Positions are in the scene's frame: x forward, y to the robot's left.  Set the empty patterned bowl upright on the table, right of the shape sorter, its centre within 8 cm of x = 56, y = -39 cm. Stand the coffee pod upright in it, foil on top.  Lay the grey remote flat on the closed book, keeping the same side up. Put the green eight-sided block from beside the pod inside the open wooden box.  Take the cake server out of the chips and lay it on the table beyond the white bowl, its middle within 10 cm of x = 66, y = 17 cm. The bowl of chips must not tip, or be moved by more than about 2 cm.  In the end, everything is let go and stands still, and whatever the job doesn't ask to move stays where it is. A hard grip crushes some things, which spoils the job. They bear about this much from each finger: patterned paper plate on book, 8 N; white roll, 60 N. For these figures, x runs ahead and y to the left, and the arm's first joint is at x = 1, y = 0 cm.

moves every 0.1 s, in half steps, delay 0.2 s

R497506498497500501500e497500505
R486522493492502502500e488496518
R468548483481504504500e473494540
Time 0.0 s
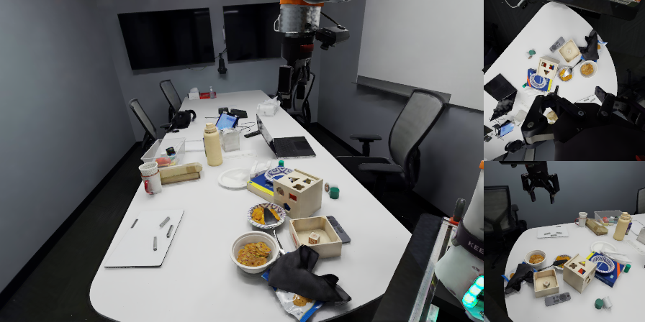C525 R534539410497600509445506417088e624456324

R446580473467508507500e454492565
R429612467457514507500e430492590
R416638463451520505500e404496607
R409662463446528502500e374506616
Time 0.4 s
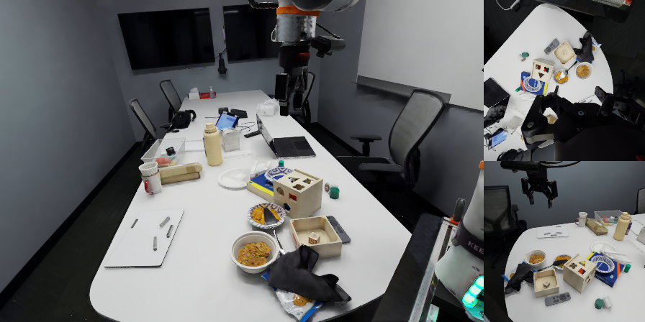C525 R531546406496600499443497418088e621456328

R409678463447534496500e349518613
R415694469452540489500e326534605
R425706479459546482500e310552589
R442714490470550477500e298572567
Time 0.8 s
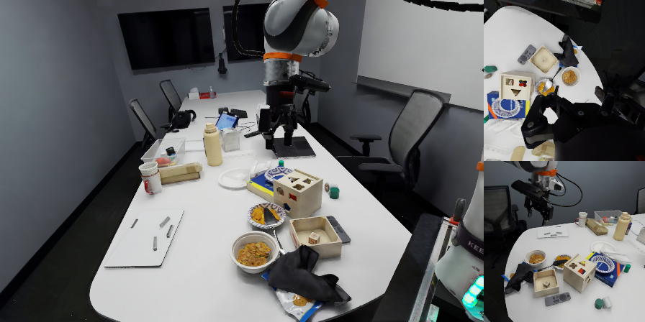C525 R521569398493596473434476429088e606456342

R461714508482550473500e292588537
R478708529497550469500e296602506
R494692549508548470500e308614482
R504672570520544470500e325620462
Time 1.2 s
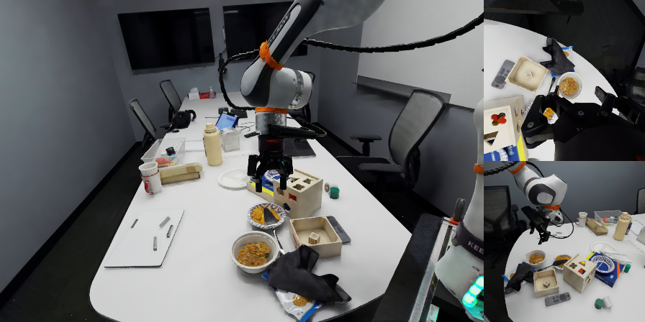C525 R515600392494590457417472452088e581464351

R511646584528538473500e345622447
R511618594534532477500e368620435
R507590597537526481500e390612431
R504564592536520486500e414600435
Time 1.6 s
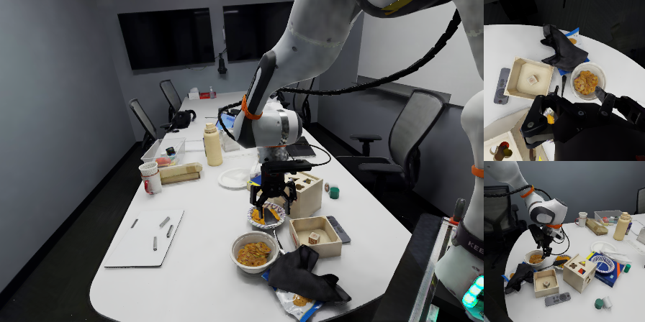C525 R518625399499593463405487471088e558479348

R497544580531514490500e434584444
R493526560524510492500e456562458
R491512542515506496500e472540474
R489504527510504499500
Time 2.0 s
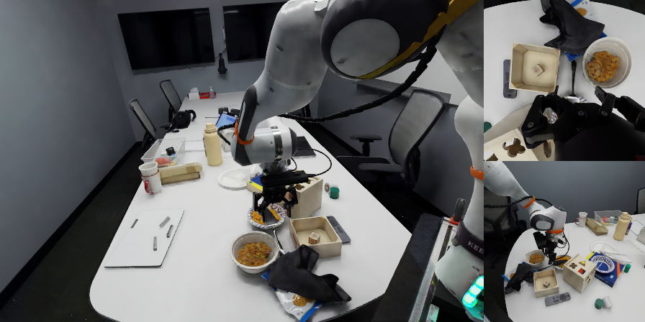C525 R520635409503597477402498479088e546491340

R489498519506504502500
R490496515503504502500
R491496513
R492498509
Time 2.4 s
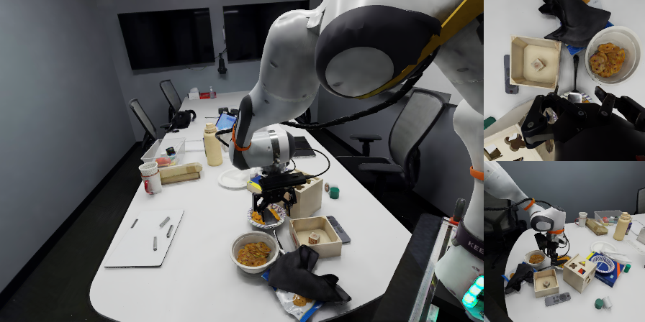C525 R520637412504598481402501480088e543495337

R495500504
hold
hold
hold
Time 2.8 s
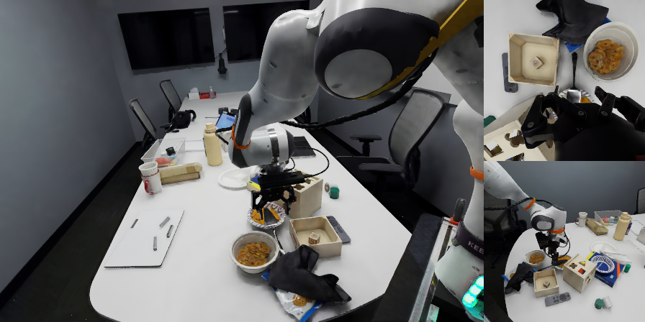C525 R519636414503598482402500481088e543495337

hold
hold
hold
hold
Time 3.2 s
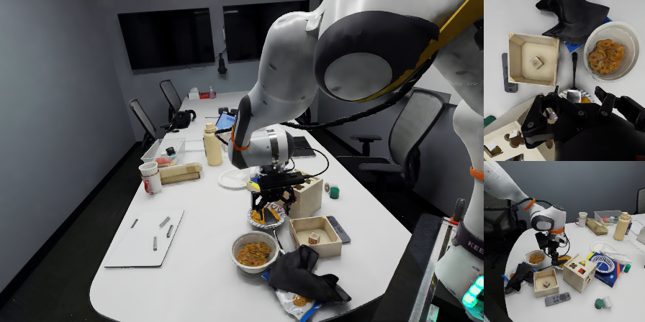C525 R519636414504598483402500481088e543496337

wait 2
R498506499496500499460
R497512498494500498460
R496518499489502498460
R494524501488502497460
R495528504487502498466
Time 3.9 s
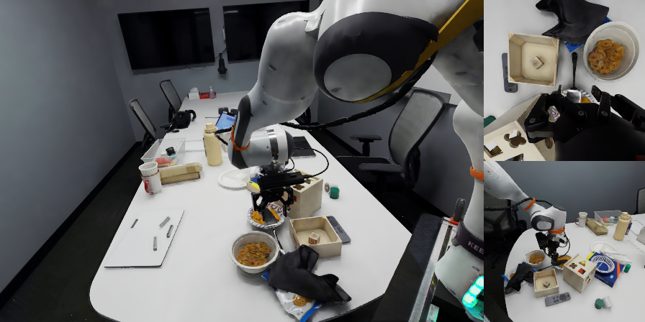C525 R519637414504598482402500481070e542497337

R493532503487502498476
R496536499488502499486
R494538494491500499495
R494538491493500500500
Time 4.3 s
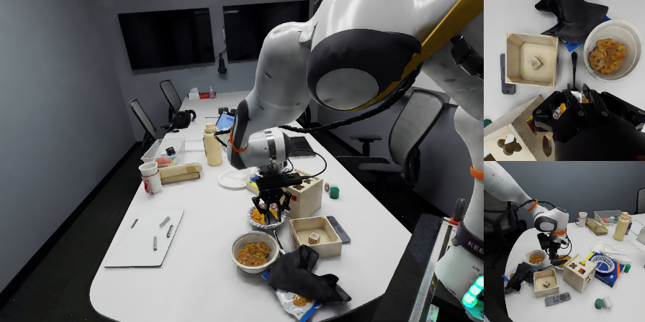C525 R518639414505597478402501482033e541500340

R494538487
R496538488
R498540489
R497540491
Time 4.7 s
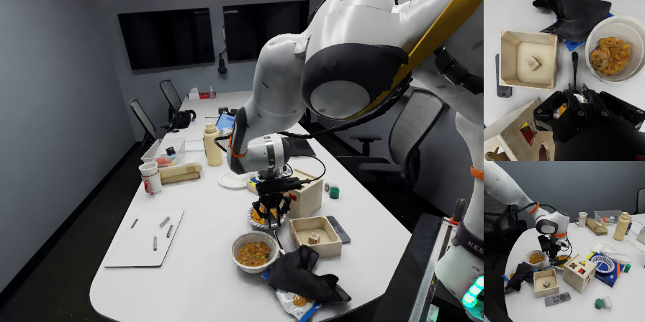C525 R518644413506597476402501482031e540503341

R497540493
R499540494
R501538496
R501530498
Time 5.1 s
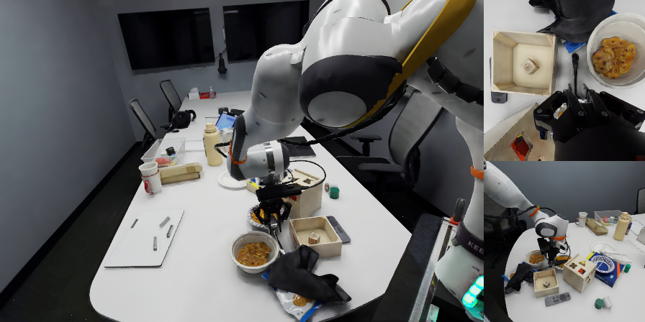C525 R519649411506596474401502483031e538506342

R499520502
R497514505
R494508506
R494508506
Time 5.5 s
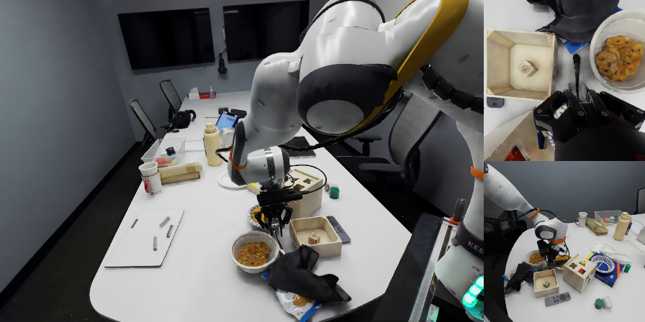C525 R519652410506596474401502484031e538508342

R497508505
R498506503
R499504502
R497500501499500502469
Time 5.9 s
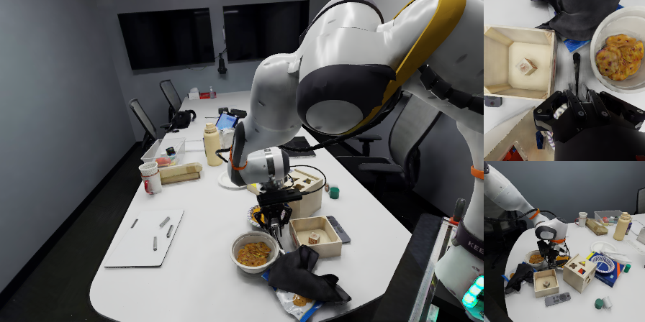C525 R519653411506596474402501483031e538508343

R497496498499500502469
R497496498500500500473
R498496496500500500482
R501496496500500500492
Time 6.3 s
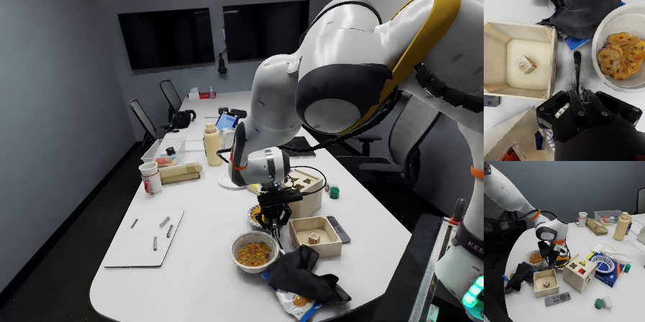C525 R519654411505597474402500482013e538508344

R501496496500500500493
R501496496500500500493
R501496496500500500493
R501496496
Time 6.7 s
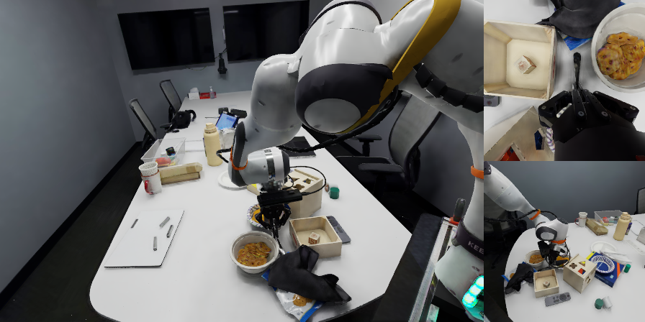C525 R519653411505597474402500482008e538508344

R502496497
R502496497
R504498498
R506488494
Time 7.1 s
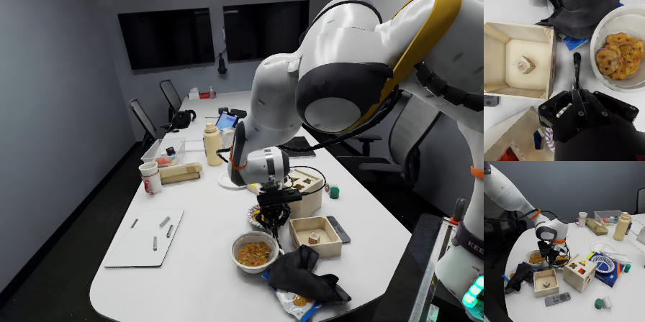C525 R518653411505597474402500482008e538508344

R510480492
R511470495513500502493
R510462499527500503493
R512456508531500504493
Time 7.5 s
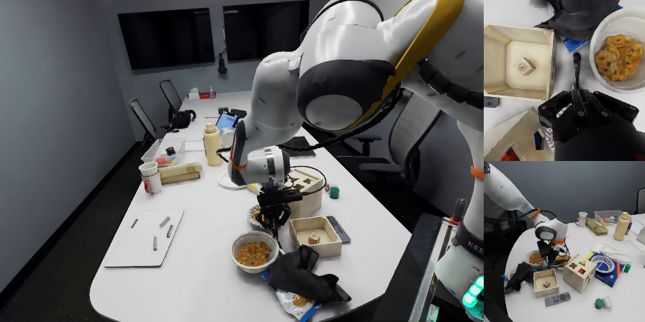C525 R518652410504597475402500482008e538507343

R511452512528500505493
R512434518519500503493
R509416526509500504493
R505398525
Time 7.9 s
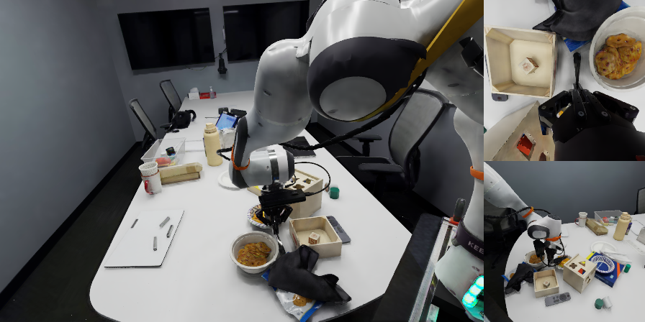C525 R519648411503599489402501482008e540501336

R504388522
R503414509
R502444497494502498493
R504472491494502498493
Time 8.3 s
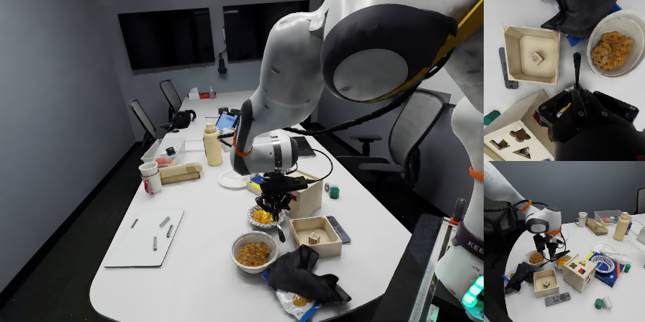C525 R520637415501600494402500481008e543496333

R506488492496502495493
R506492494496502495493
R504492498496502495493
R500492500
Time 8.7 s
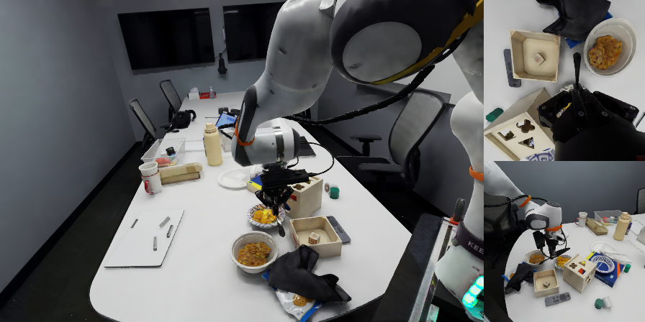C525 R520631415500600493402499482008e546491333

R499494504
R497496505
R495500504
R495502504
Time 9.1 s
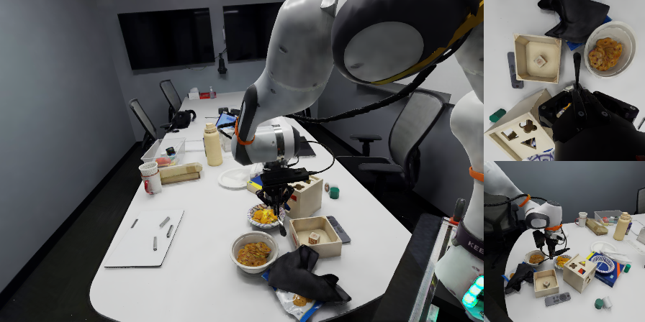C525 R520630414502600491402500483008e546490332

R495502504
R498504503
R501504503
R502504504
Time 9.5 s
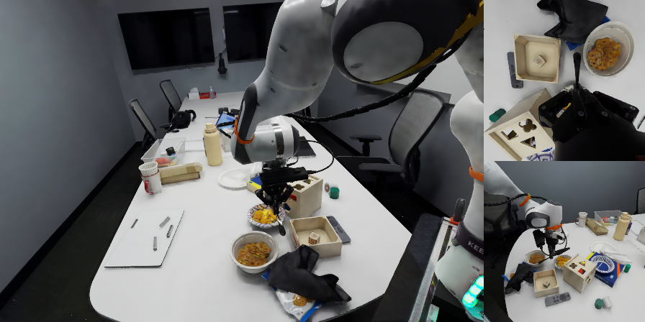C525 R520630415501600491402500483008e546490332

R502504504
R502504504
R501504503
hold
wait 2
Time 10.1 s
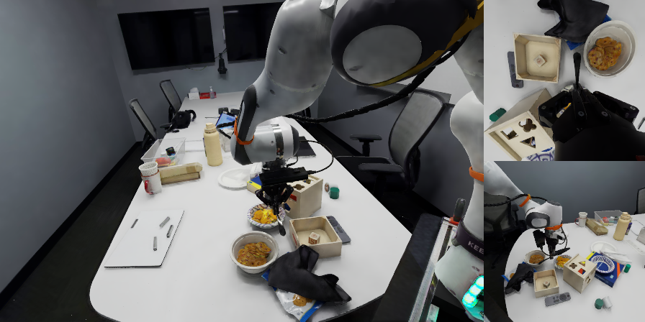C525 R520630415502600491402500482008e546491332

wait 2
R466500497494506501493
R433500496490510501493
R386500498486518500493
R353504500481522499493
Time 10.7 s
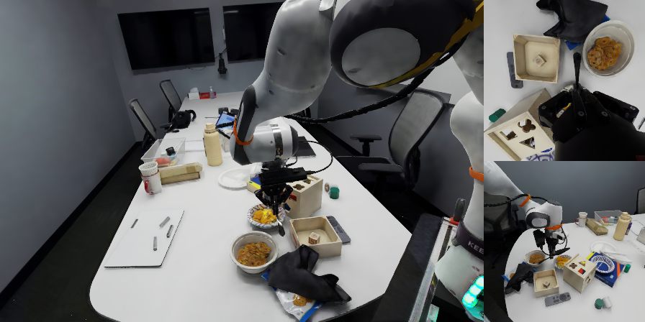C525 R518630414502599490401500484008e545492332

R333512501477526499493
R327520502475528498493
R328542505475528498493
R331560507474530495493
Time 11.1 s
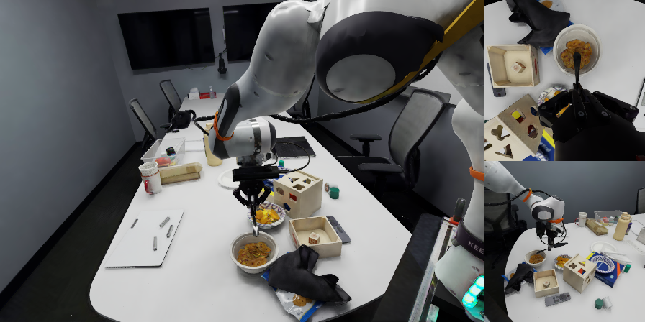C525 R498628412498598480400497496008e542498337

R351594506476528496493
R370620504477526499493
R408628504483518501493
R438624502489510502493
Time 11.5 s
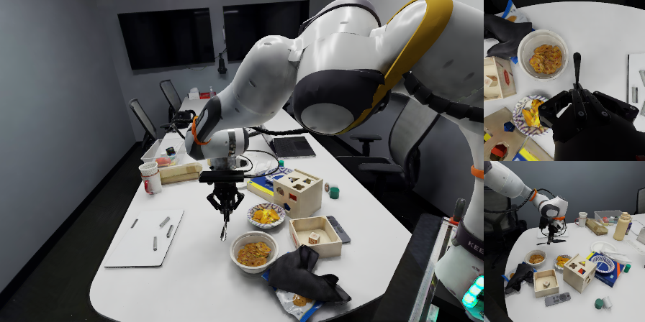C525 R476635412496595468401500511008e537511347

R460594502493506503493
R468566498495504504493
R468532498497502505493
R469510496498502506493
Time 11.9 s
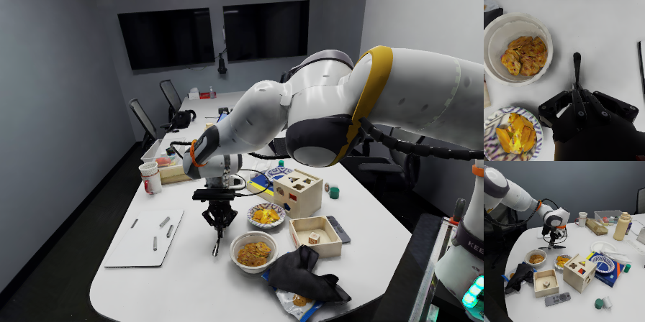C525 R470652413497593464401503516007e536528356

R472498495498502506493
R476494496498504506493
R479496496498504506493
R483498496497504505493
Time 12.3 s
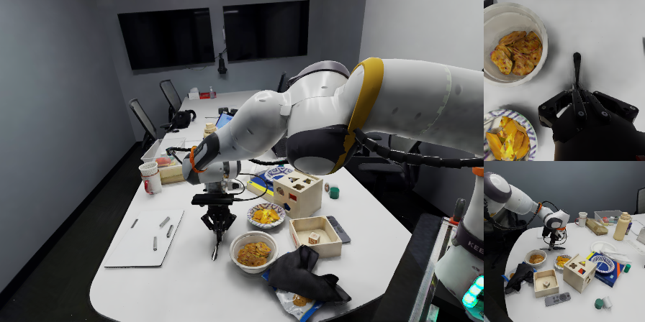C525 R468655413497593464401503515007e536532357

R485498497497502505493
R489500498
R494502498
hold
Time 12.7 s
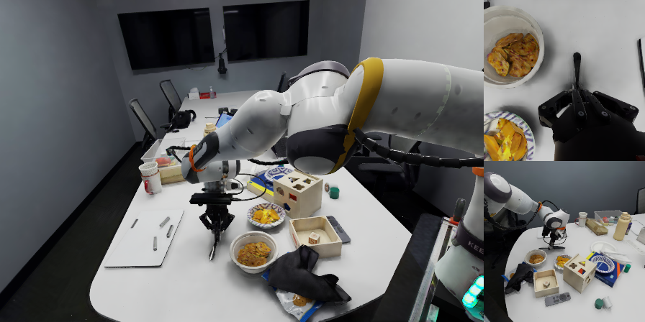C525 R466655413495593463401501517007e536532357

hold
hold
hold
hold
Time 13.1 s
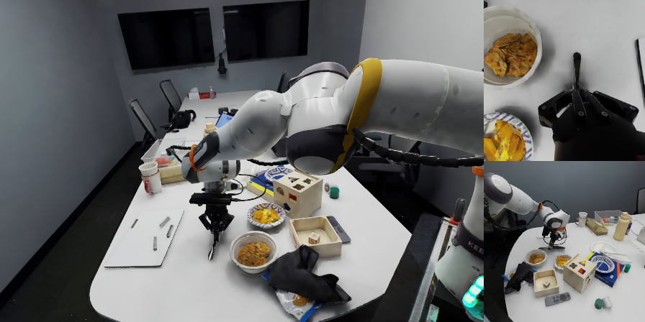C525 R466655413494593463401500517007e536532358

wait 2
R502498501500500500524
R502498501500500500524
R502498501500500500523
R502498501500500500513
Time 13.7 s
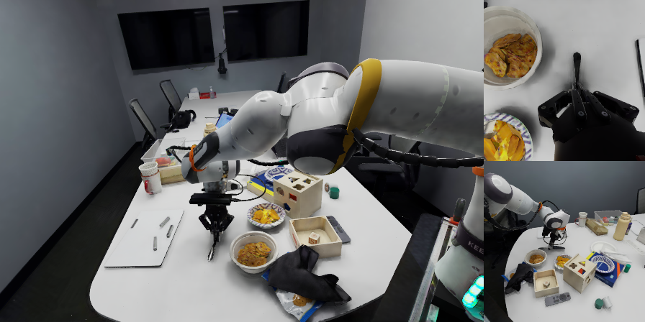C525 R466655413494593463401500517008e536532358

R503466502
R505434503
R526394529506500506500
R550362555509502511500
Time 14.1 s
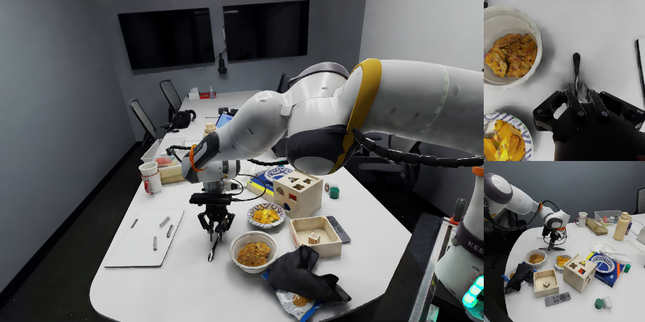C525 R466654413494592462401500517032e536531358

R581354576512502518500
R602356585514502522500
R612368587514504526500
R613380586515504527500
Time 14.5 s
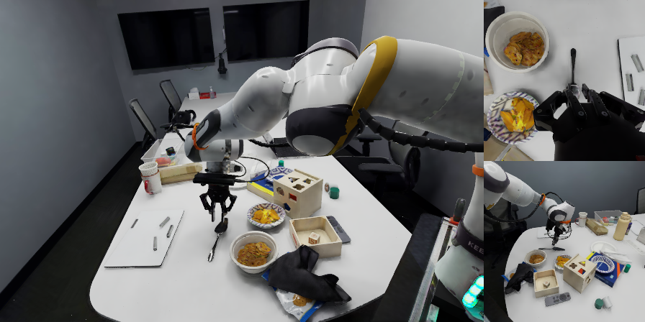C525 R468641422490594466402495517032e537523358

R616396590517504528500
R618408594519504529500
R622428601519504529500
R625442608519504529500
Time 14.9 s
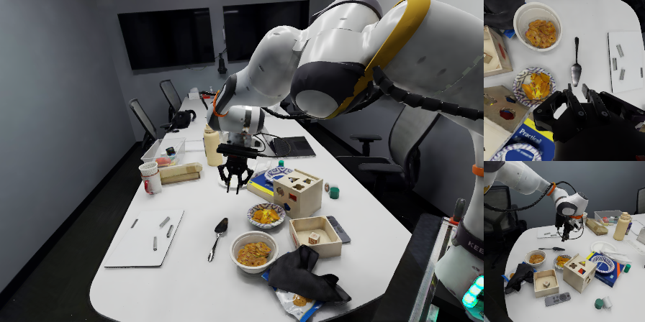C525 R484621441477594474403481517032e543506360

R627462612519504529500
R629476616520504528500
R628488617520504528500
R626494621521504526500
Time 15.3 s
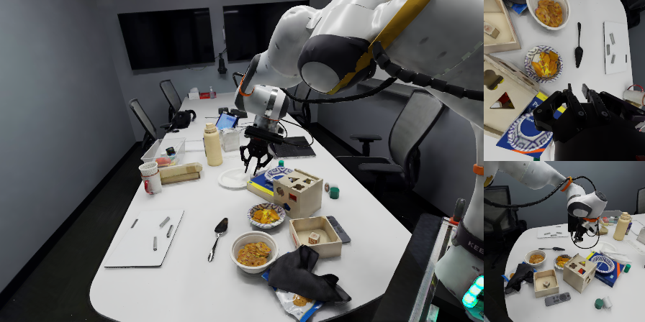C525 R500613457465592481407468517032e549499365

R625504615520504528500
R624514610520502528500
R627538595520502528500
R631558585520500528500
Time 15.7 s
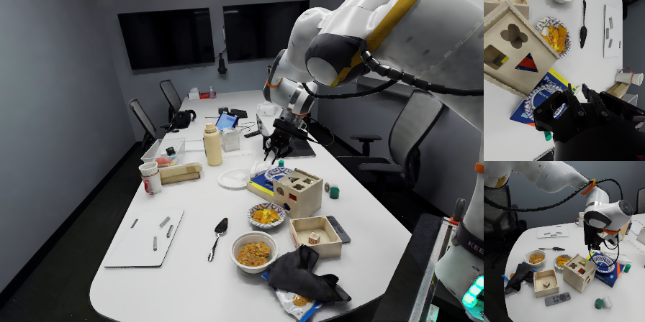C525 R523611479450586492414452516032e557499379

R632588562520500528500
R631608542520500528500
R614614524519500522500
R599608511515500517500
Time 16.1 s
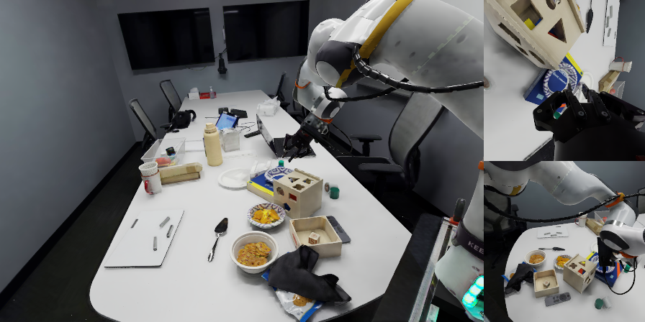C525 R544618492437578501423438512032e567503391

R558574503511500509500
R523542501507498504500
R499518502
R488506499
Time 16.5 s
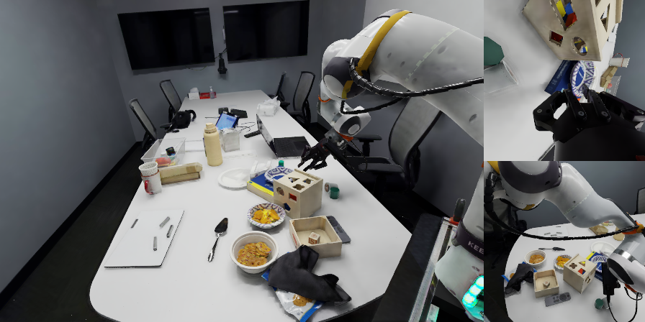C525 R559631494430571507430430510032e574510400

R491506499
R498510496
R502510494
R503510495
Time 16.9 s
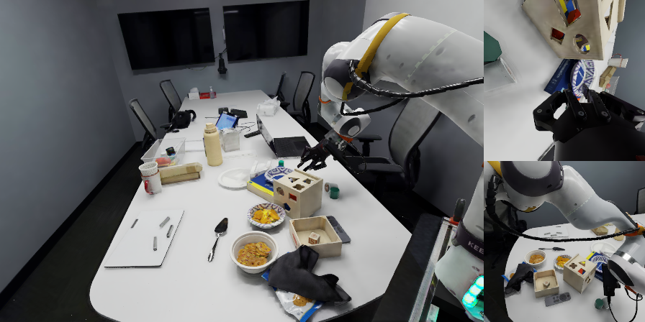C525 R558632495429570507431428508032e575512401

R505508496
R504506498
R506504499
hold
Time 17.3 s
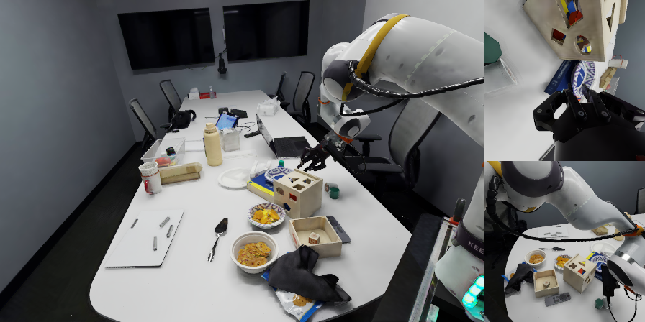C525 R558633494429570506430429507032e575512401

hold
hold
hold
R498496499
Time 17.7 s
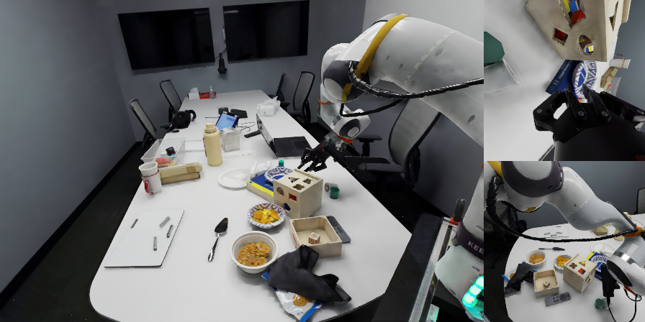C525 R559634494430571507430429507032e575512401

R498496499
R500496500
R500496500
R500496500
R482510502
R464524503
R452540504
R448552506
R457554510498498499490
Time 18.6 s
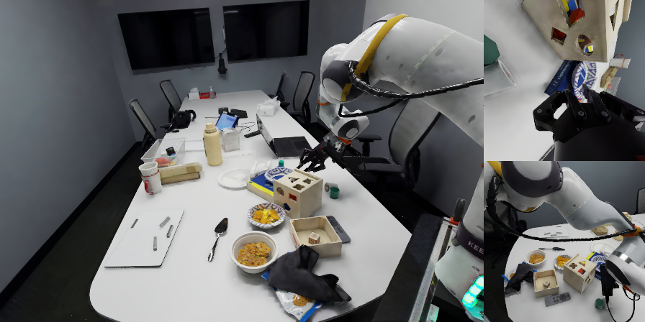C525 R556634494429570508430429507032e574513400

R468552512499498497490
R477546516498500499493
R482544517
R486534517
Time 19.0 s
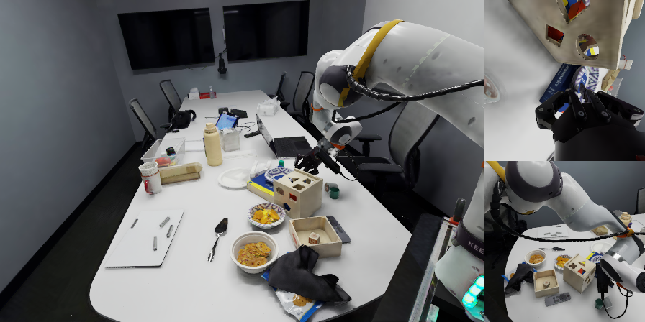C525 R550639493429570507430429507022e572515400

R490526515
R494518516
R496516514
R497516512498500499493
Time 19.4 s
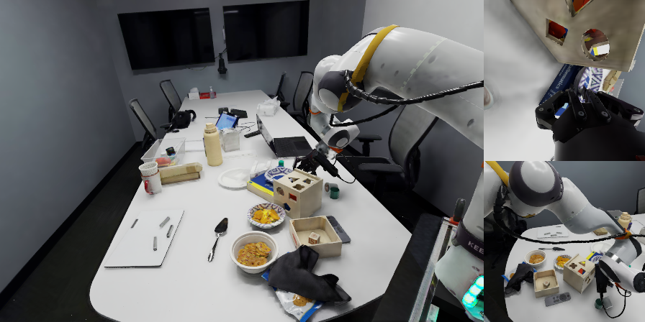C525 R548643493430571508430429507022e571518401

R497516512498500499493
R498514511497500501495
R499512509
R499510504
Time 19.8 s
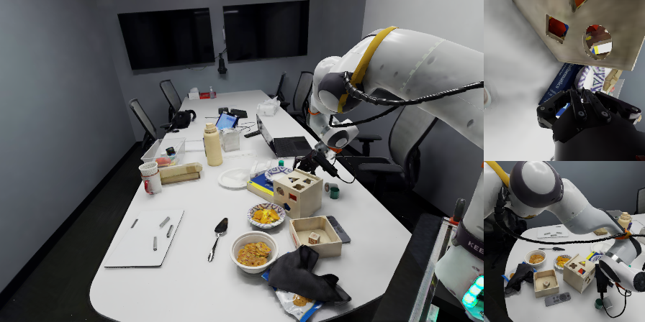C525 R548643494430571508429429507015e571519401

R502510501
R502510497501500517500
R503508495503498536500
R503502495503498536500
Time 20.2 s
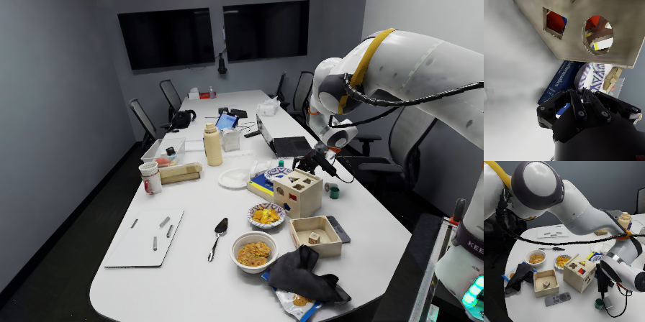C525 R548643496429570508430429508015e572520402

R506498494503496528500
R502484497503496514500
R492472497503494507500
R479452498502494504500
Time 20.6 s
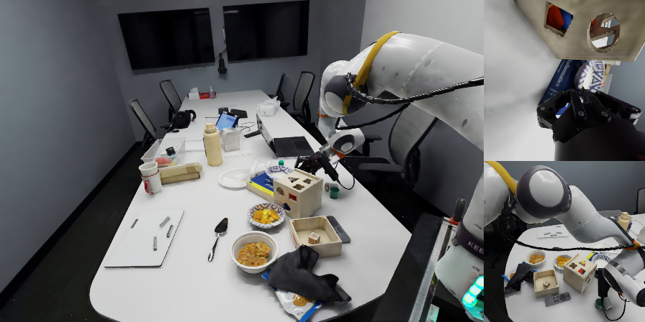C525 R548643496420560510441420508015e577522405

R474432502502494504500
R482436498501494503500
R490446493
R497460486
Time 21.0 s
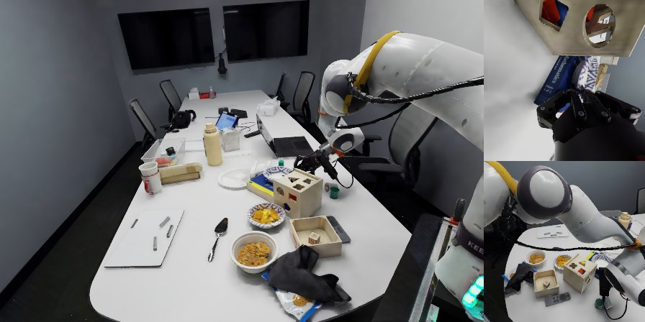C525 R548641498419558510442419507015e578522405

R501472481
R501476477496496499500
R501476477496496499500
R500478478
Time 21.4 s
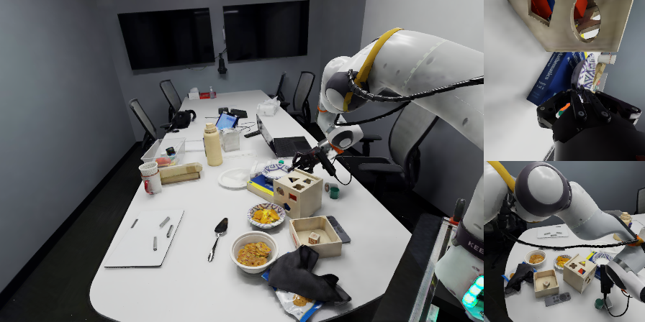C525 R546637500419557511443418506015e578520405

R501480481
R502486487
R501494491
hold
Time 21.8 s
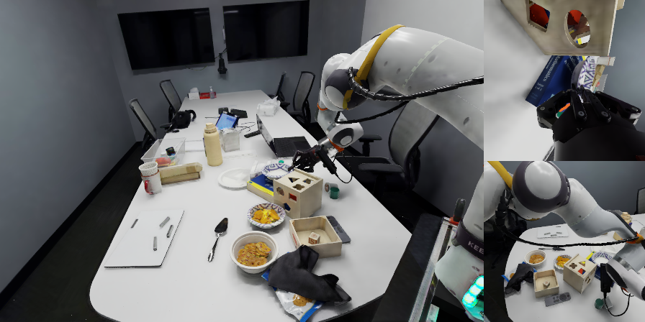C525 R546635498419558509442418506015e577518404

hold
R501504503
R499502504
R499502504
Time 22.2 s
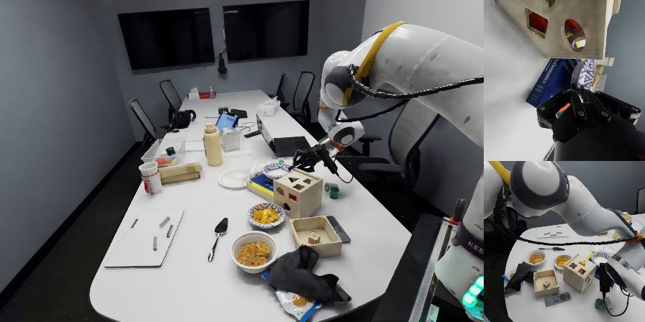C525 R546634497419558508443418507015e577517404

R499502504
R499502504
R499502504
R499502504
R499502504
R527502518
R554502531502502501500
R582504543
R601506551501504503500
R609510554
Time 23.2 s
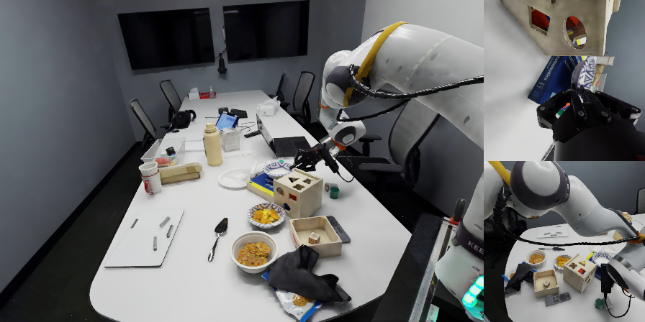C525 R550633499419558509442419507015e579517404

R607514552499504504500
R602516552
R599518550499502502500
R599522542497502501500
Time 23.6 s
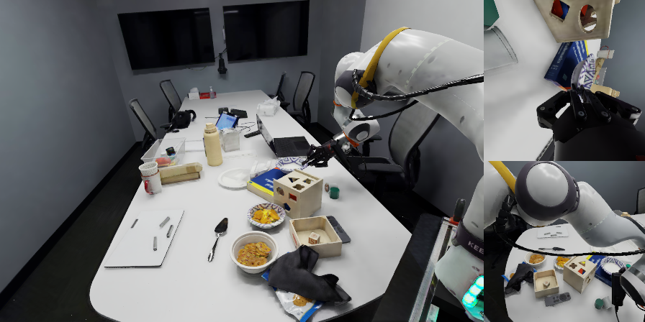C525 R564632505419557513444418508015e586520408

R599526535496502502500
R601532525496504502500
R603538516
R602544506496504502500
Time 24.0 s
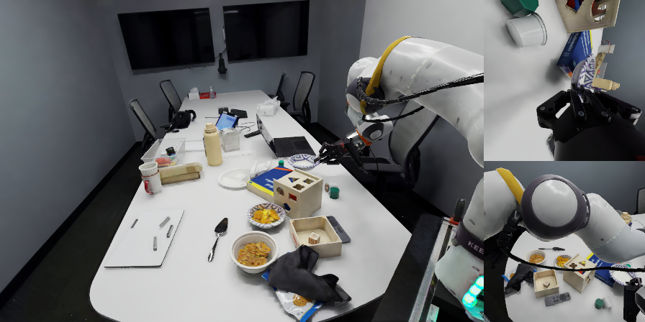C525 R582633512418555516445417508015e596525412

R601546500
R579560497
R557574497
R527580499
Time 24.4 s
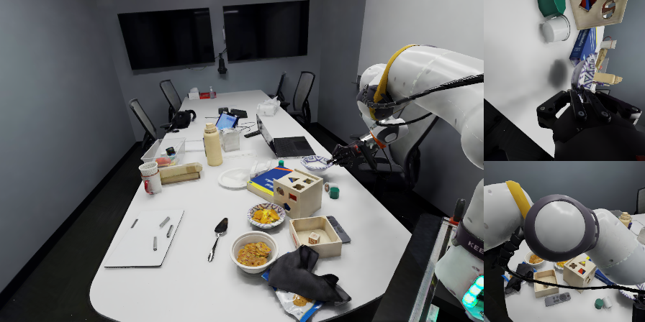C525 R596637512418555518446416511015e604530414

R506584499498496499500
R493570500498496492500
R489558502499498487500
R493538507501502488500
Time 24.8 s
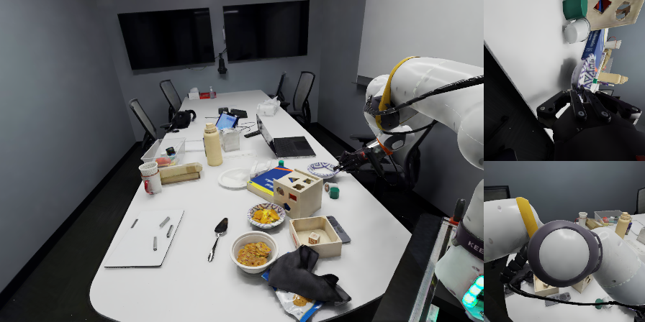C525 R604647510419556517446417512015e610539415

R498524511501502488500
R501518510501502491500
R506516509500502493500
R507514507499502494500
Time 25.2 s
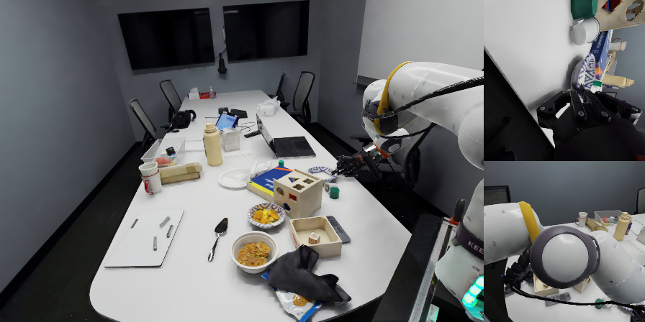C525 R602651510420558515443419512015e609541415

R507514507499502494500
R506514506
R502512504
R501510503
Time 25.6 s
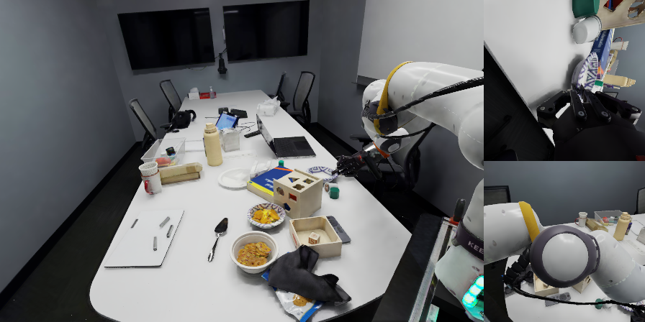C525 R603651511421559516442419512015e609541415

R499506502
hold
hold
hold
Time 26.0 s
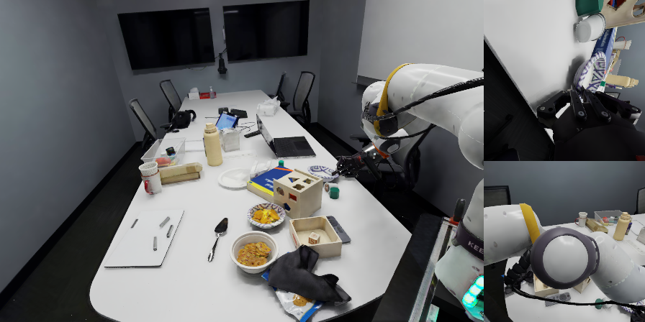C525 R603653511422560516441420513015e609542415

hold
hold
hold
R500498500502502501511
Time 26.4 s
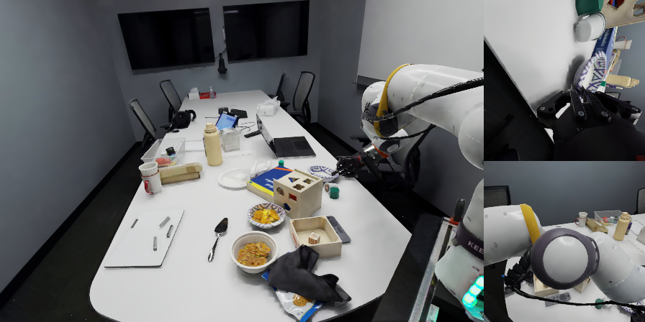C525 R603653511422561516441420513015e609543414

R500498500502502501511
R500498500502502501509
hold
R511488495500502500512
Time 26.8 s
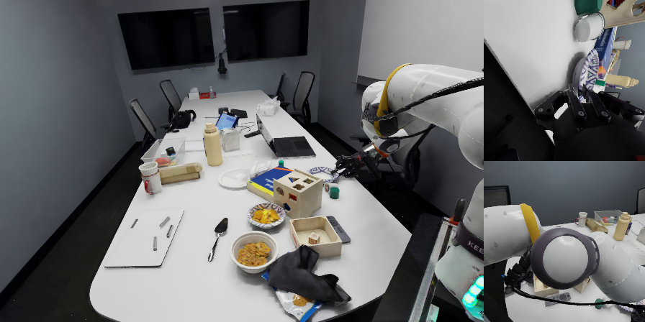C525 R603653511422560516441420513026e609542415

R520474492500502500512
R541462489500502500509
R557454480
R553424468499498497528
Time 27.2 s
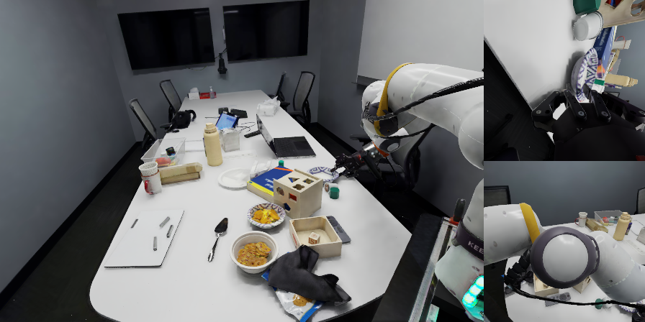C525 R604651512422561516441421513038e609541415

R542396456499496494528
R504408430497492476525
R464430406495490458516
R428458384492488444506
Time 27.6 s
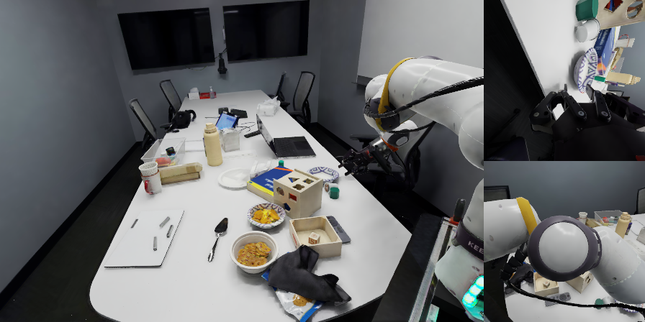C525 R614646510426565516436424514055e607536414

R411480370490488436500e306368420
R413490360490488433500e309386401
R424490355490490436500
R437488357489492437500
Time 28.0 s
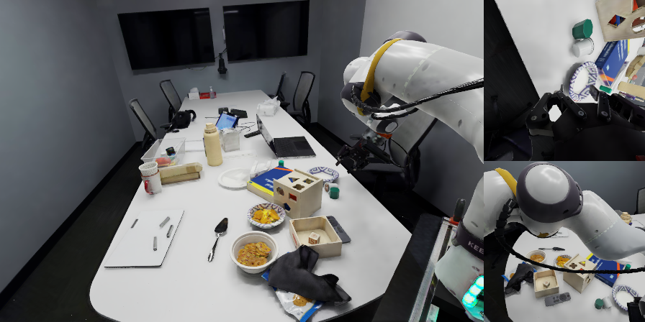C525 R607641500446584510417446512066e587522408

R447486361489494437500
R452488367488494439500
R453488372490494440500
R471490406492496458500
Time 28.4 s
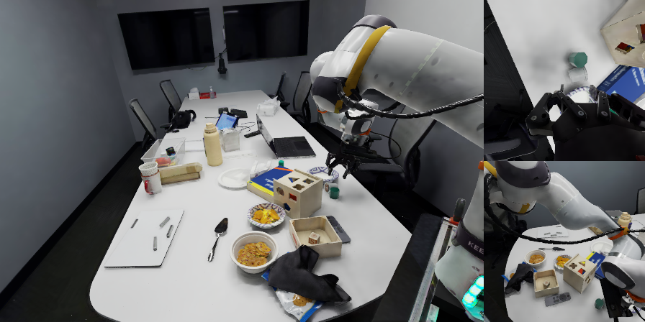C525 R596641484478597504403478510066e562514392

R491492438494498477500
R515496467495500489500
R530498484
R528498490
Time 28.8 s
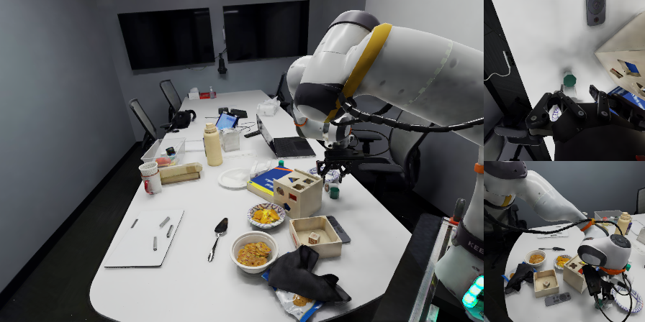C525 R587640471499600502400499507066e549513377

R518500491
R505502489
R495502489
R488502489
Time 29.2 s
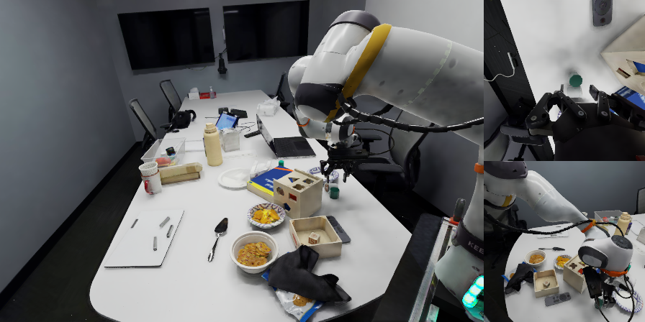C525 R592639471502600501400502509066e549513377

R487502491
R487500491
R490498493
R492496497
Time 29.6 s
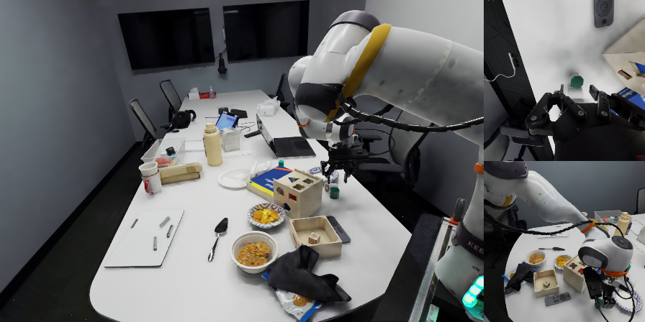C525 R592640470502600500400502508066e549513378

R495496497
R498496499
hold
hold
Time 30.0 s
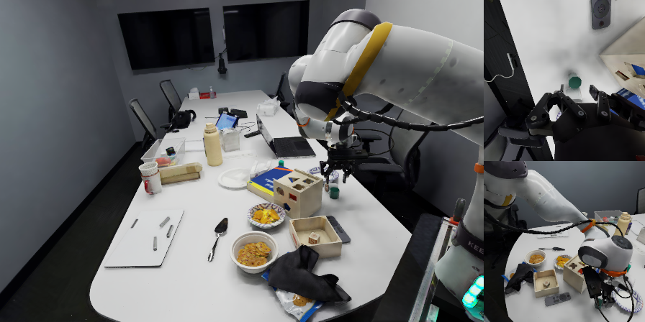C525 R591640470501600500400501508066e549513377

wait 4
R501520510
R501540520500498500500
R503556521
R505566525
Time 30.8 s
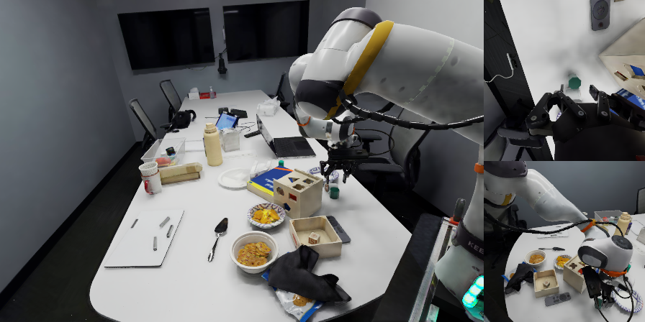C525 R591640469500600499400500508066e549513378

R508564520
R508560513505500496500
R507544514508500496478
R508532517508500496478
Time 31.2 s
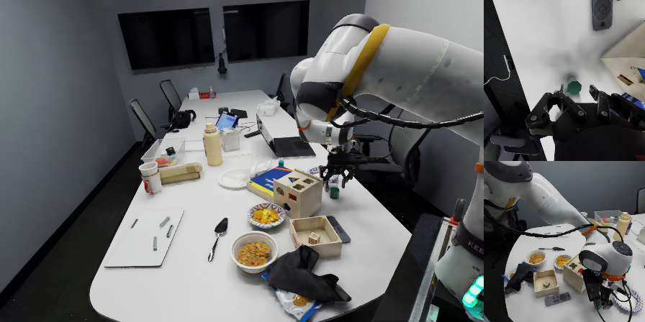C525 R590646469498600496400498507066e551515381

R507522522509500494481
R508518524508500496492
R508518524509500497500
R509518523508500496500
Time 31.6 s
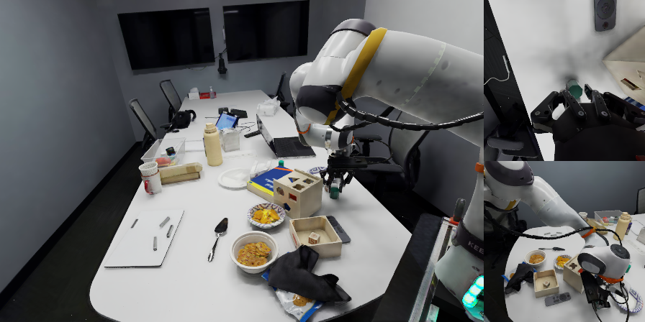C525 R590649468498600496400498506044e550516381

R509518518508500496500
R508514513505500496500
R504510508
R502502504
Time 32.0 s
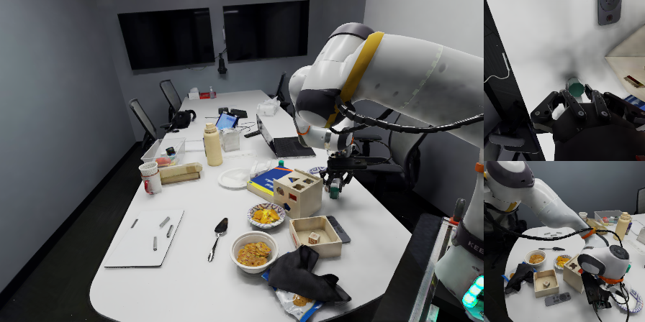C525 R590650470499600499400499506044e550518381

R499496502500500500460
R497494501500500500460
R498494499500502500460
R499494497499502502463
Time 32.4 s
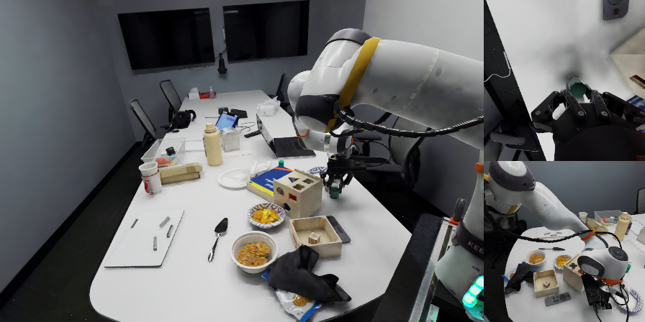C525 R591652471500600500400500506041e550520381

R499494497499502502463
R499494497499502502463
R499486490
R498478484
R497456479
R496434473
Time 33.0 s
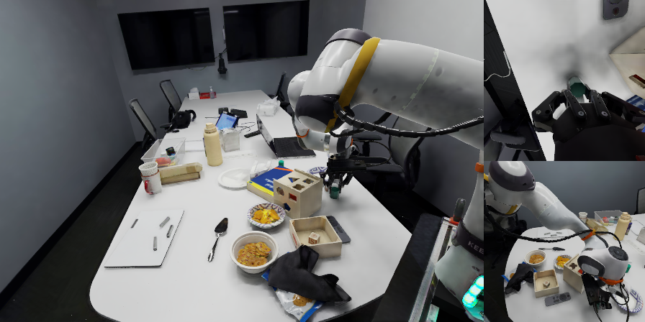C525 R591651471500600500400500506038e549520381

R493410471
R492394468
R492416466493500503490
R492444466492502504490
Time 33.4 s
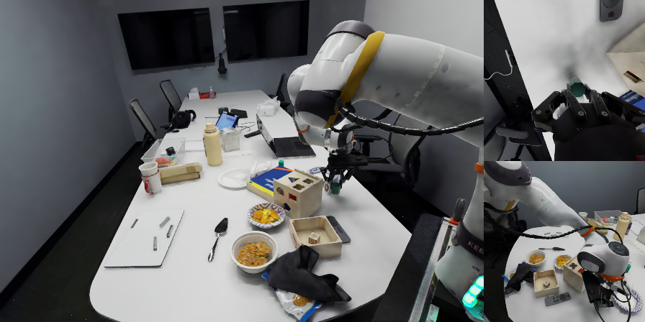C525 R592646471501600502400501507038e549517379

R493472467492502504490
R497488469492502502490
R497494472492500502490
R495494475493500500490
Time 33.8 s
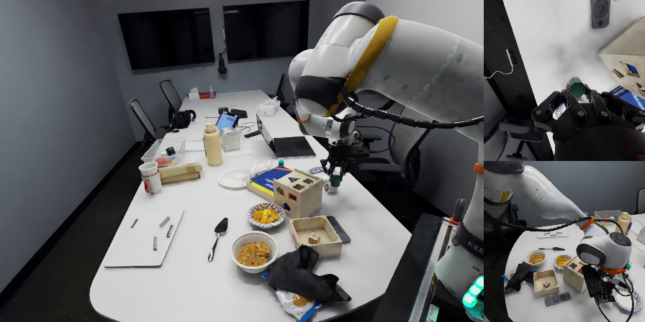C525 R591636471500600503400500506038e549510375

R495492479494500501490
R494490487
R496492495
R498494499
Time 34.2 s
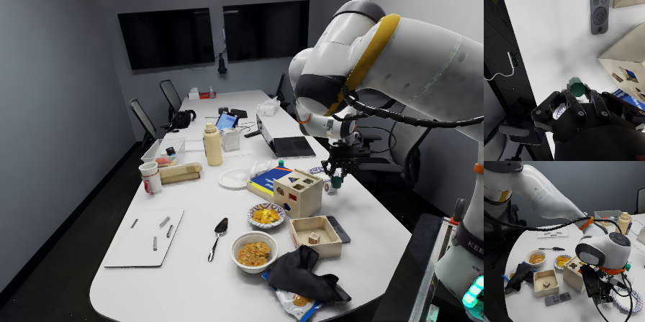C525 R591636468501600500400501506038e549509375

hold
hold
R503502502
R502504504
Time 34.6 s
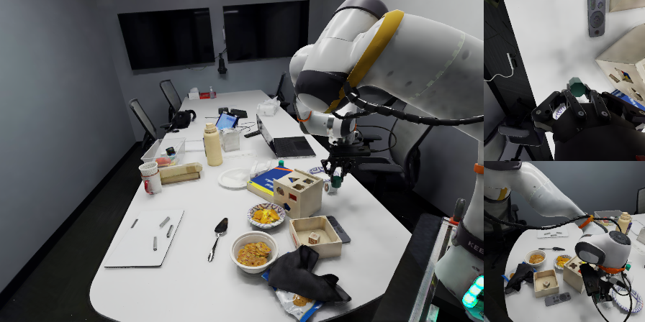C525 R590635467500600500400500506038e549508374

R502504504
R502504504
R502504504
R502504504
R502504504
R508494470
R516486436500498500490
R506476386500494500490
R489464348502490501490
R452462331503488502490
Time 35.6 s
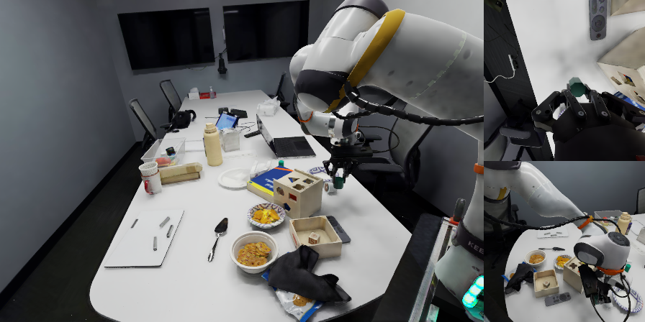C525 R592635463501600498400501507038e548507372

R425466324508488503490
R401474332508488503490
R391480340508490503490
R384484353508492503490
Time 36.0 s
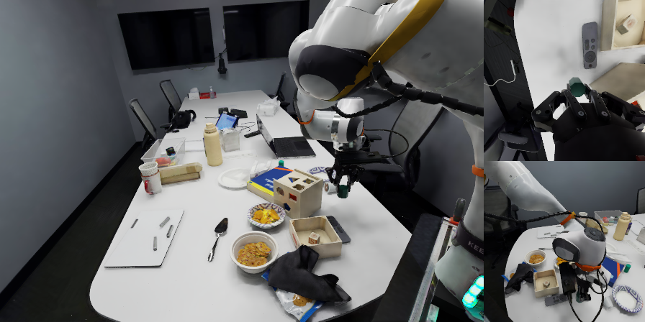C525 R586632441501600496400501501038e546498356

R385484363508494503490
R382486370508496503490
R382486375508496503490
R386490383508496503490
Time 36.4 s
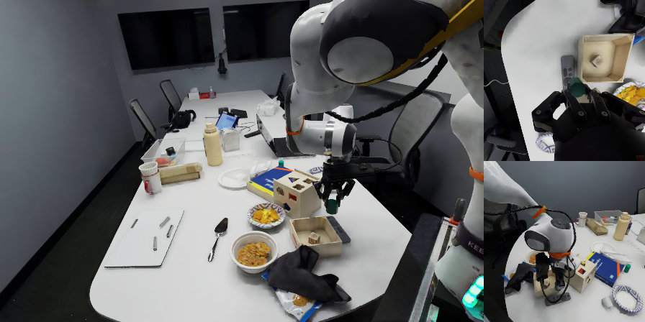C525 R568631418501600496400501495038e547490334

R390492390508496503490
R424510423508498503490
R455524455508500503490
R485536487506504502490
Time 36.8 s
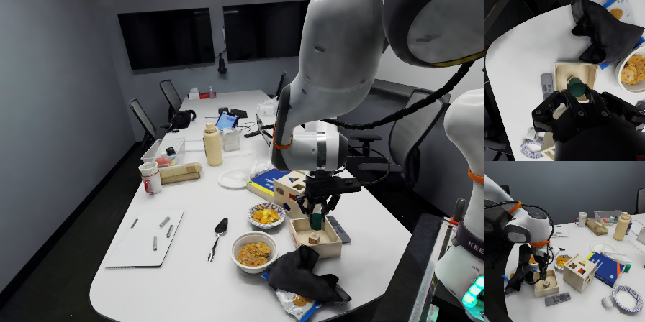C525 R549631399501600497400501491038e552485318

R499540509506506502490
R503548521508504503490
R501558527509502501490
R503566528510500499490
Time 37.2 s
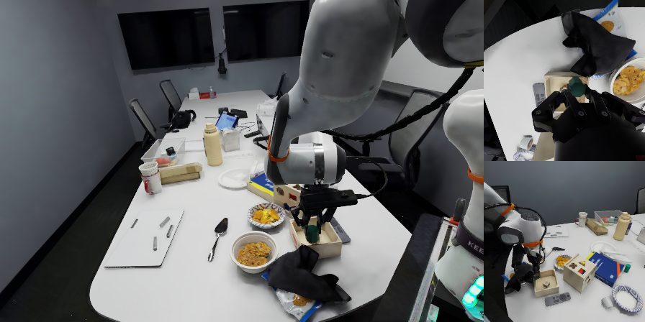C525 R545635392500600496400500491038e552486315

R504574519508498498490
R507574507507498497490
R509568501506498494490
R508548506508498496490
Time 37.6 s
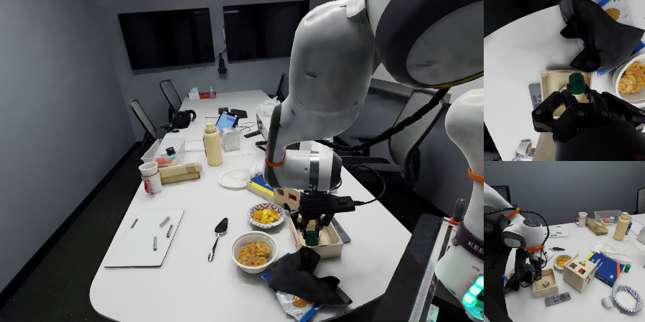C525 R545640395498600497400498493038e548490318

R506530513508498498490
R503518517507498500490
R503510517507498500490
R502508516506498502490
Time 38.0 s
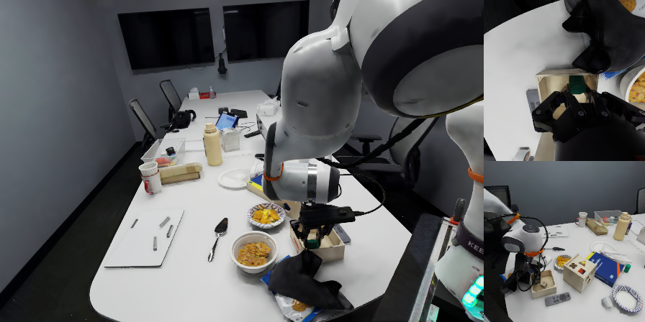C525 R546648393500600497400500493038e544496318

R502508516506498502490
R504508515506498499490
R504506512
R503504509
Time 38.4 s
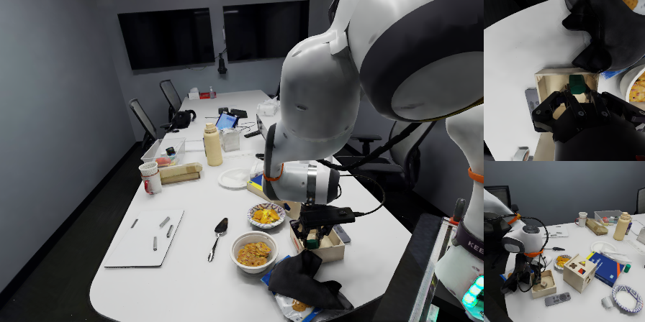C525 R545648393500600498400499492038e544497317

R499502504
hold
hold
hold
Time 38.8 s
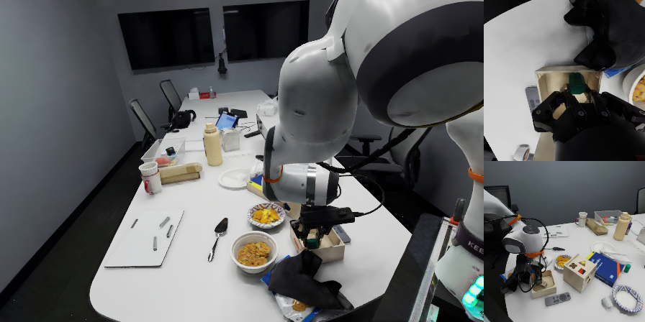C525 R546649395500600500400500491038e543498317

hold
R500500500500500500514
R500498500500500500507
R500500500500500500507
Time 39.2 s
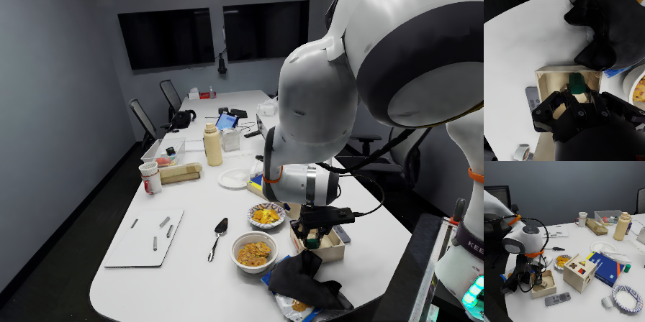C525 R546649395501600500400501491038e543498317

hold
R503474495
R504448491
R502414497499500502526
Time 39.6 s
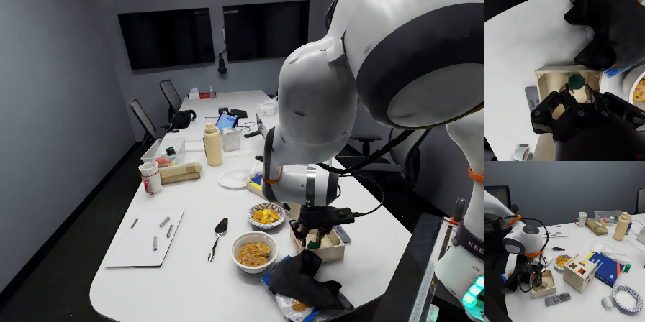C525 R546649395501600500400501491044e543498317

R501384498497502501526
R495378535495502504523
R494382570492502504514
R509404605491502506500
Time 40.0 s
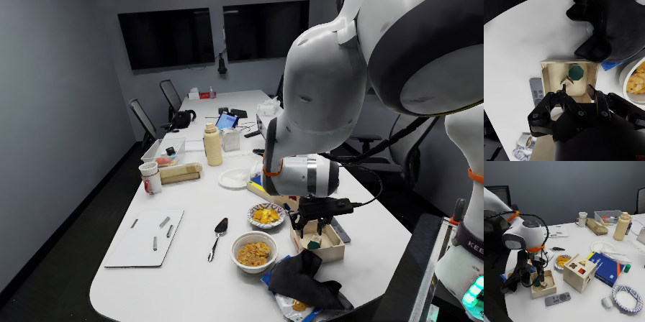C525 R545640399502600503401503490061e546494316

R525422628489504505500
R563474614488504504500
R593520594488500504500
R617568559489496502500
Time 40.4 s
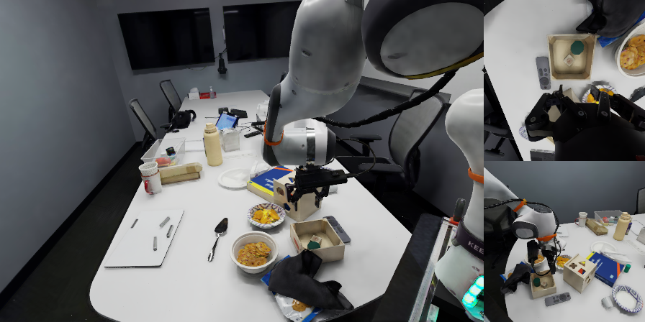C525 R547627417501600505400502490071e549488324

R623604532490496501500
R609614513491496499500
R595610506495496497500
R557576505
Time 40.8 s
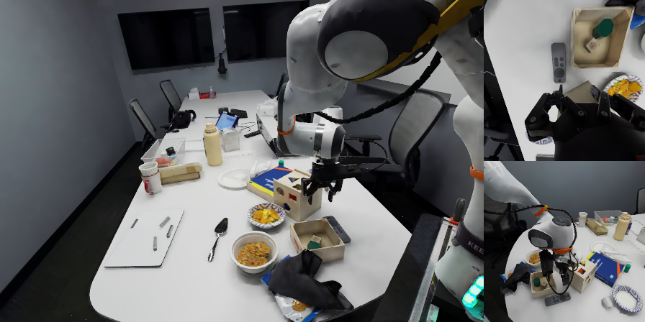C525 R564635427499600502400499490071e546491341

R525542502
R501516503
R487500501
R487496498
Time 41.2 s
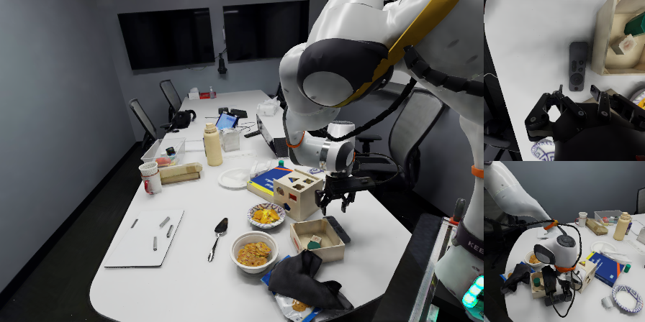C525 R575647428501600500401501490071e542500351

R492494497
R494494494
R496494495
R498494496
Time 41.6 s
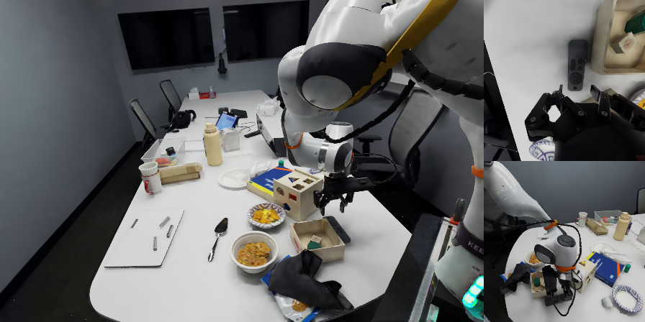C525 R574647429501600501401501489071e542501350

R501494496
R502496497
R503496495
R503498495
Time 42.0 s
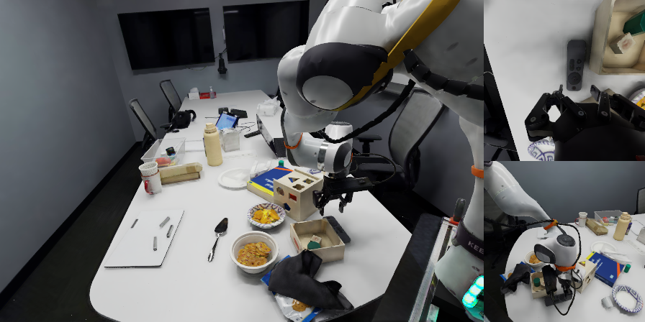C525 R573647429501600501401501488071e542501350

R502498497
hold
hold
hold
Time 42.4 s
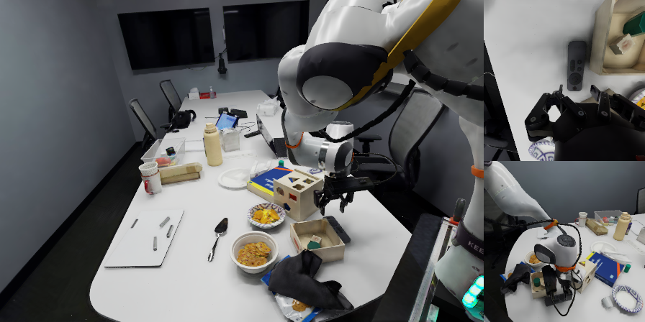C525 R574646428501600500401501489071e542501350

hold
R499516504
R499534509499498502500
R499550509
R502562511
R506564506
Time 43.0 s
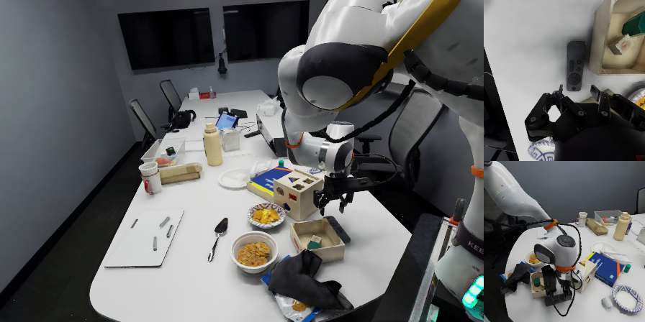C525 R573647428499600500401499488071e542502350

R506562502
R506548502501500496484
R504536505501500496484
R502526508501500496487
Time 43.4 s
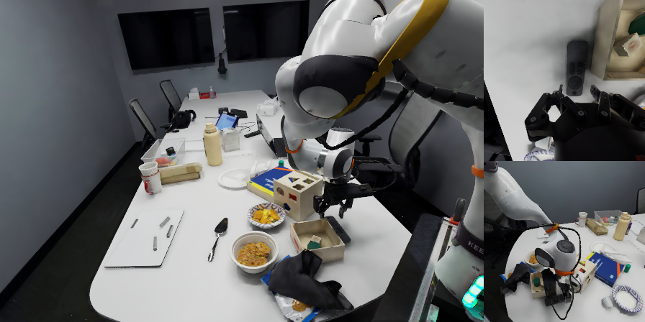C525 R573652427498600500401498488071e541505352

R502522511
R503520509
R504520508
R504518508
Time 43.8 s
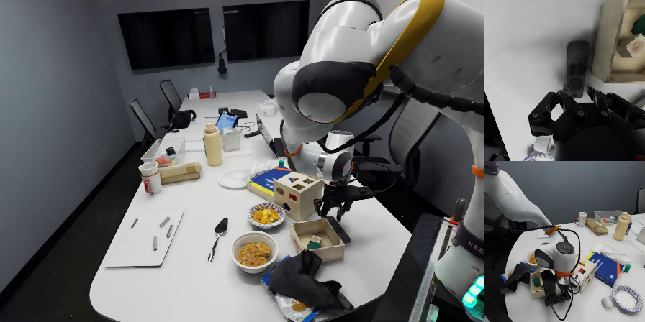C525 R573654427499600499401499488054e540507352

R504514508
R504508508
R503502507
R501498503503502499460
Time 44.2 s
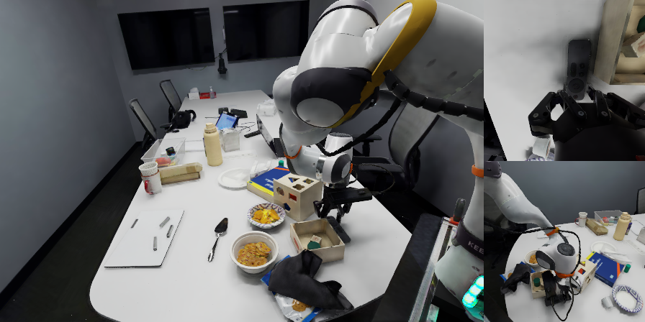C525 R573656427500600499401500487054e539509353

R498496499502502501460
R498496499502500501460
R501498496500500500460
R501498496500500500460
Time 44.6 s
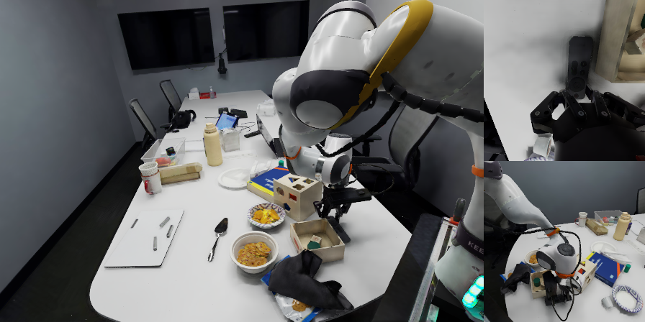C525 R573657428500600500401500488045e539510354

R501496496500500500460
R503472495
R505448496
R512418496
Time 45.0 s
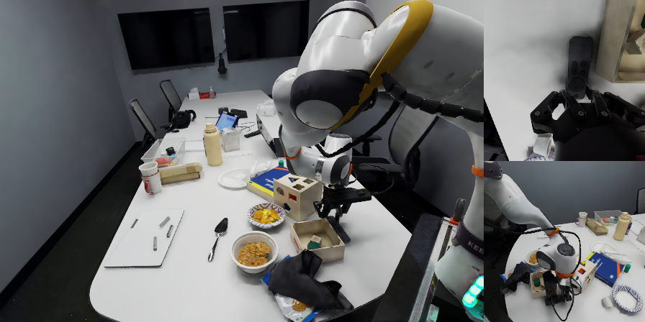C525 R573657428500600500401500488045e539509353

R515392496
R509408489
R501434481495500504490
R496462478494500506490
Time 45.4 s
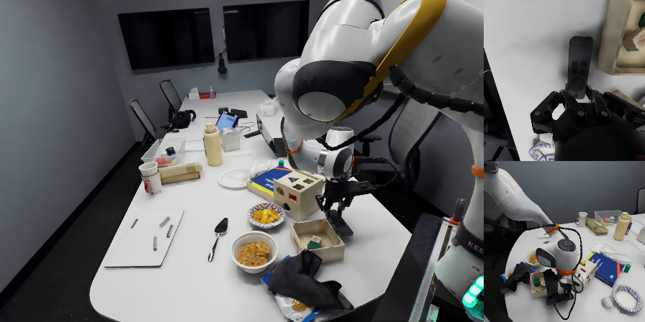C525 R576649431502600502401503488044e540505352

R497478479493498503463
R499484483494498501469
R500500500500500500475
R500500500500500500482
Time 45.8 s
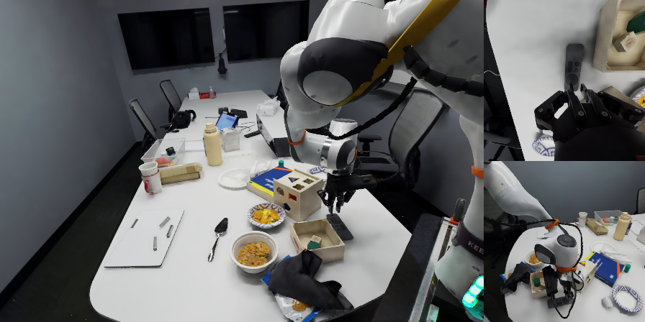C525 R576645430501600502401501488022e543500351

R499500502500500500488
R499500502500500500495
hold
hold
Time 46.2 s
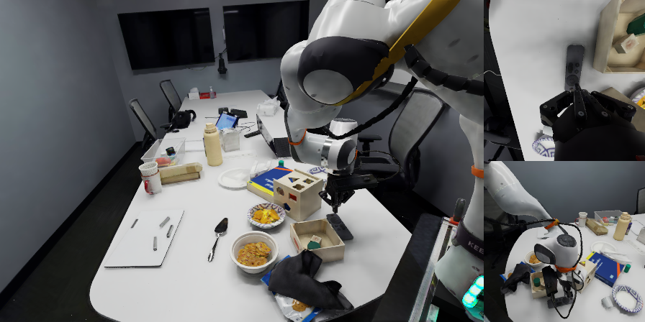C525 R576644429501600502401501488000e543500350

R499500502500500500540
R499500502500500500540
R499500502500500500540
R499500502500500500540
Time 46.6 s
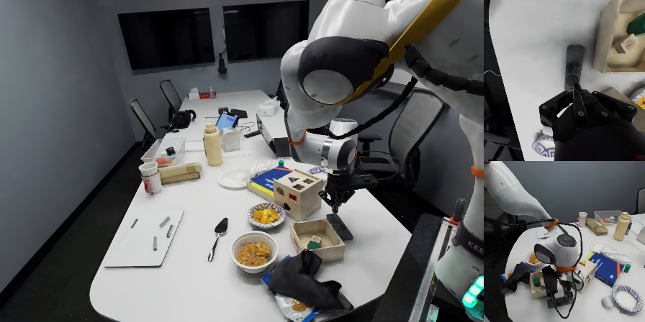C525 R576644429501600502401501488003e543500350

R499500502500500500540
R499500502500500500537
R499500502500500500528
R499500502500500500519
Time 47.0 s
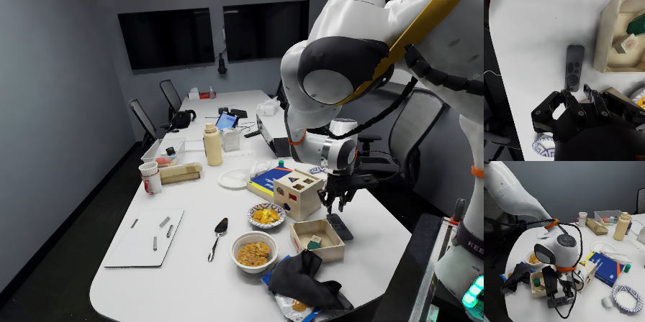C525 R576644429501600502401501488045e543500350

R499500502500500500510
hold
hold
hold
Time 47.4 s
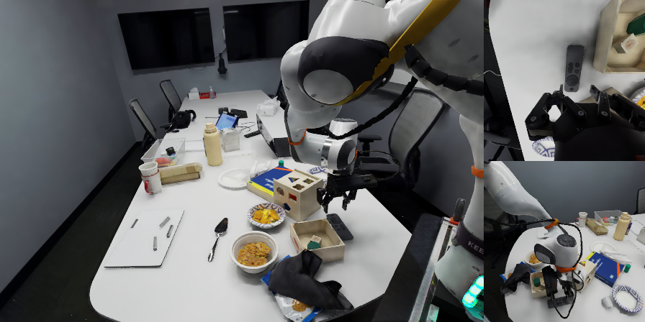C525 R576644429501600502401501488069e543500350

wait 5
R506514494499502502500
R511528488497506501500
R513540485496508502500
R515554481496510502500
R512562486498508503500
R507566493
R504562493
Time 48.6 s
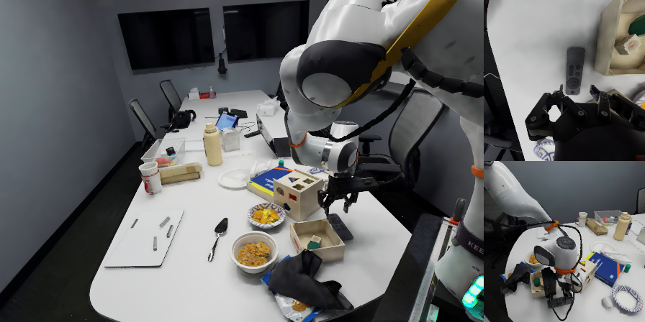C525 R577647427501600500400501491069e542501351

R501558491
R502544494501498503486
R502532497501498503486
R502522501501498503489
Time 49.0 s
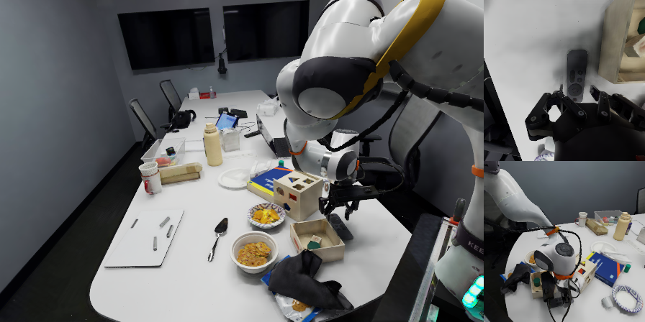C525 R578654426501600500400501494067e540506353

R501516503
R499516502
R502514501
R503510499
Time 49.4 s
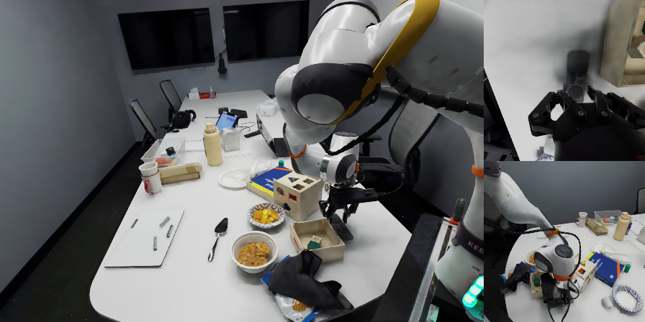C525 R578655426501600500400501493054e540508353

R503506499
hold
hold
R497498498500500500460
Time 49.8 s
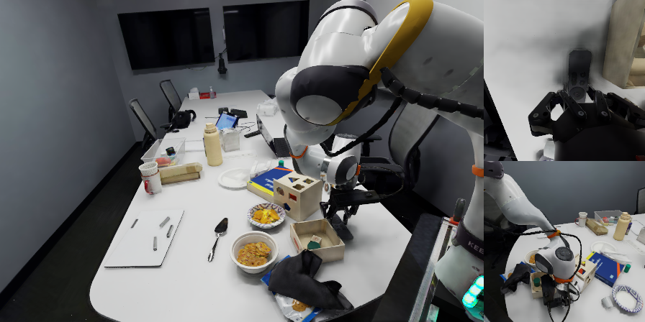C525 R579657426500600500400500493054e540509355

R497498498500500500460
R498498499500500500460
R498500496500500500460
R498500496500500500460
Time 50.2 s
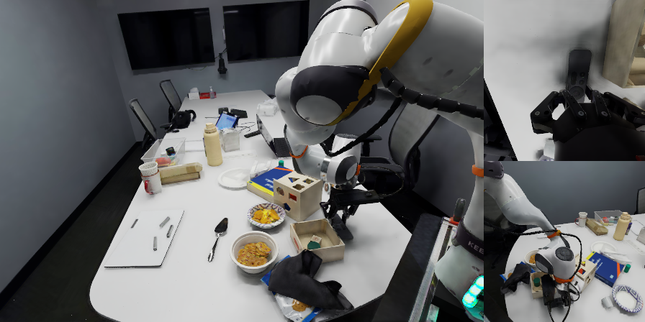C525 R578657426500600500400500493045e540509355

R498500496500500500460
R498480496
R498460496
R498430496
R501402496
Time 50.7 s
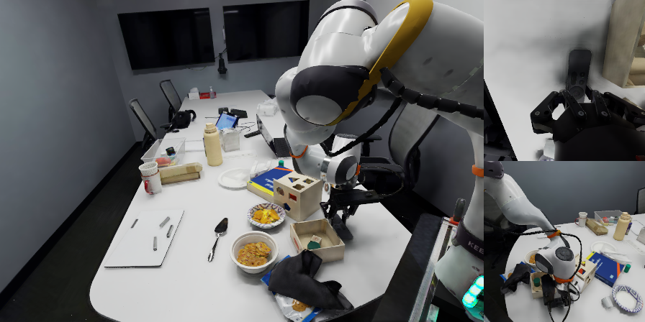C525 R578657426500600500400500493045e540508355

R500410493
R499432487
R502458482496504502490
R508472484
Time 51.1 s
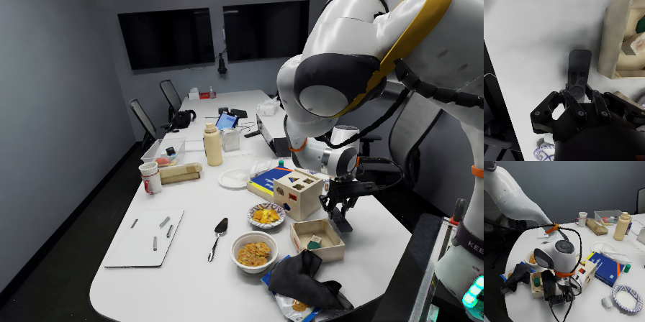C525 R578649428501600502400501491045e541504351

R511478488
R508478491
R503480495
R499484497
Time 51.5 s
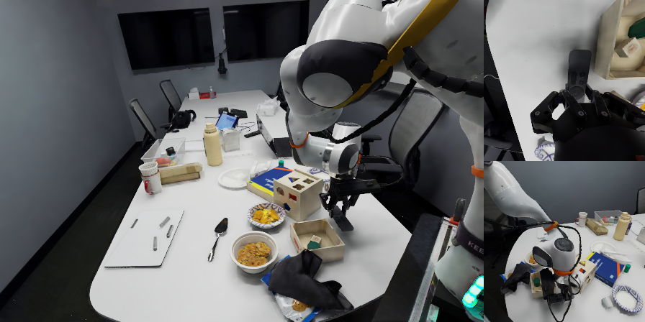C525 R578647426500600501400500491045e542500351

R498490499
R500496500
hold
hold
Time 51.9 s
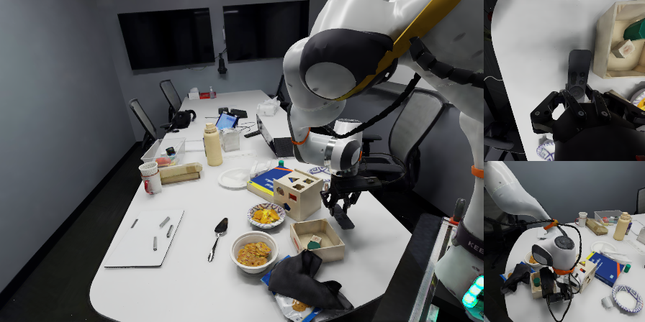C525 R578645425500600500400500493045e544498350

R502502504
R502502504
R502502504
R502502504
R502502504
R502502504
R502502504
R518486524501490498490
R531468543501480498490
R554442574500466500490
R566424595501456503490
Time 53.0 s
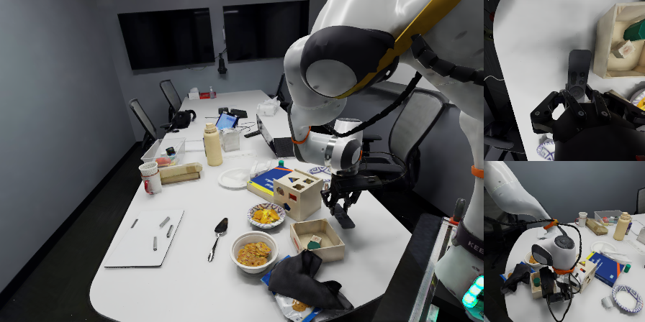C525 R579643426501600500400501491045e544497351

R565416611497450508490
R562414619496446509490
R537422631493440510490
R515430640493436510490
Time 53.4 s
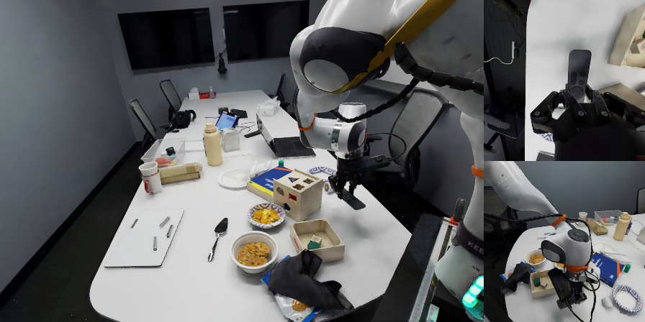C525 R590632440505600502405505471045e547495355

R477450649493436510490
R454466652493436510490
R430484651494438508490
R420502648494440506490
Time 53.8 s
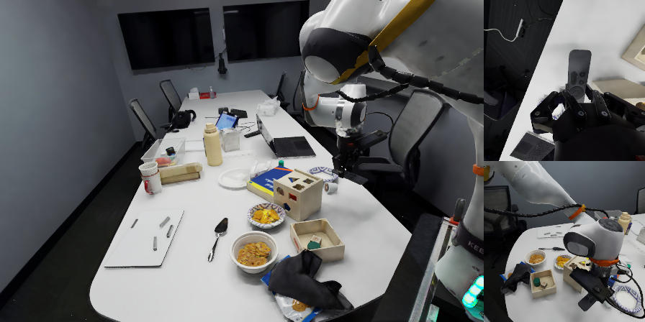C525 R595622457504600502415504447045e551494365

R414518647494440501490
R413528644493440500490
R404538636492438497490
R397544628491436499490
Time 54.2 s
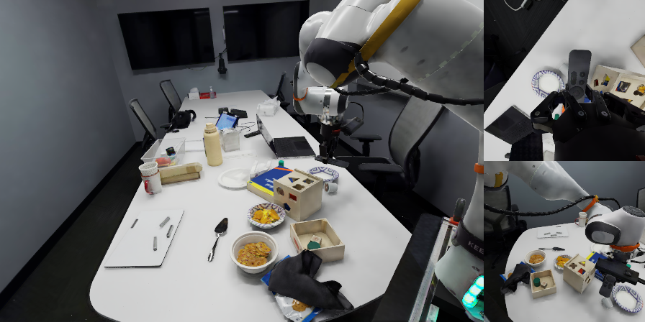C525 R582617481500600504436503423045e555498376

R381558606491434499490
R368568585491434499490
R359580552491434499490
R352588526491436499490
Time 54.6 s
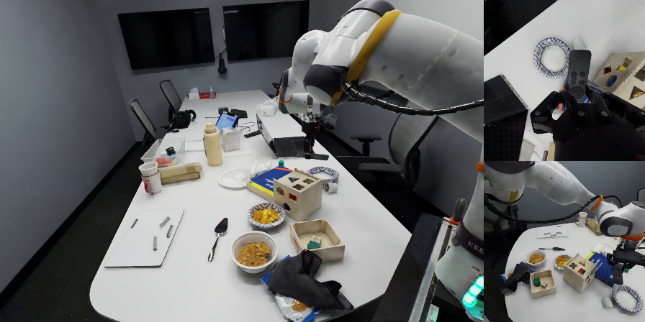C525 R566619499500600504461503408045e557509385

R354596503491438499490
R357598491491440499490
R392604488493454500490
R429610491492466502490
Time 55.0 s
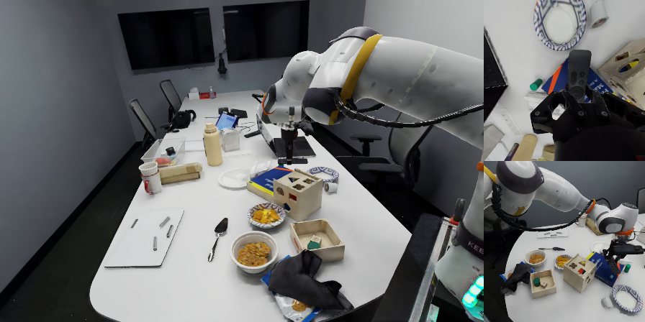C525 R547627504500600504486504401045e557519389

R468596498492478502490
R491582503493486503490
R500556507495492504490
R498536506495494504490
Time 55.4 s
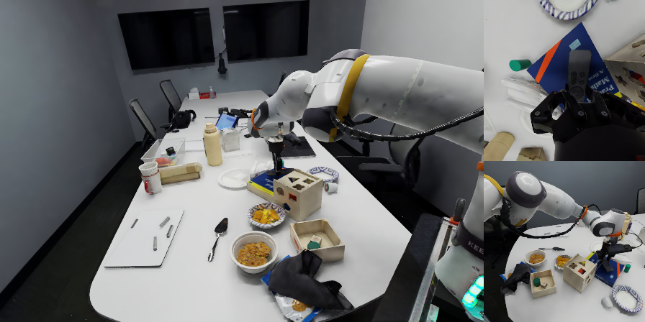C525 R533640501502600502504502400045e556530390

R493524503496494507490
R491520499496494507490
R491522496494494506490
R492522494494496506490
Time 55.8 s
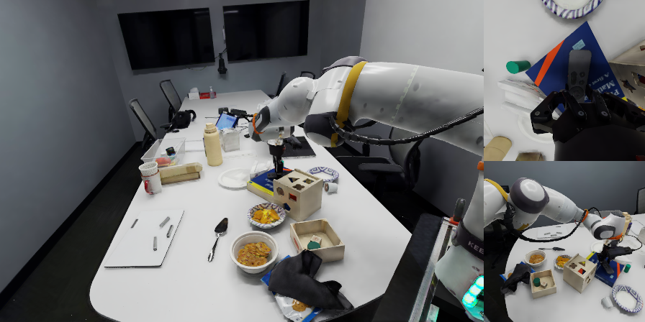C525 R534643503503600502505502400045e557534392

R496520495495496504490
R498516496495498504490
R498508496
R496502495
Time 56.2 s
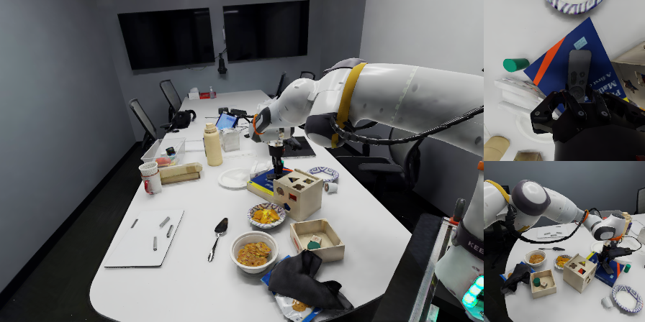C525 R533644503501600502507502400045e558535393

R494498494
R496496495
R498496496
hold
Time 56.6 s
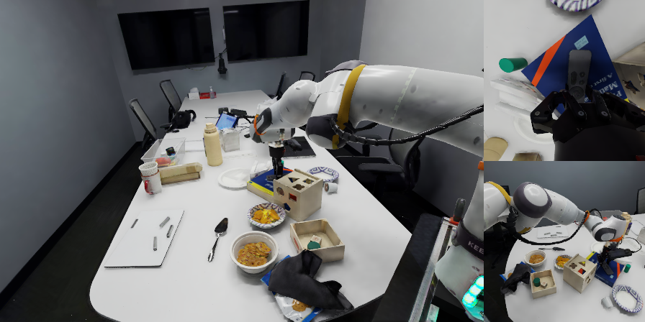C525 R533646502500600500508500400045e559536394

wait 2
R503498499
R503498499
R503498499
R503498499
R503498499
hold
R503498499501500498524
R501498498501500498524
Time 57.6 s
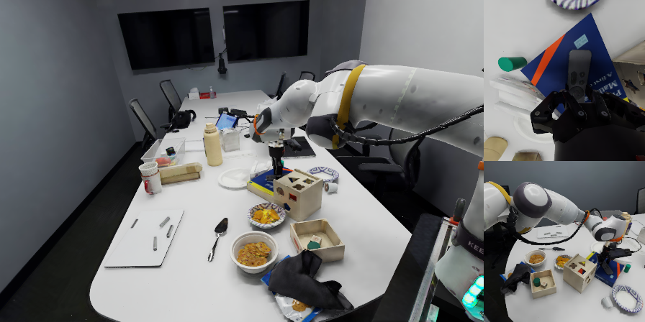C525 R532646502499600500508500400045e559536394

R501498498500500500524
R501500496500500500516
R502472497500500500507
R504442498
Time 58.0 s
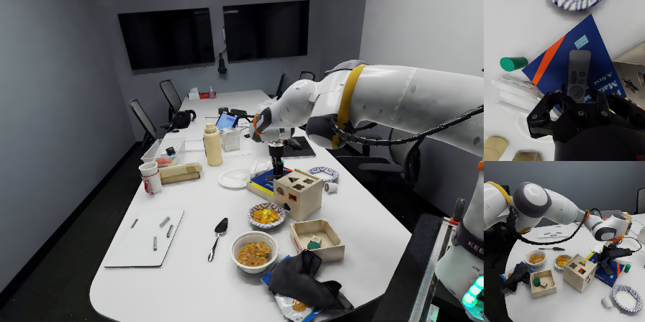C525 R532645503500600500508500400065e559536394

R549432506498498492492
R594434515496496485492
R641456508493494478494
R670480498493492474500
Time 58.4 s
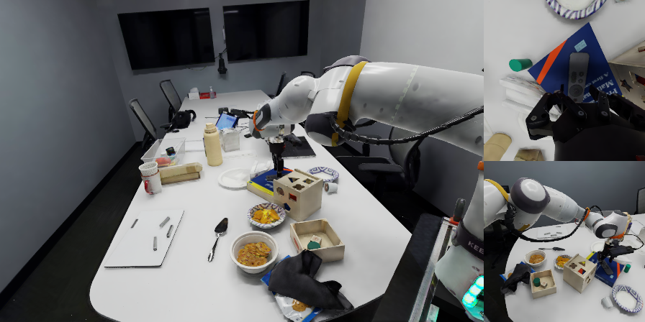C525 R534641503501600501508501400066e558534393

R676500471493490471500
R671508446492488468500
R651514411493488467500
R631516388496488466500
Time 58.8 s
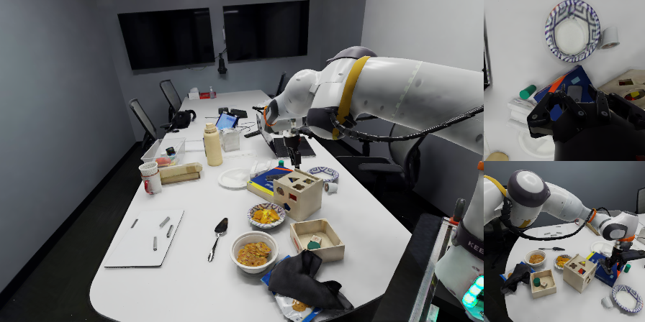C525 R559636504514599498510496401060e558529393

R602518376498488470500
R583516373499488473500
R554508409501490481500
R531498446501492488500
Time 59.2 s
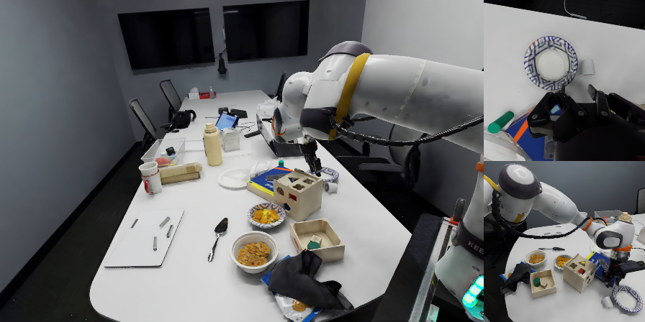C525 R578640490528596494513490401060e552527386

R516490480502492494500
R509488501504494498500
R506488509503494499500
R503490509503494499500e511474509
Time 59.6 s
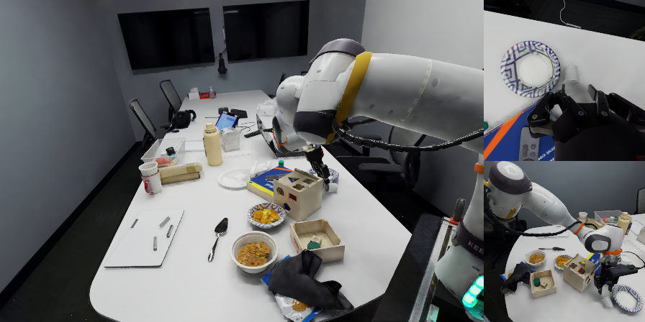C525 R583642480535594494514488402060e547525379

R498494506
R493502503
R493506500
R497506501
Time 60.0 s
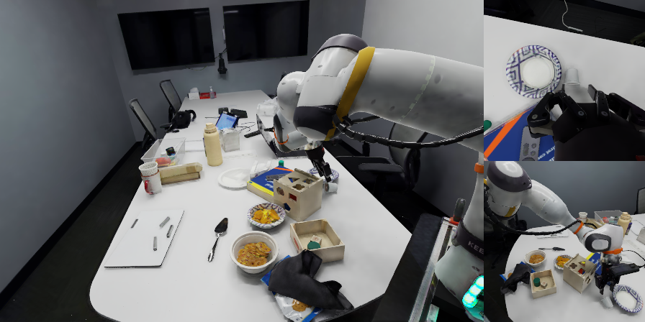C525 R584639481537593496516489402060e547523378

R499506502
R502504501
hold
hold
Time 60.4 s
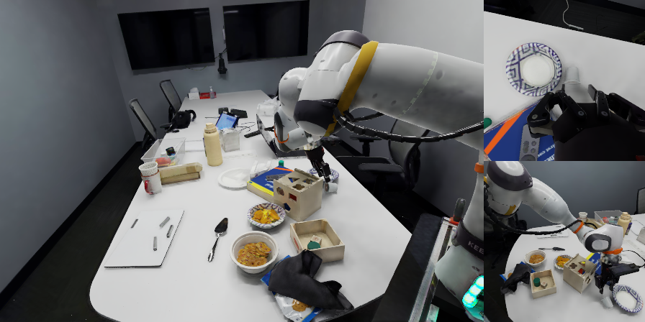C525 R583640481535594496517490402060e548521379

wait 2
R499518509
R500536514
R503550517501502498500
R512558518
R519560518
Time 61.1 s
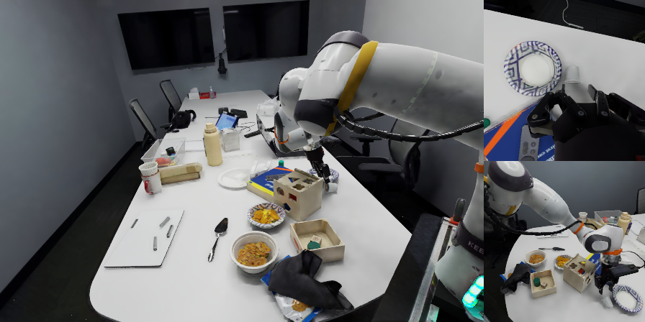C525 R583642481534594496517490402060e548522380

R522560514
R520554506
R517548499
R512534501
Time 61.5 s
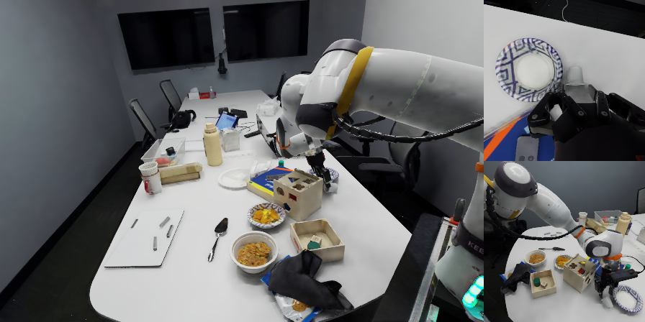C525 R585648481534594495516489402060e550525383

R505524503
R504518505
R503514507
R503514507
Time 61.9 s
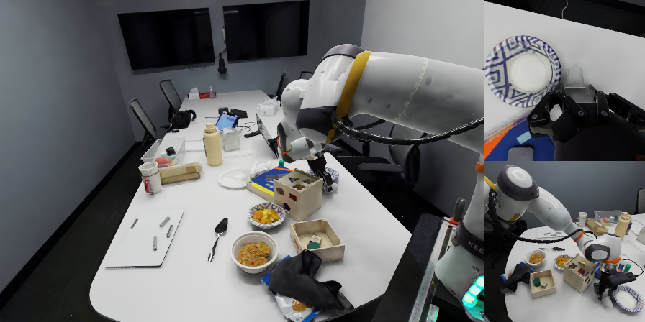C525 R586652480535593495516489402060e550527383

R503514507
R503512507
R504510508
R504504508
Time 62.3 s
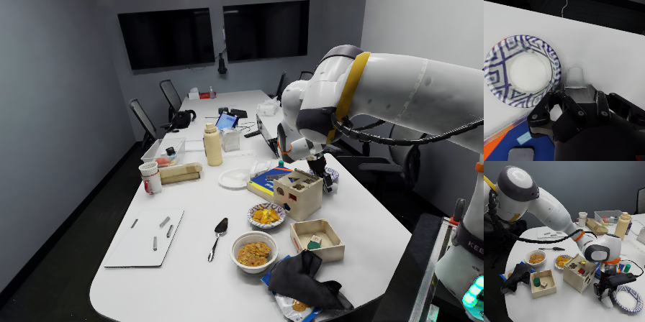C525 R586653480535594495515489402060e550528383

R504498505
R502494504500500500460
R500494500500500500460
R499494497497500501460
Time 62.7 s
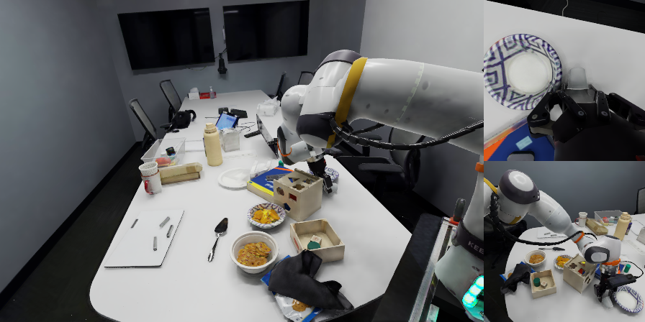C525 R587654481535594496515490402060e550530384

R499496494497500501460
R498498492497500501460
R500498493497500501460
R499492487497500501460
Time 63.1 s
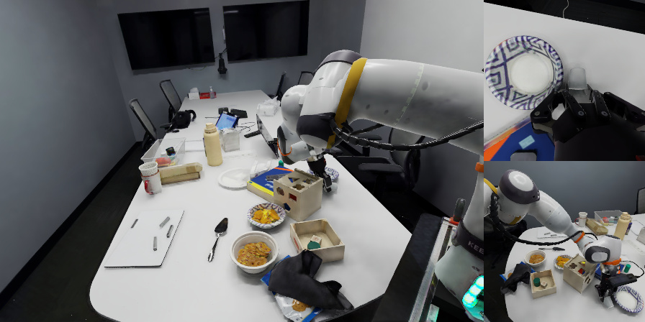C525 R587654482535594497515491402045e550530384

R501484481
R501466477
R502452472
R499434473
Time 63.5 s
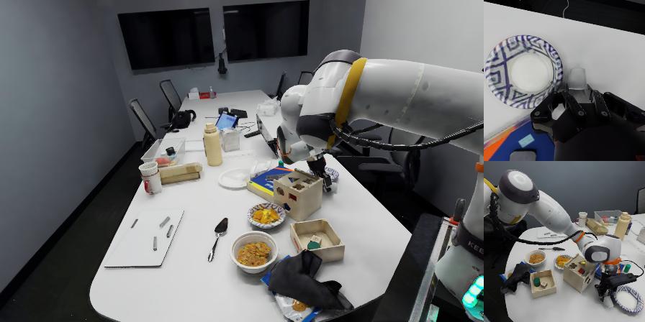C525 R587653482536593497516491402045e549530383

R496420473
R495436475497502505490
R498456474497502505490
R500478476495502504490
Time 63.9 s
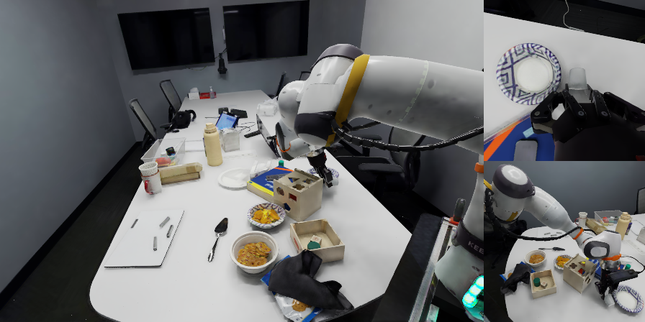C525 R587647481537593498516491402045e547528380

R504490476495502504490
R503492481
R501492481
R497492483
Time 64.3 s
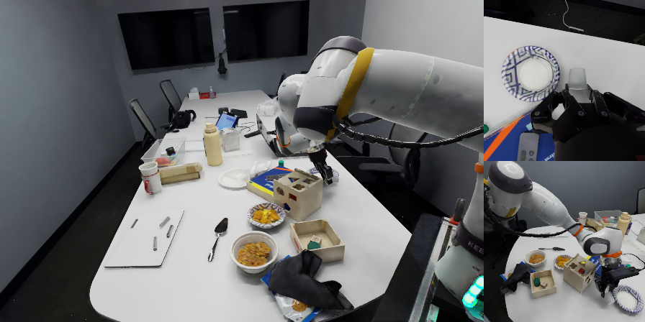C525 R587642480536593498516491402045e547524379

R494494487
R494496491
R496500495
hold
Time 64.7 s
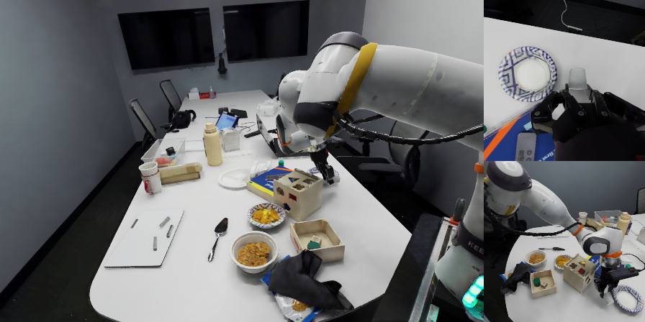C525 R587641479535593496515490402045e547522378

R502504504
R504504505
R504504508
R504502508
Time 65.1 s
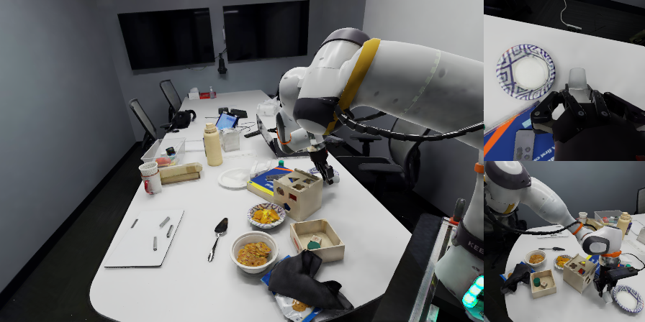C525 R586641477535594495516489402045e547520378

R503502507
R502502508
R500502507
R498502506
R498502506
R497488522501502520490
R499474538501506542490
R497462551500510565490
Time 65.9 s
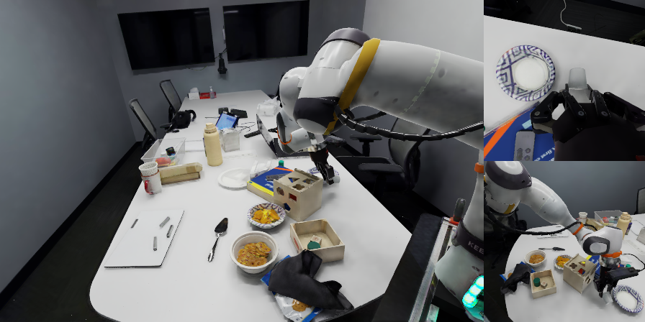C525 R587641478534594495515489402045e549520380

R494450559500512579490
R490444561500512587490
R480444559498512590490
R471454558498510590490
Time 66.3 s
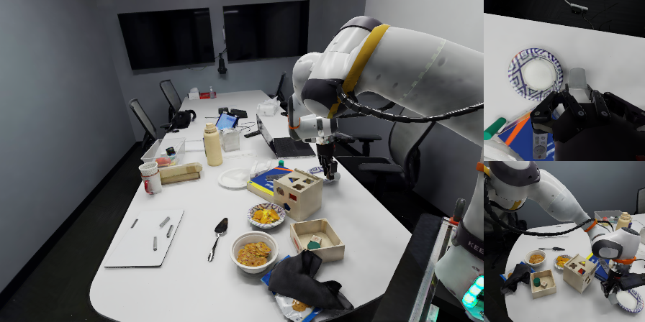C525 R589638485512599495513493401045e558514388

R467466560499510588490
R468486563501508585490
R471500565499508584490
R474516564500508582490
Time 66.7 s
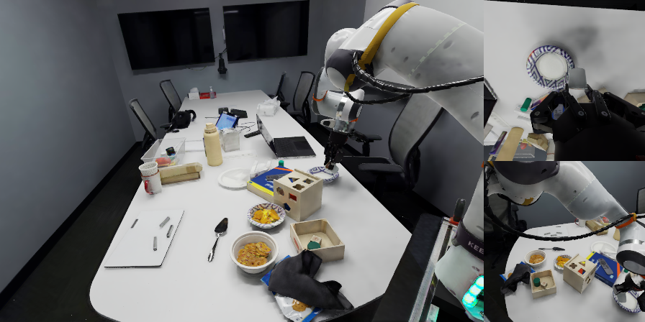C525 R590631494470595495508498400045e578507400

R479530568499508581490
R482556567498506578490
R481578564499504577490
R479598546499500555490
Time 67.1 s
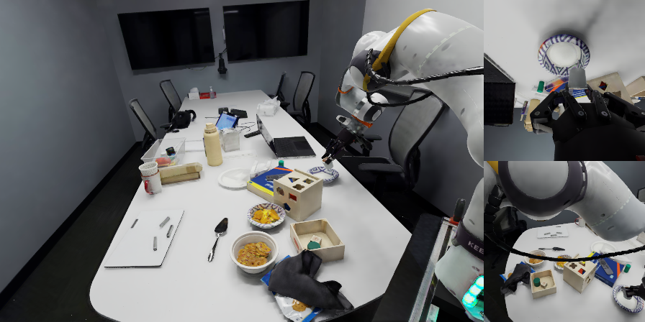C525 R589628504434575499501500400045e598513409

R476608525500498536490
R470596509498494521490
R461576500499492512490
R462550496497492508490
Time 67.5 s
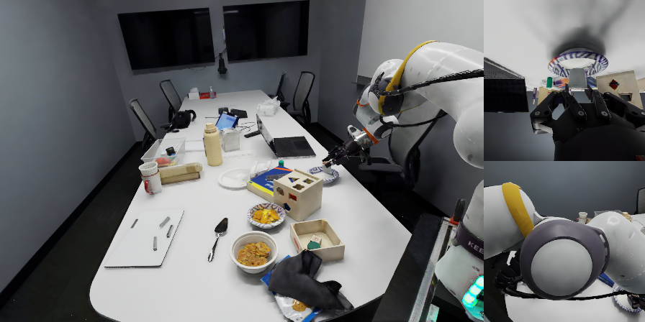C525 R591638511417556503497501400045e614533415

R466532494496494507490
R472524491496496507490
R477522487496496507490
R481524482496498507490
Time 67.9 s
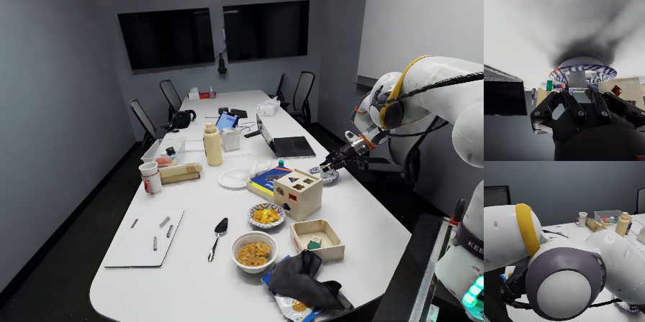C525 R589643513417555502499502400045e616541415

R482524481494498506490
R483524482494498506490
R489518488
R494510494
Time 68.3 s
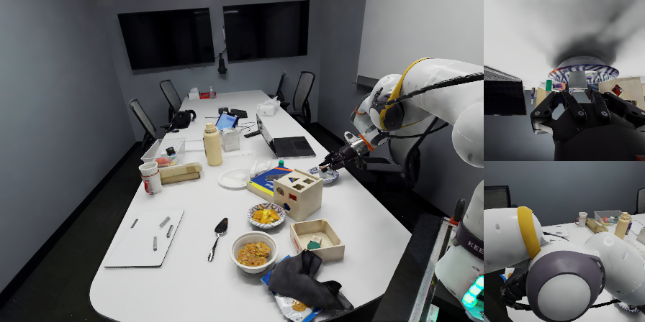C525 R587644512415553501499501400045e617543415

hold
hold
hold
hold
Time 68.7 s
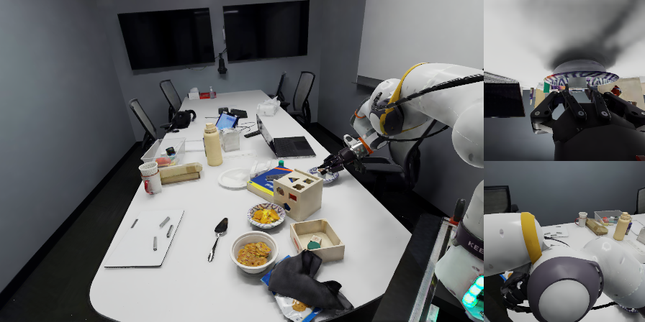C525 R586646511415552500500500400045e617546414

R498500499501500498530
R500498500500500500530
R500498500500500500530
R503498499500502500521
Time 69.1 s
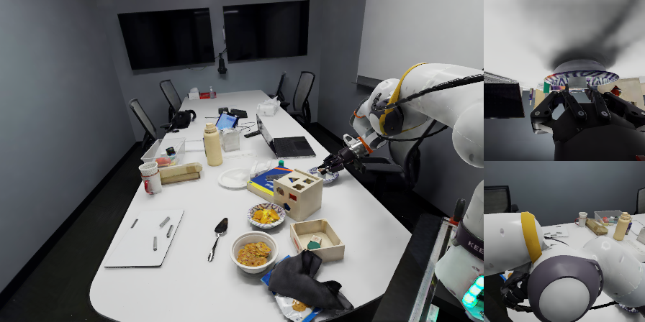C525 R586646511415553500500500400049e616546414

R503498499500502500512
hold
R510482499
R520466499
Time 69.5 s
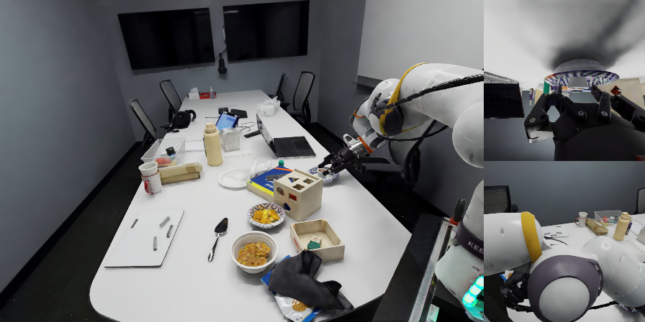C525 R586646511415553500500500400074e616546414

R530442498500500500514
R536422497500500500514
R539392495499500502511
R544372491
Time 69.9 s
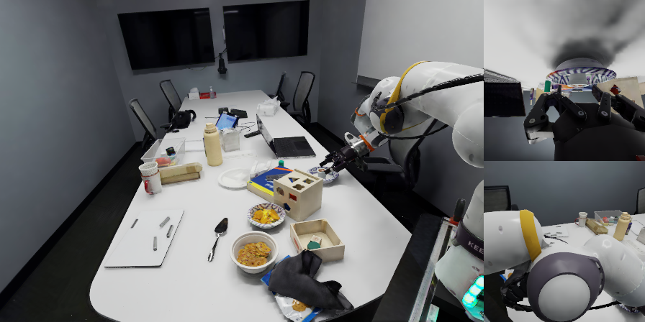C525 R589643512415553500500500400081e617543414

R541374486
R537384481
R522422478
R510458475
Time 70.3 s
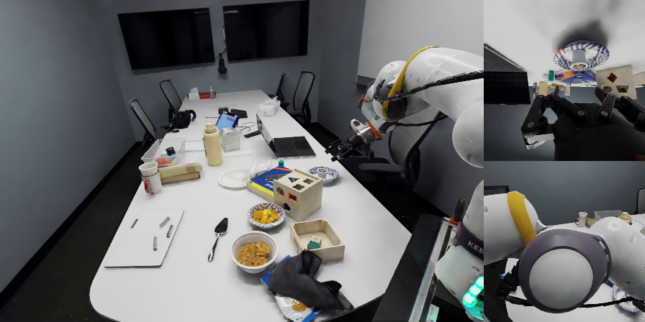C525 R595626514415553501499501400088e618534415

R501486474
R495500475
R494502477
R493498481
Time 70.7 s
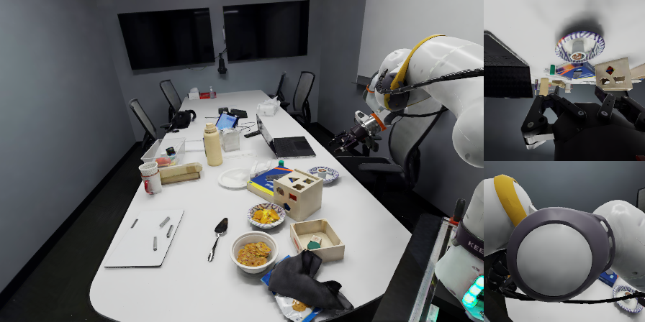C525 R598619514415552502499501400088e618527414

R496494485
R497492491
R498492496
hold
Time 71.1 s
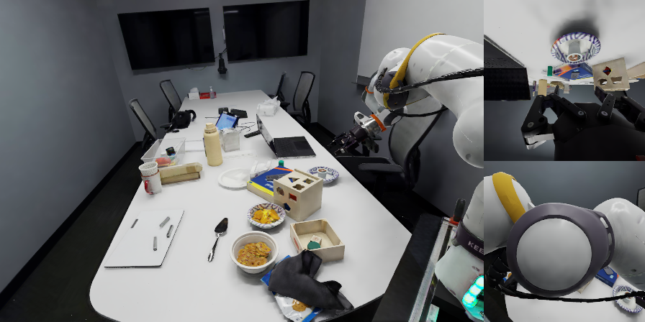C525 R597620512415553500500499400088e617526414

hold
R503504502
R503504502
R504504505
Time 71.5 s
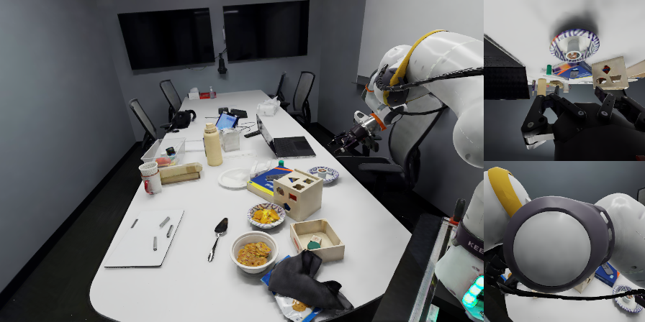C525 R596618511415553499500499400088e617524414

R504502505
R504502505
R501502506
R501502506
R499502504
R499502504
R499502504
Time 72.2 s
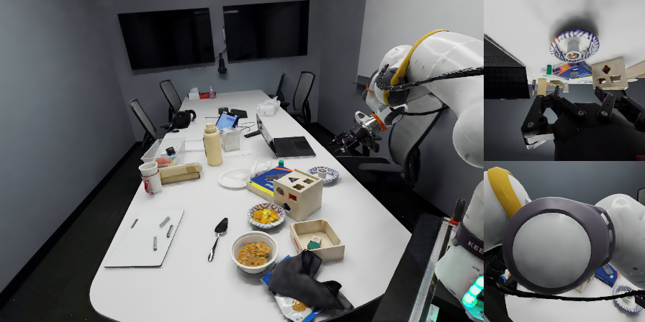C525 R597618511415552500500500400088e617524414

R499502504
R499504504
R501504503
R501506503
R501506503
R501506503
R502506501
R502504501
hold
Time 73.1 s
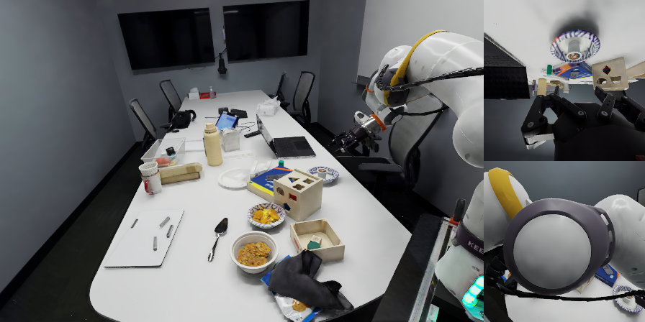C525 R597619511415553500500500400088e617525414

done
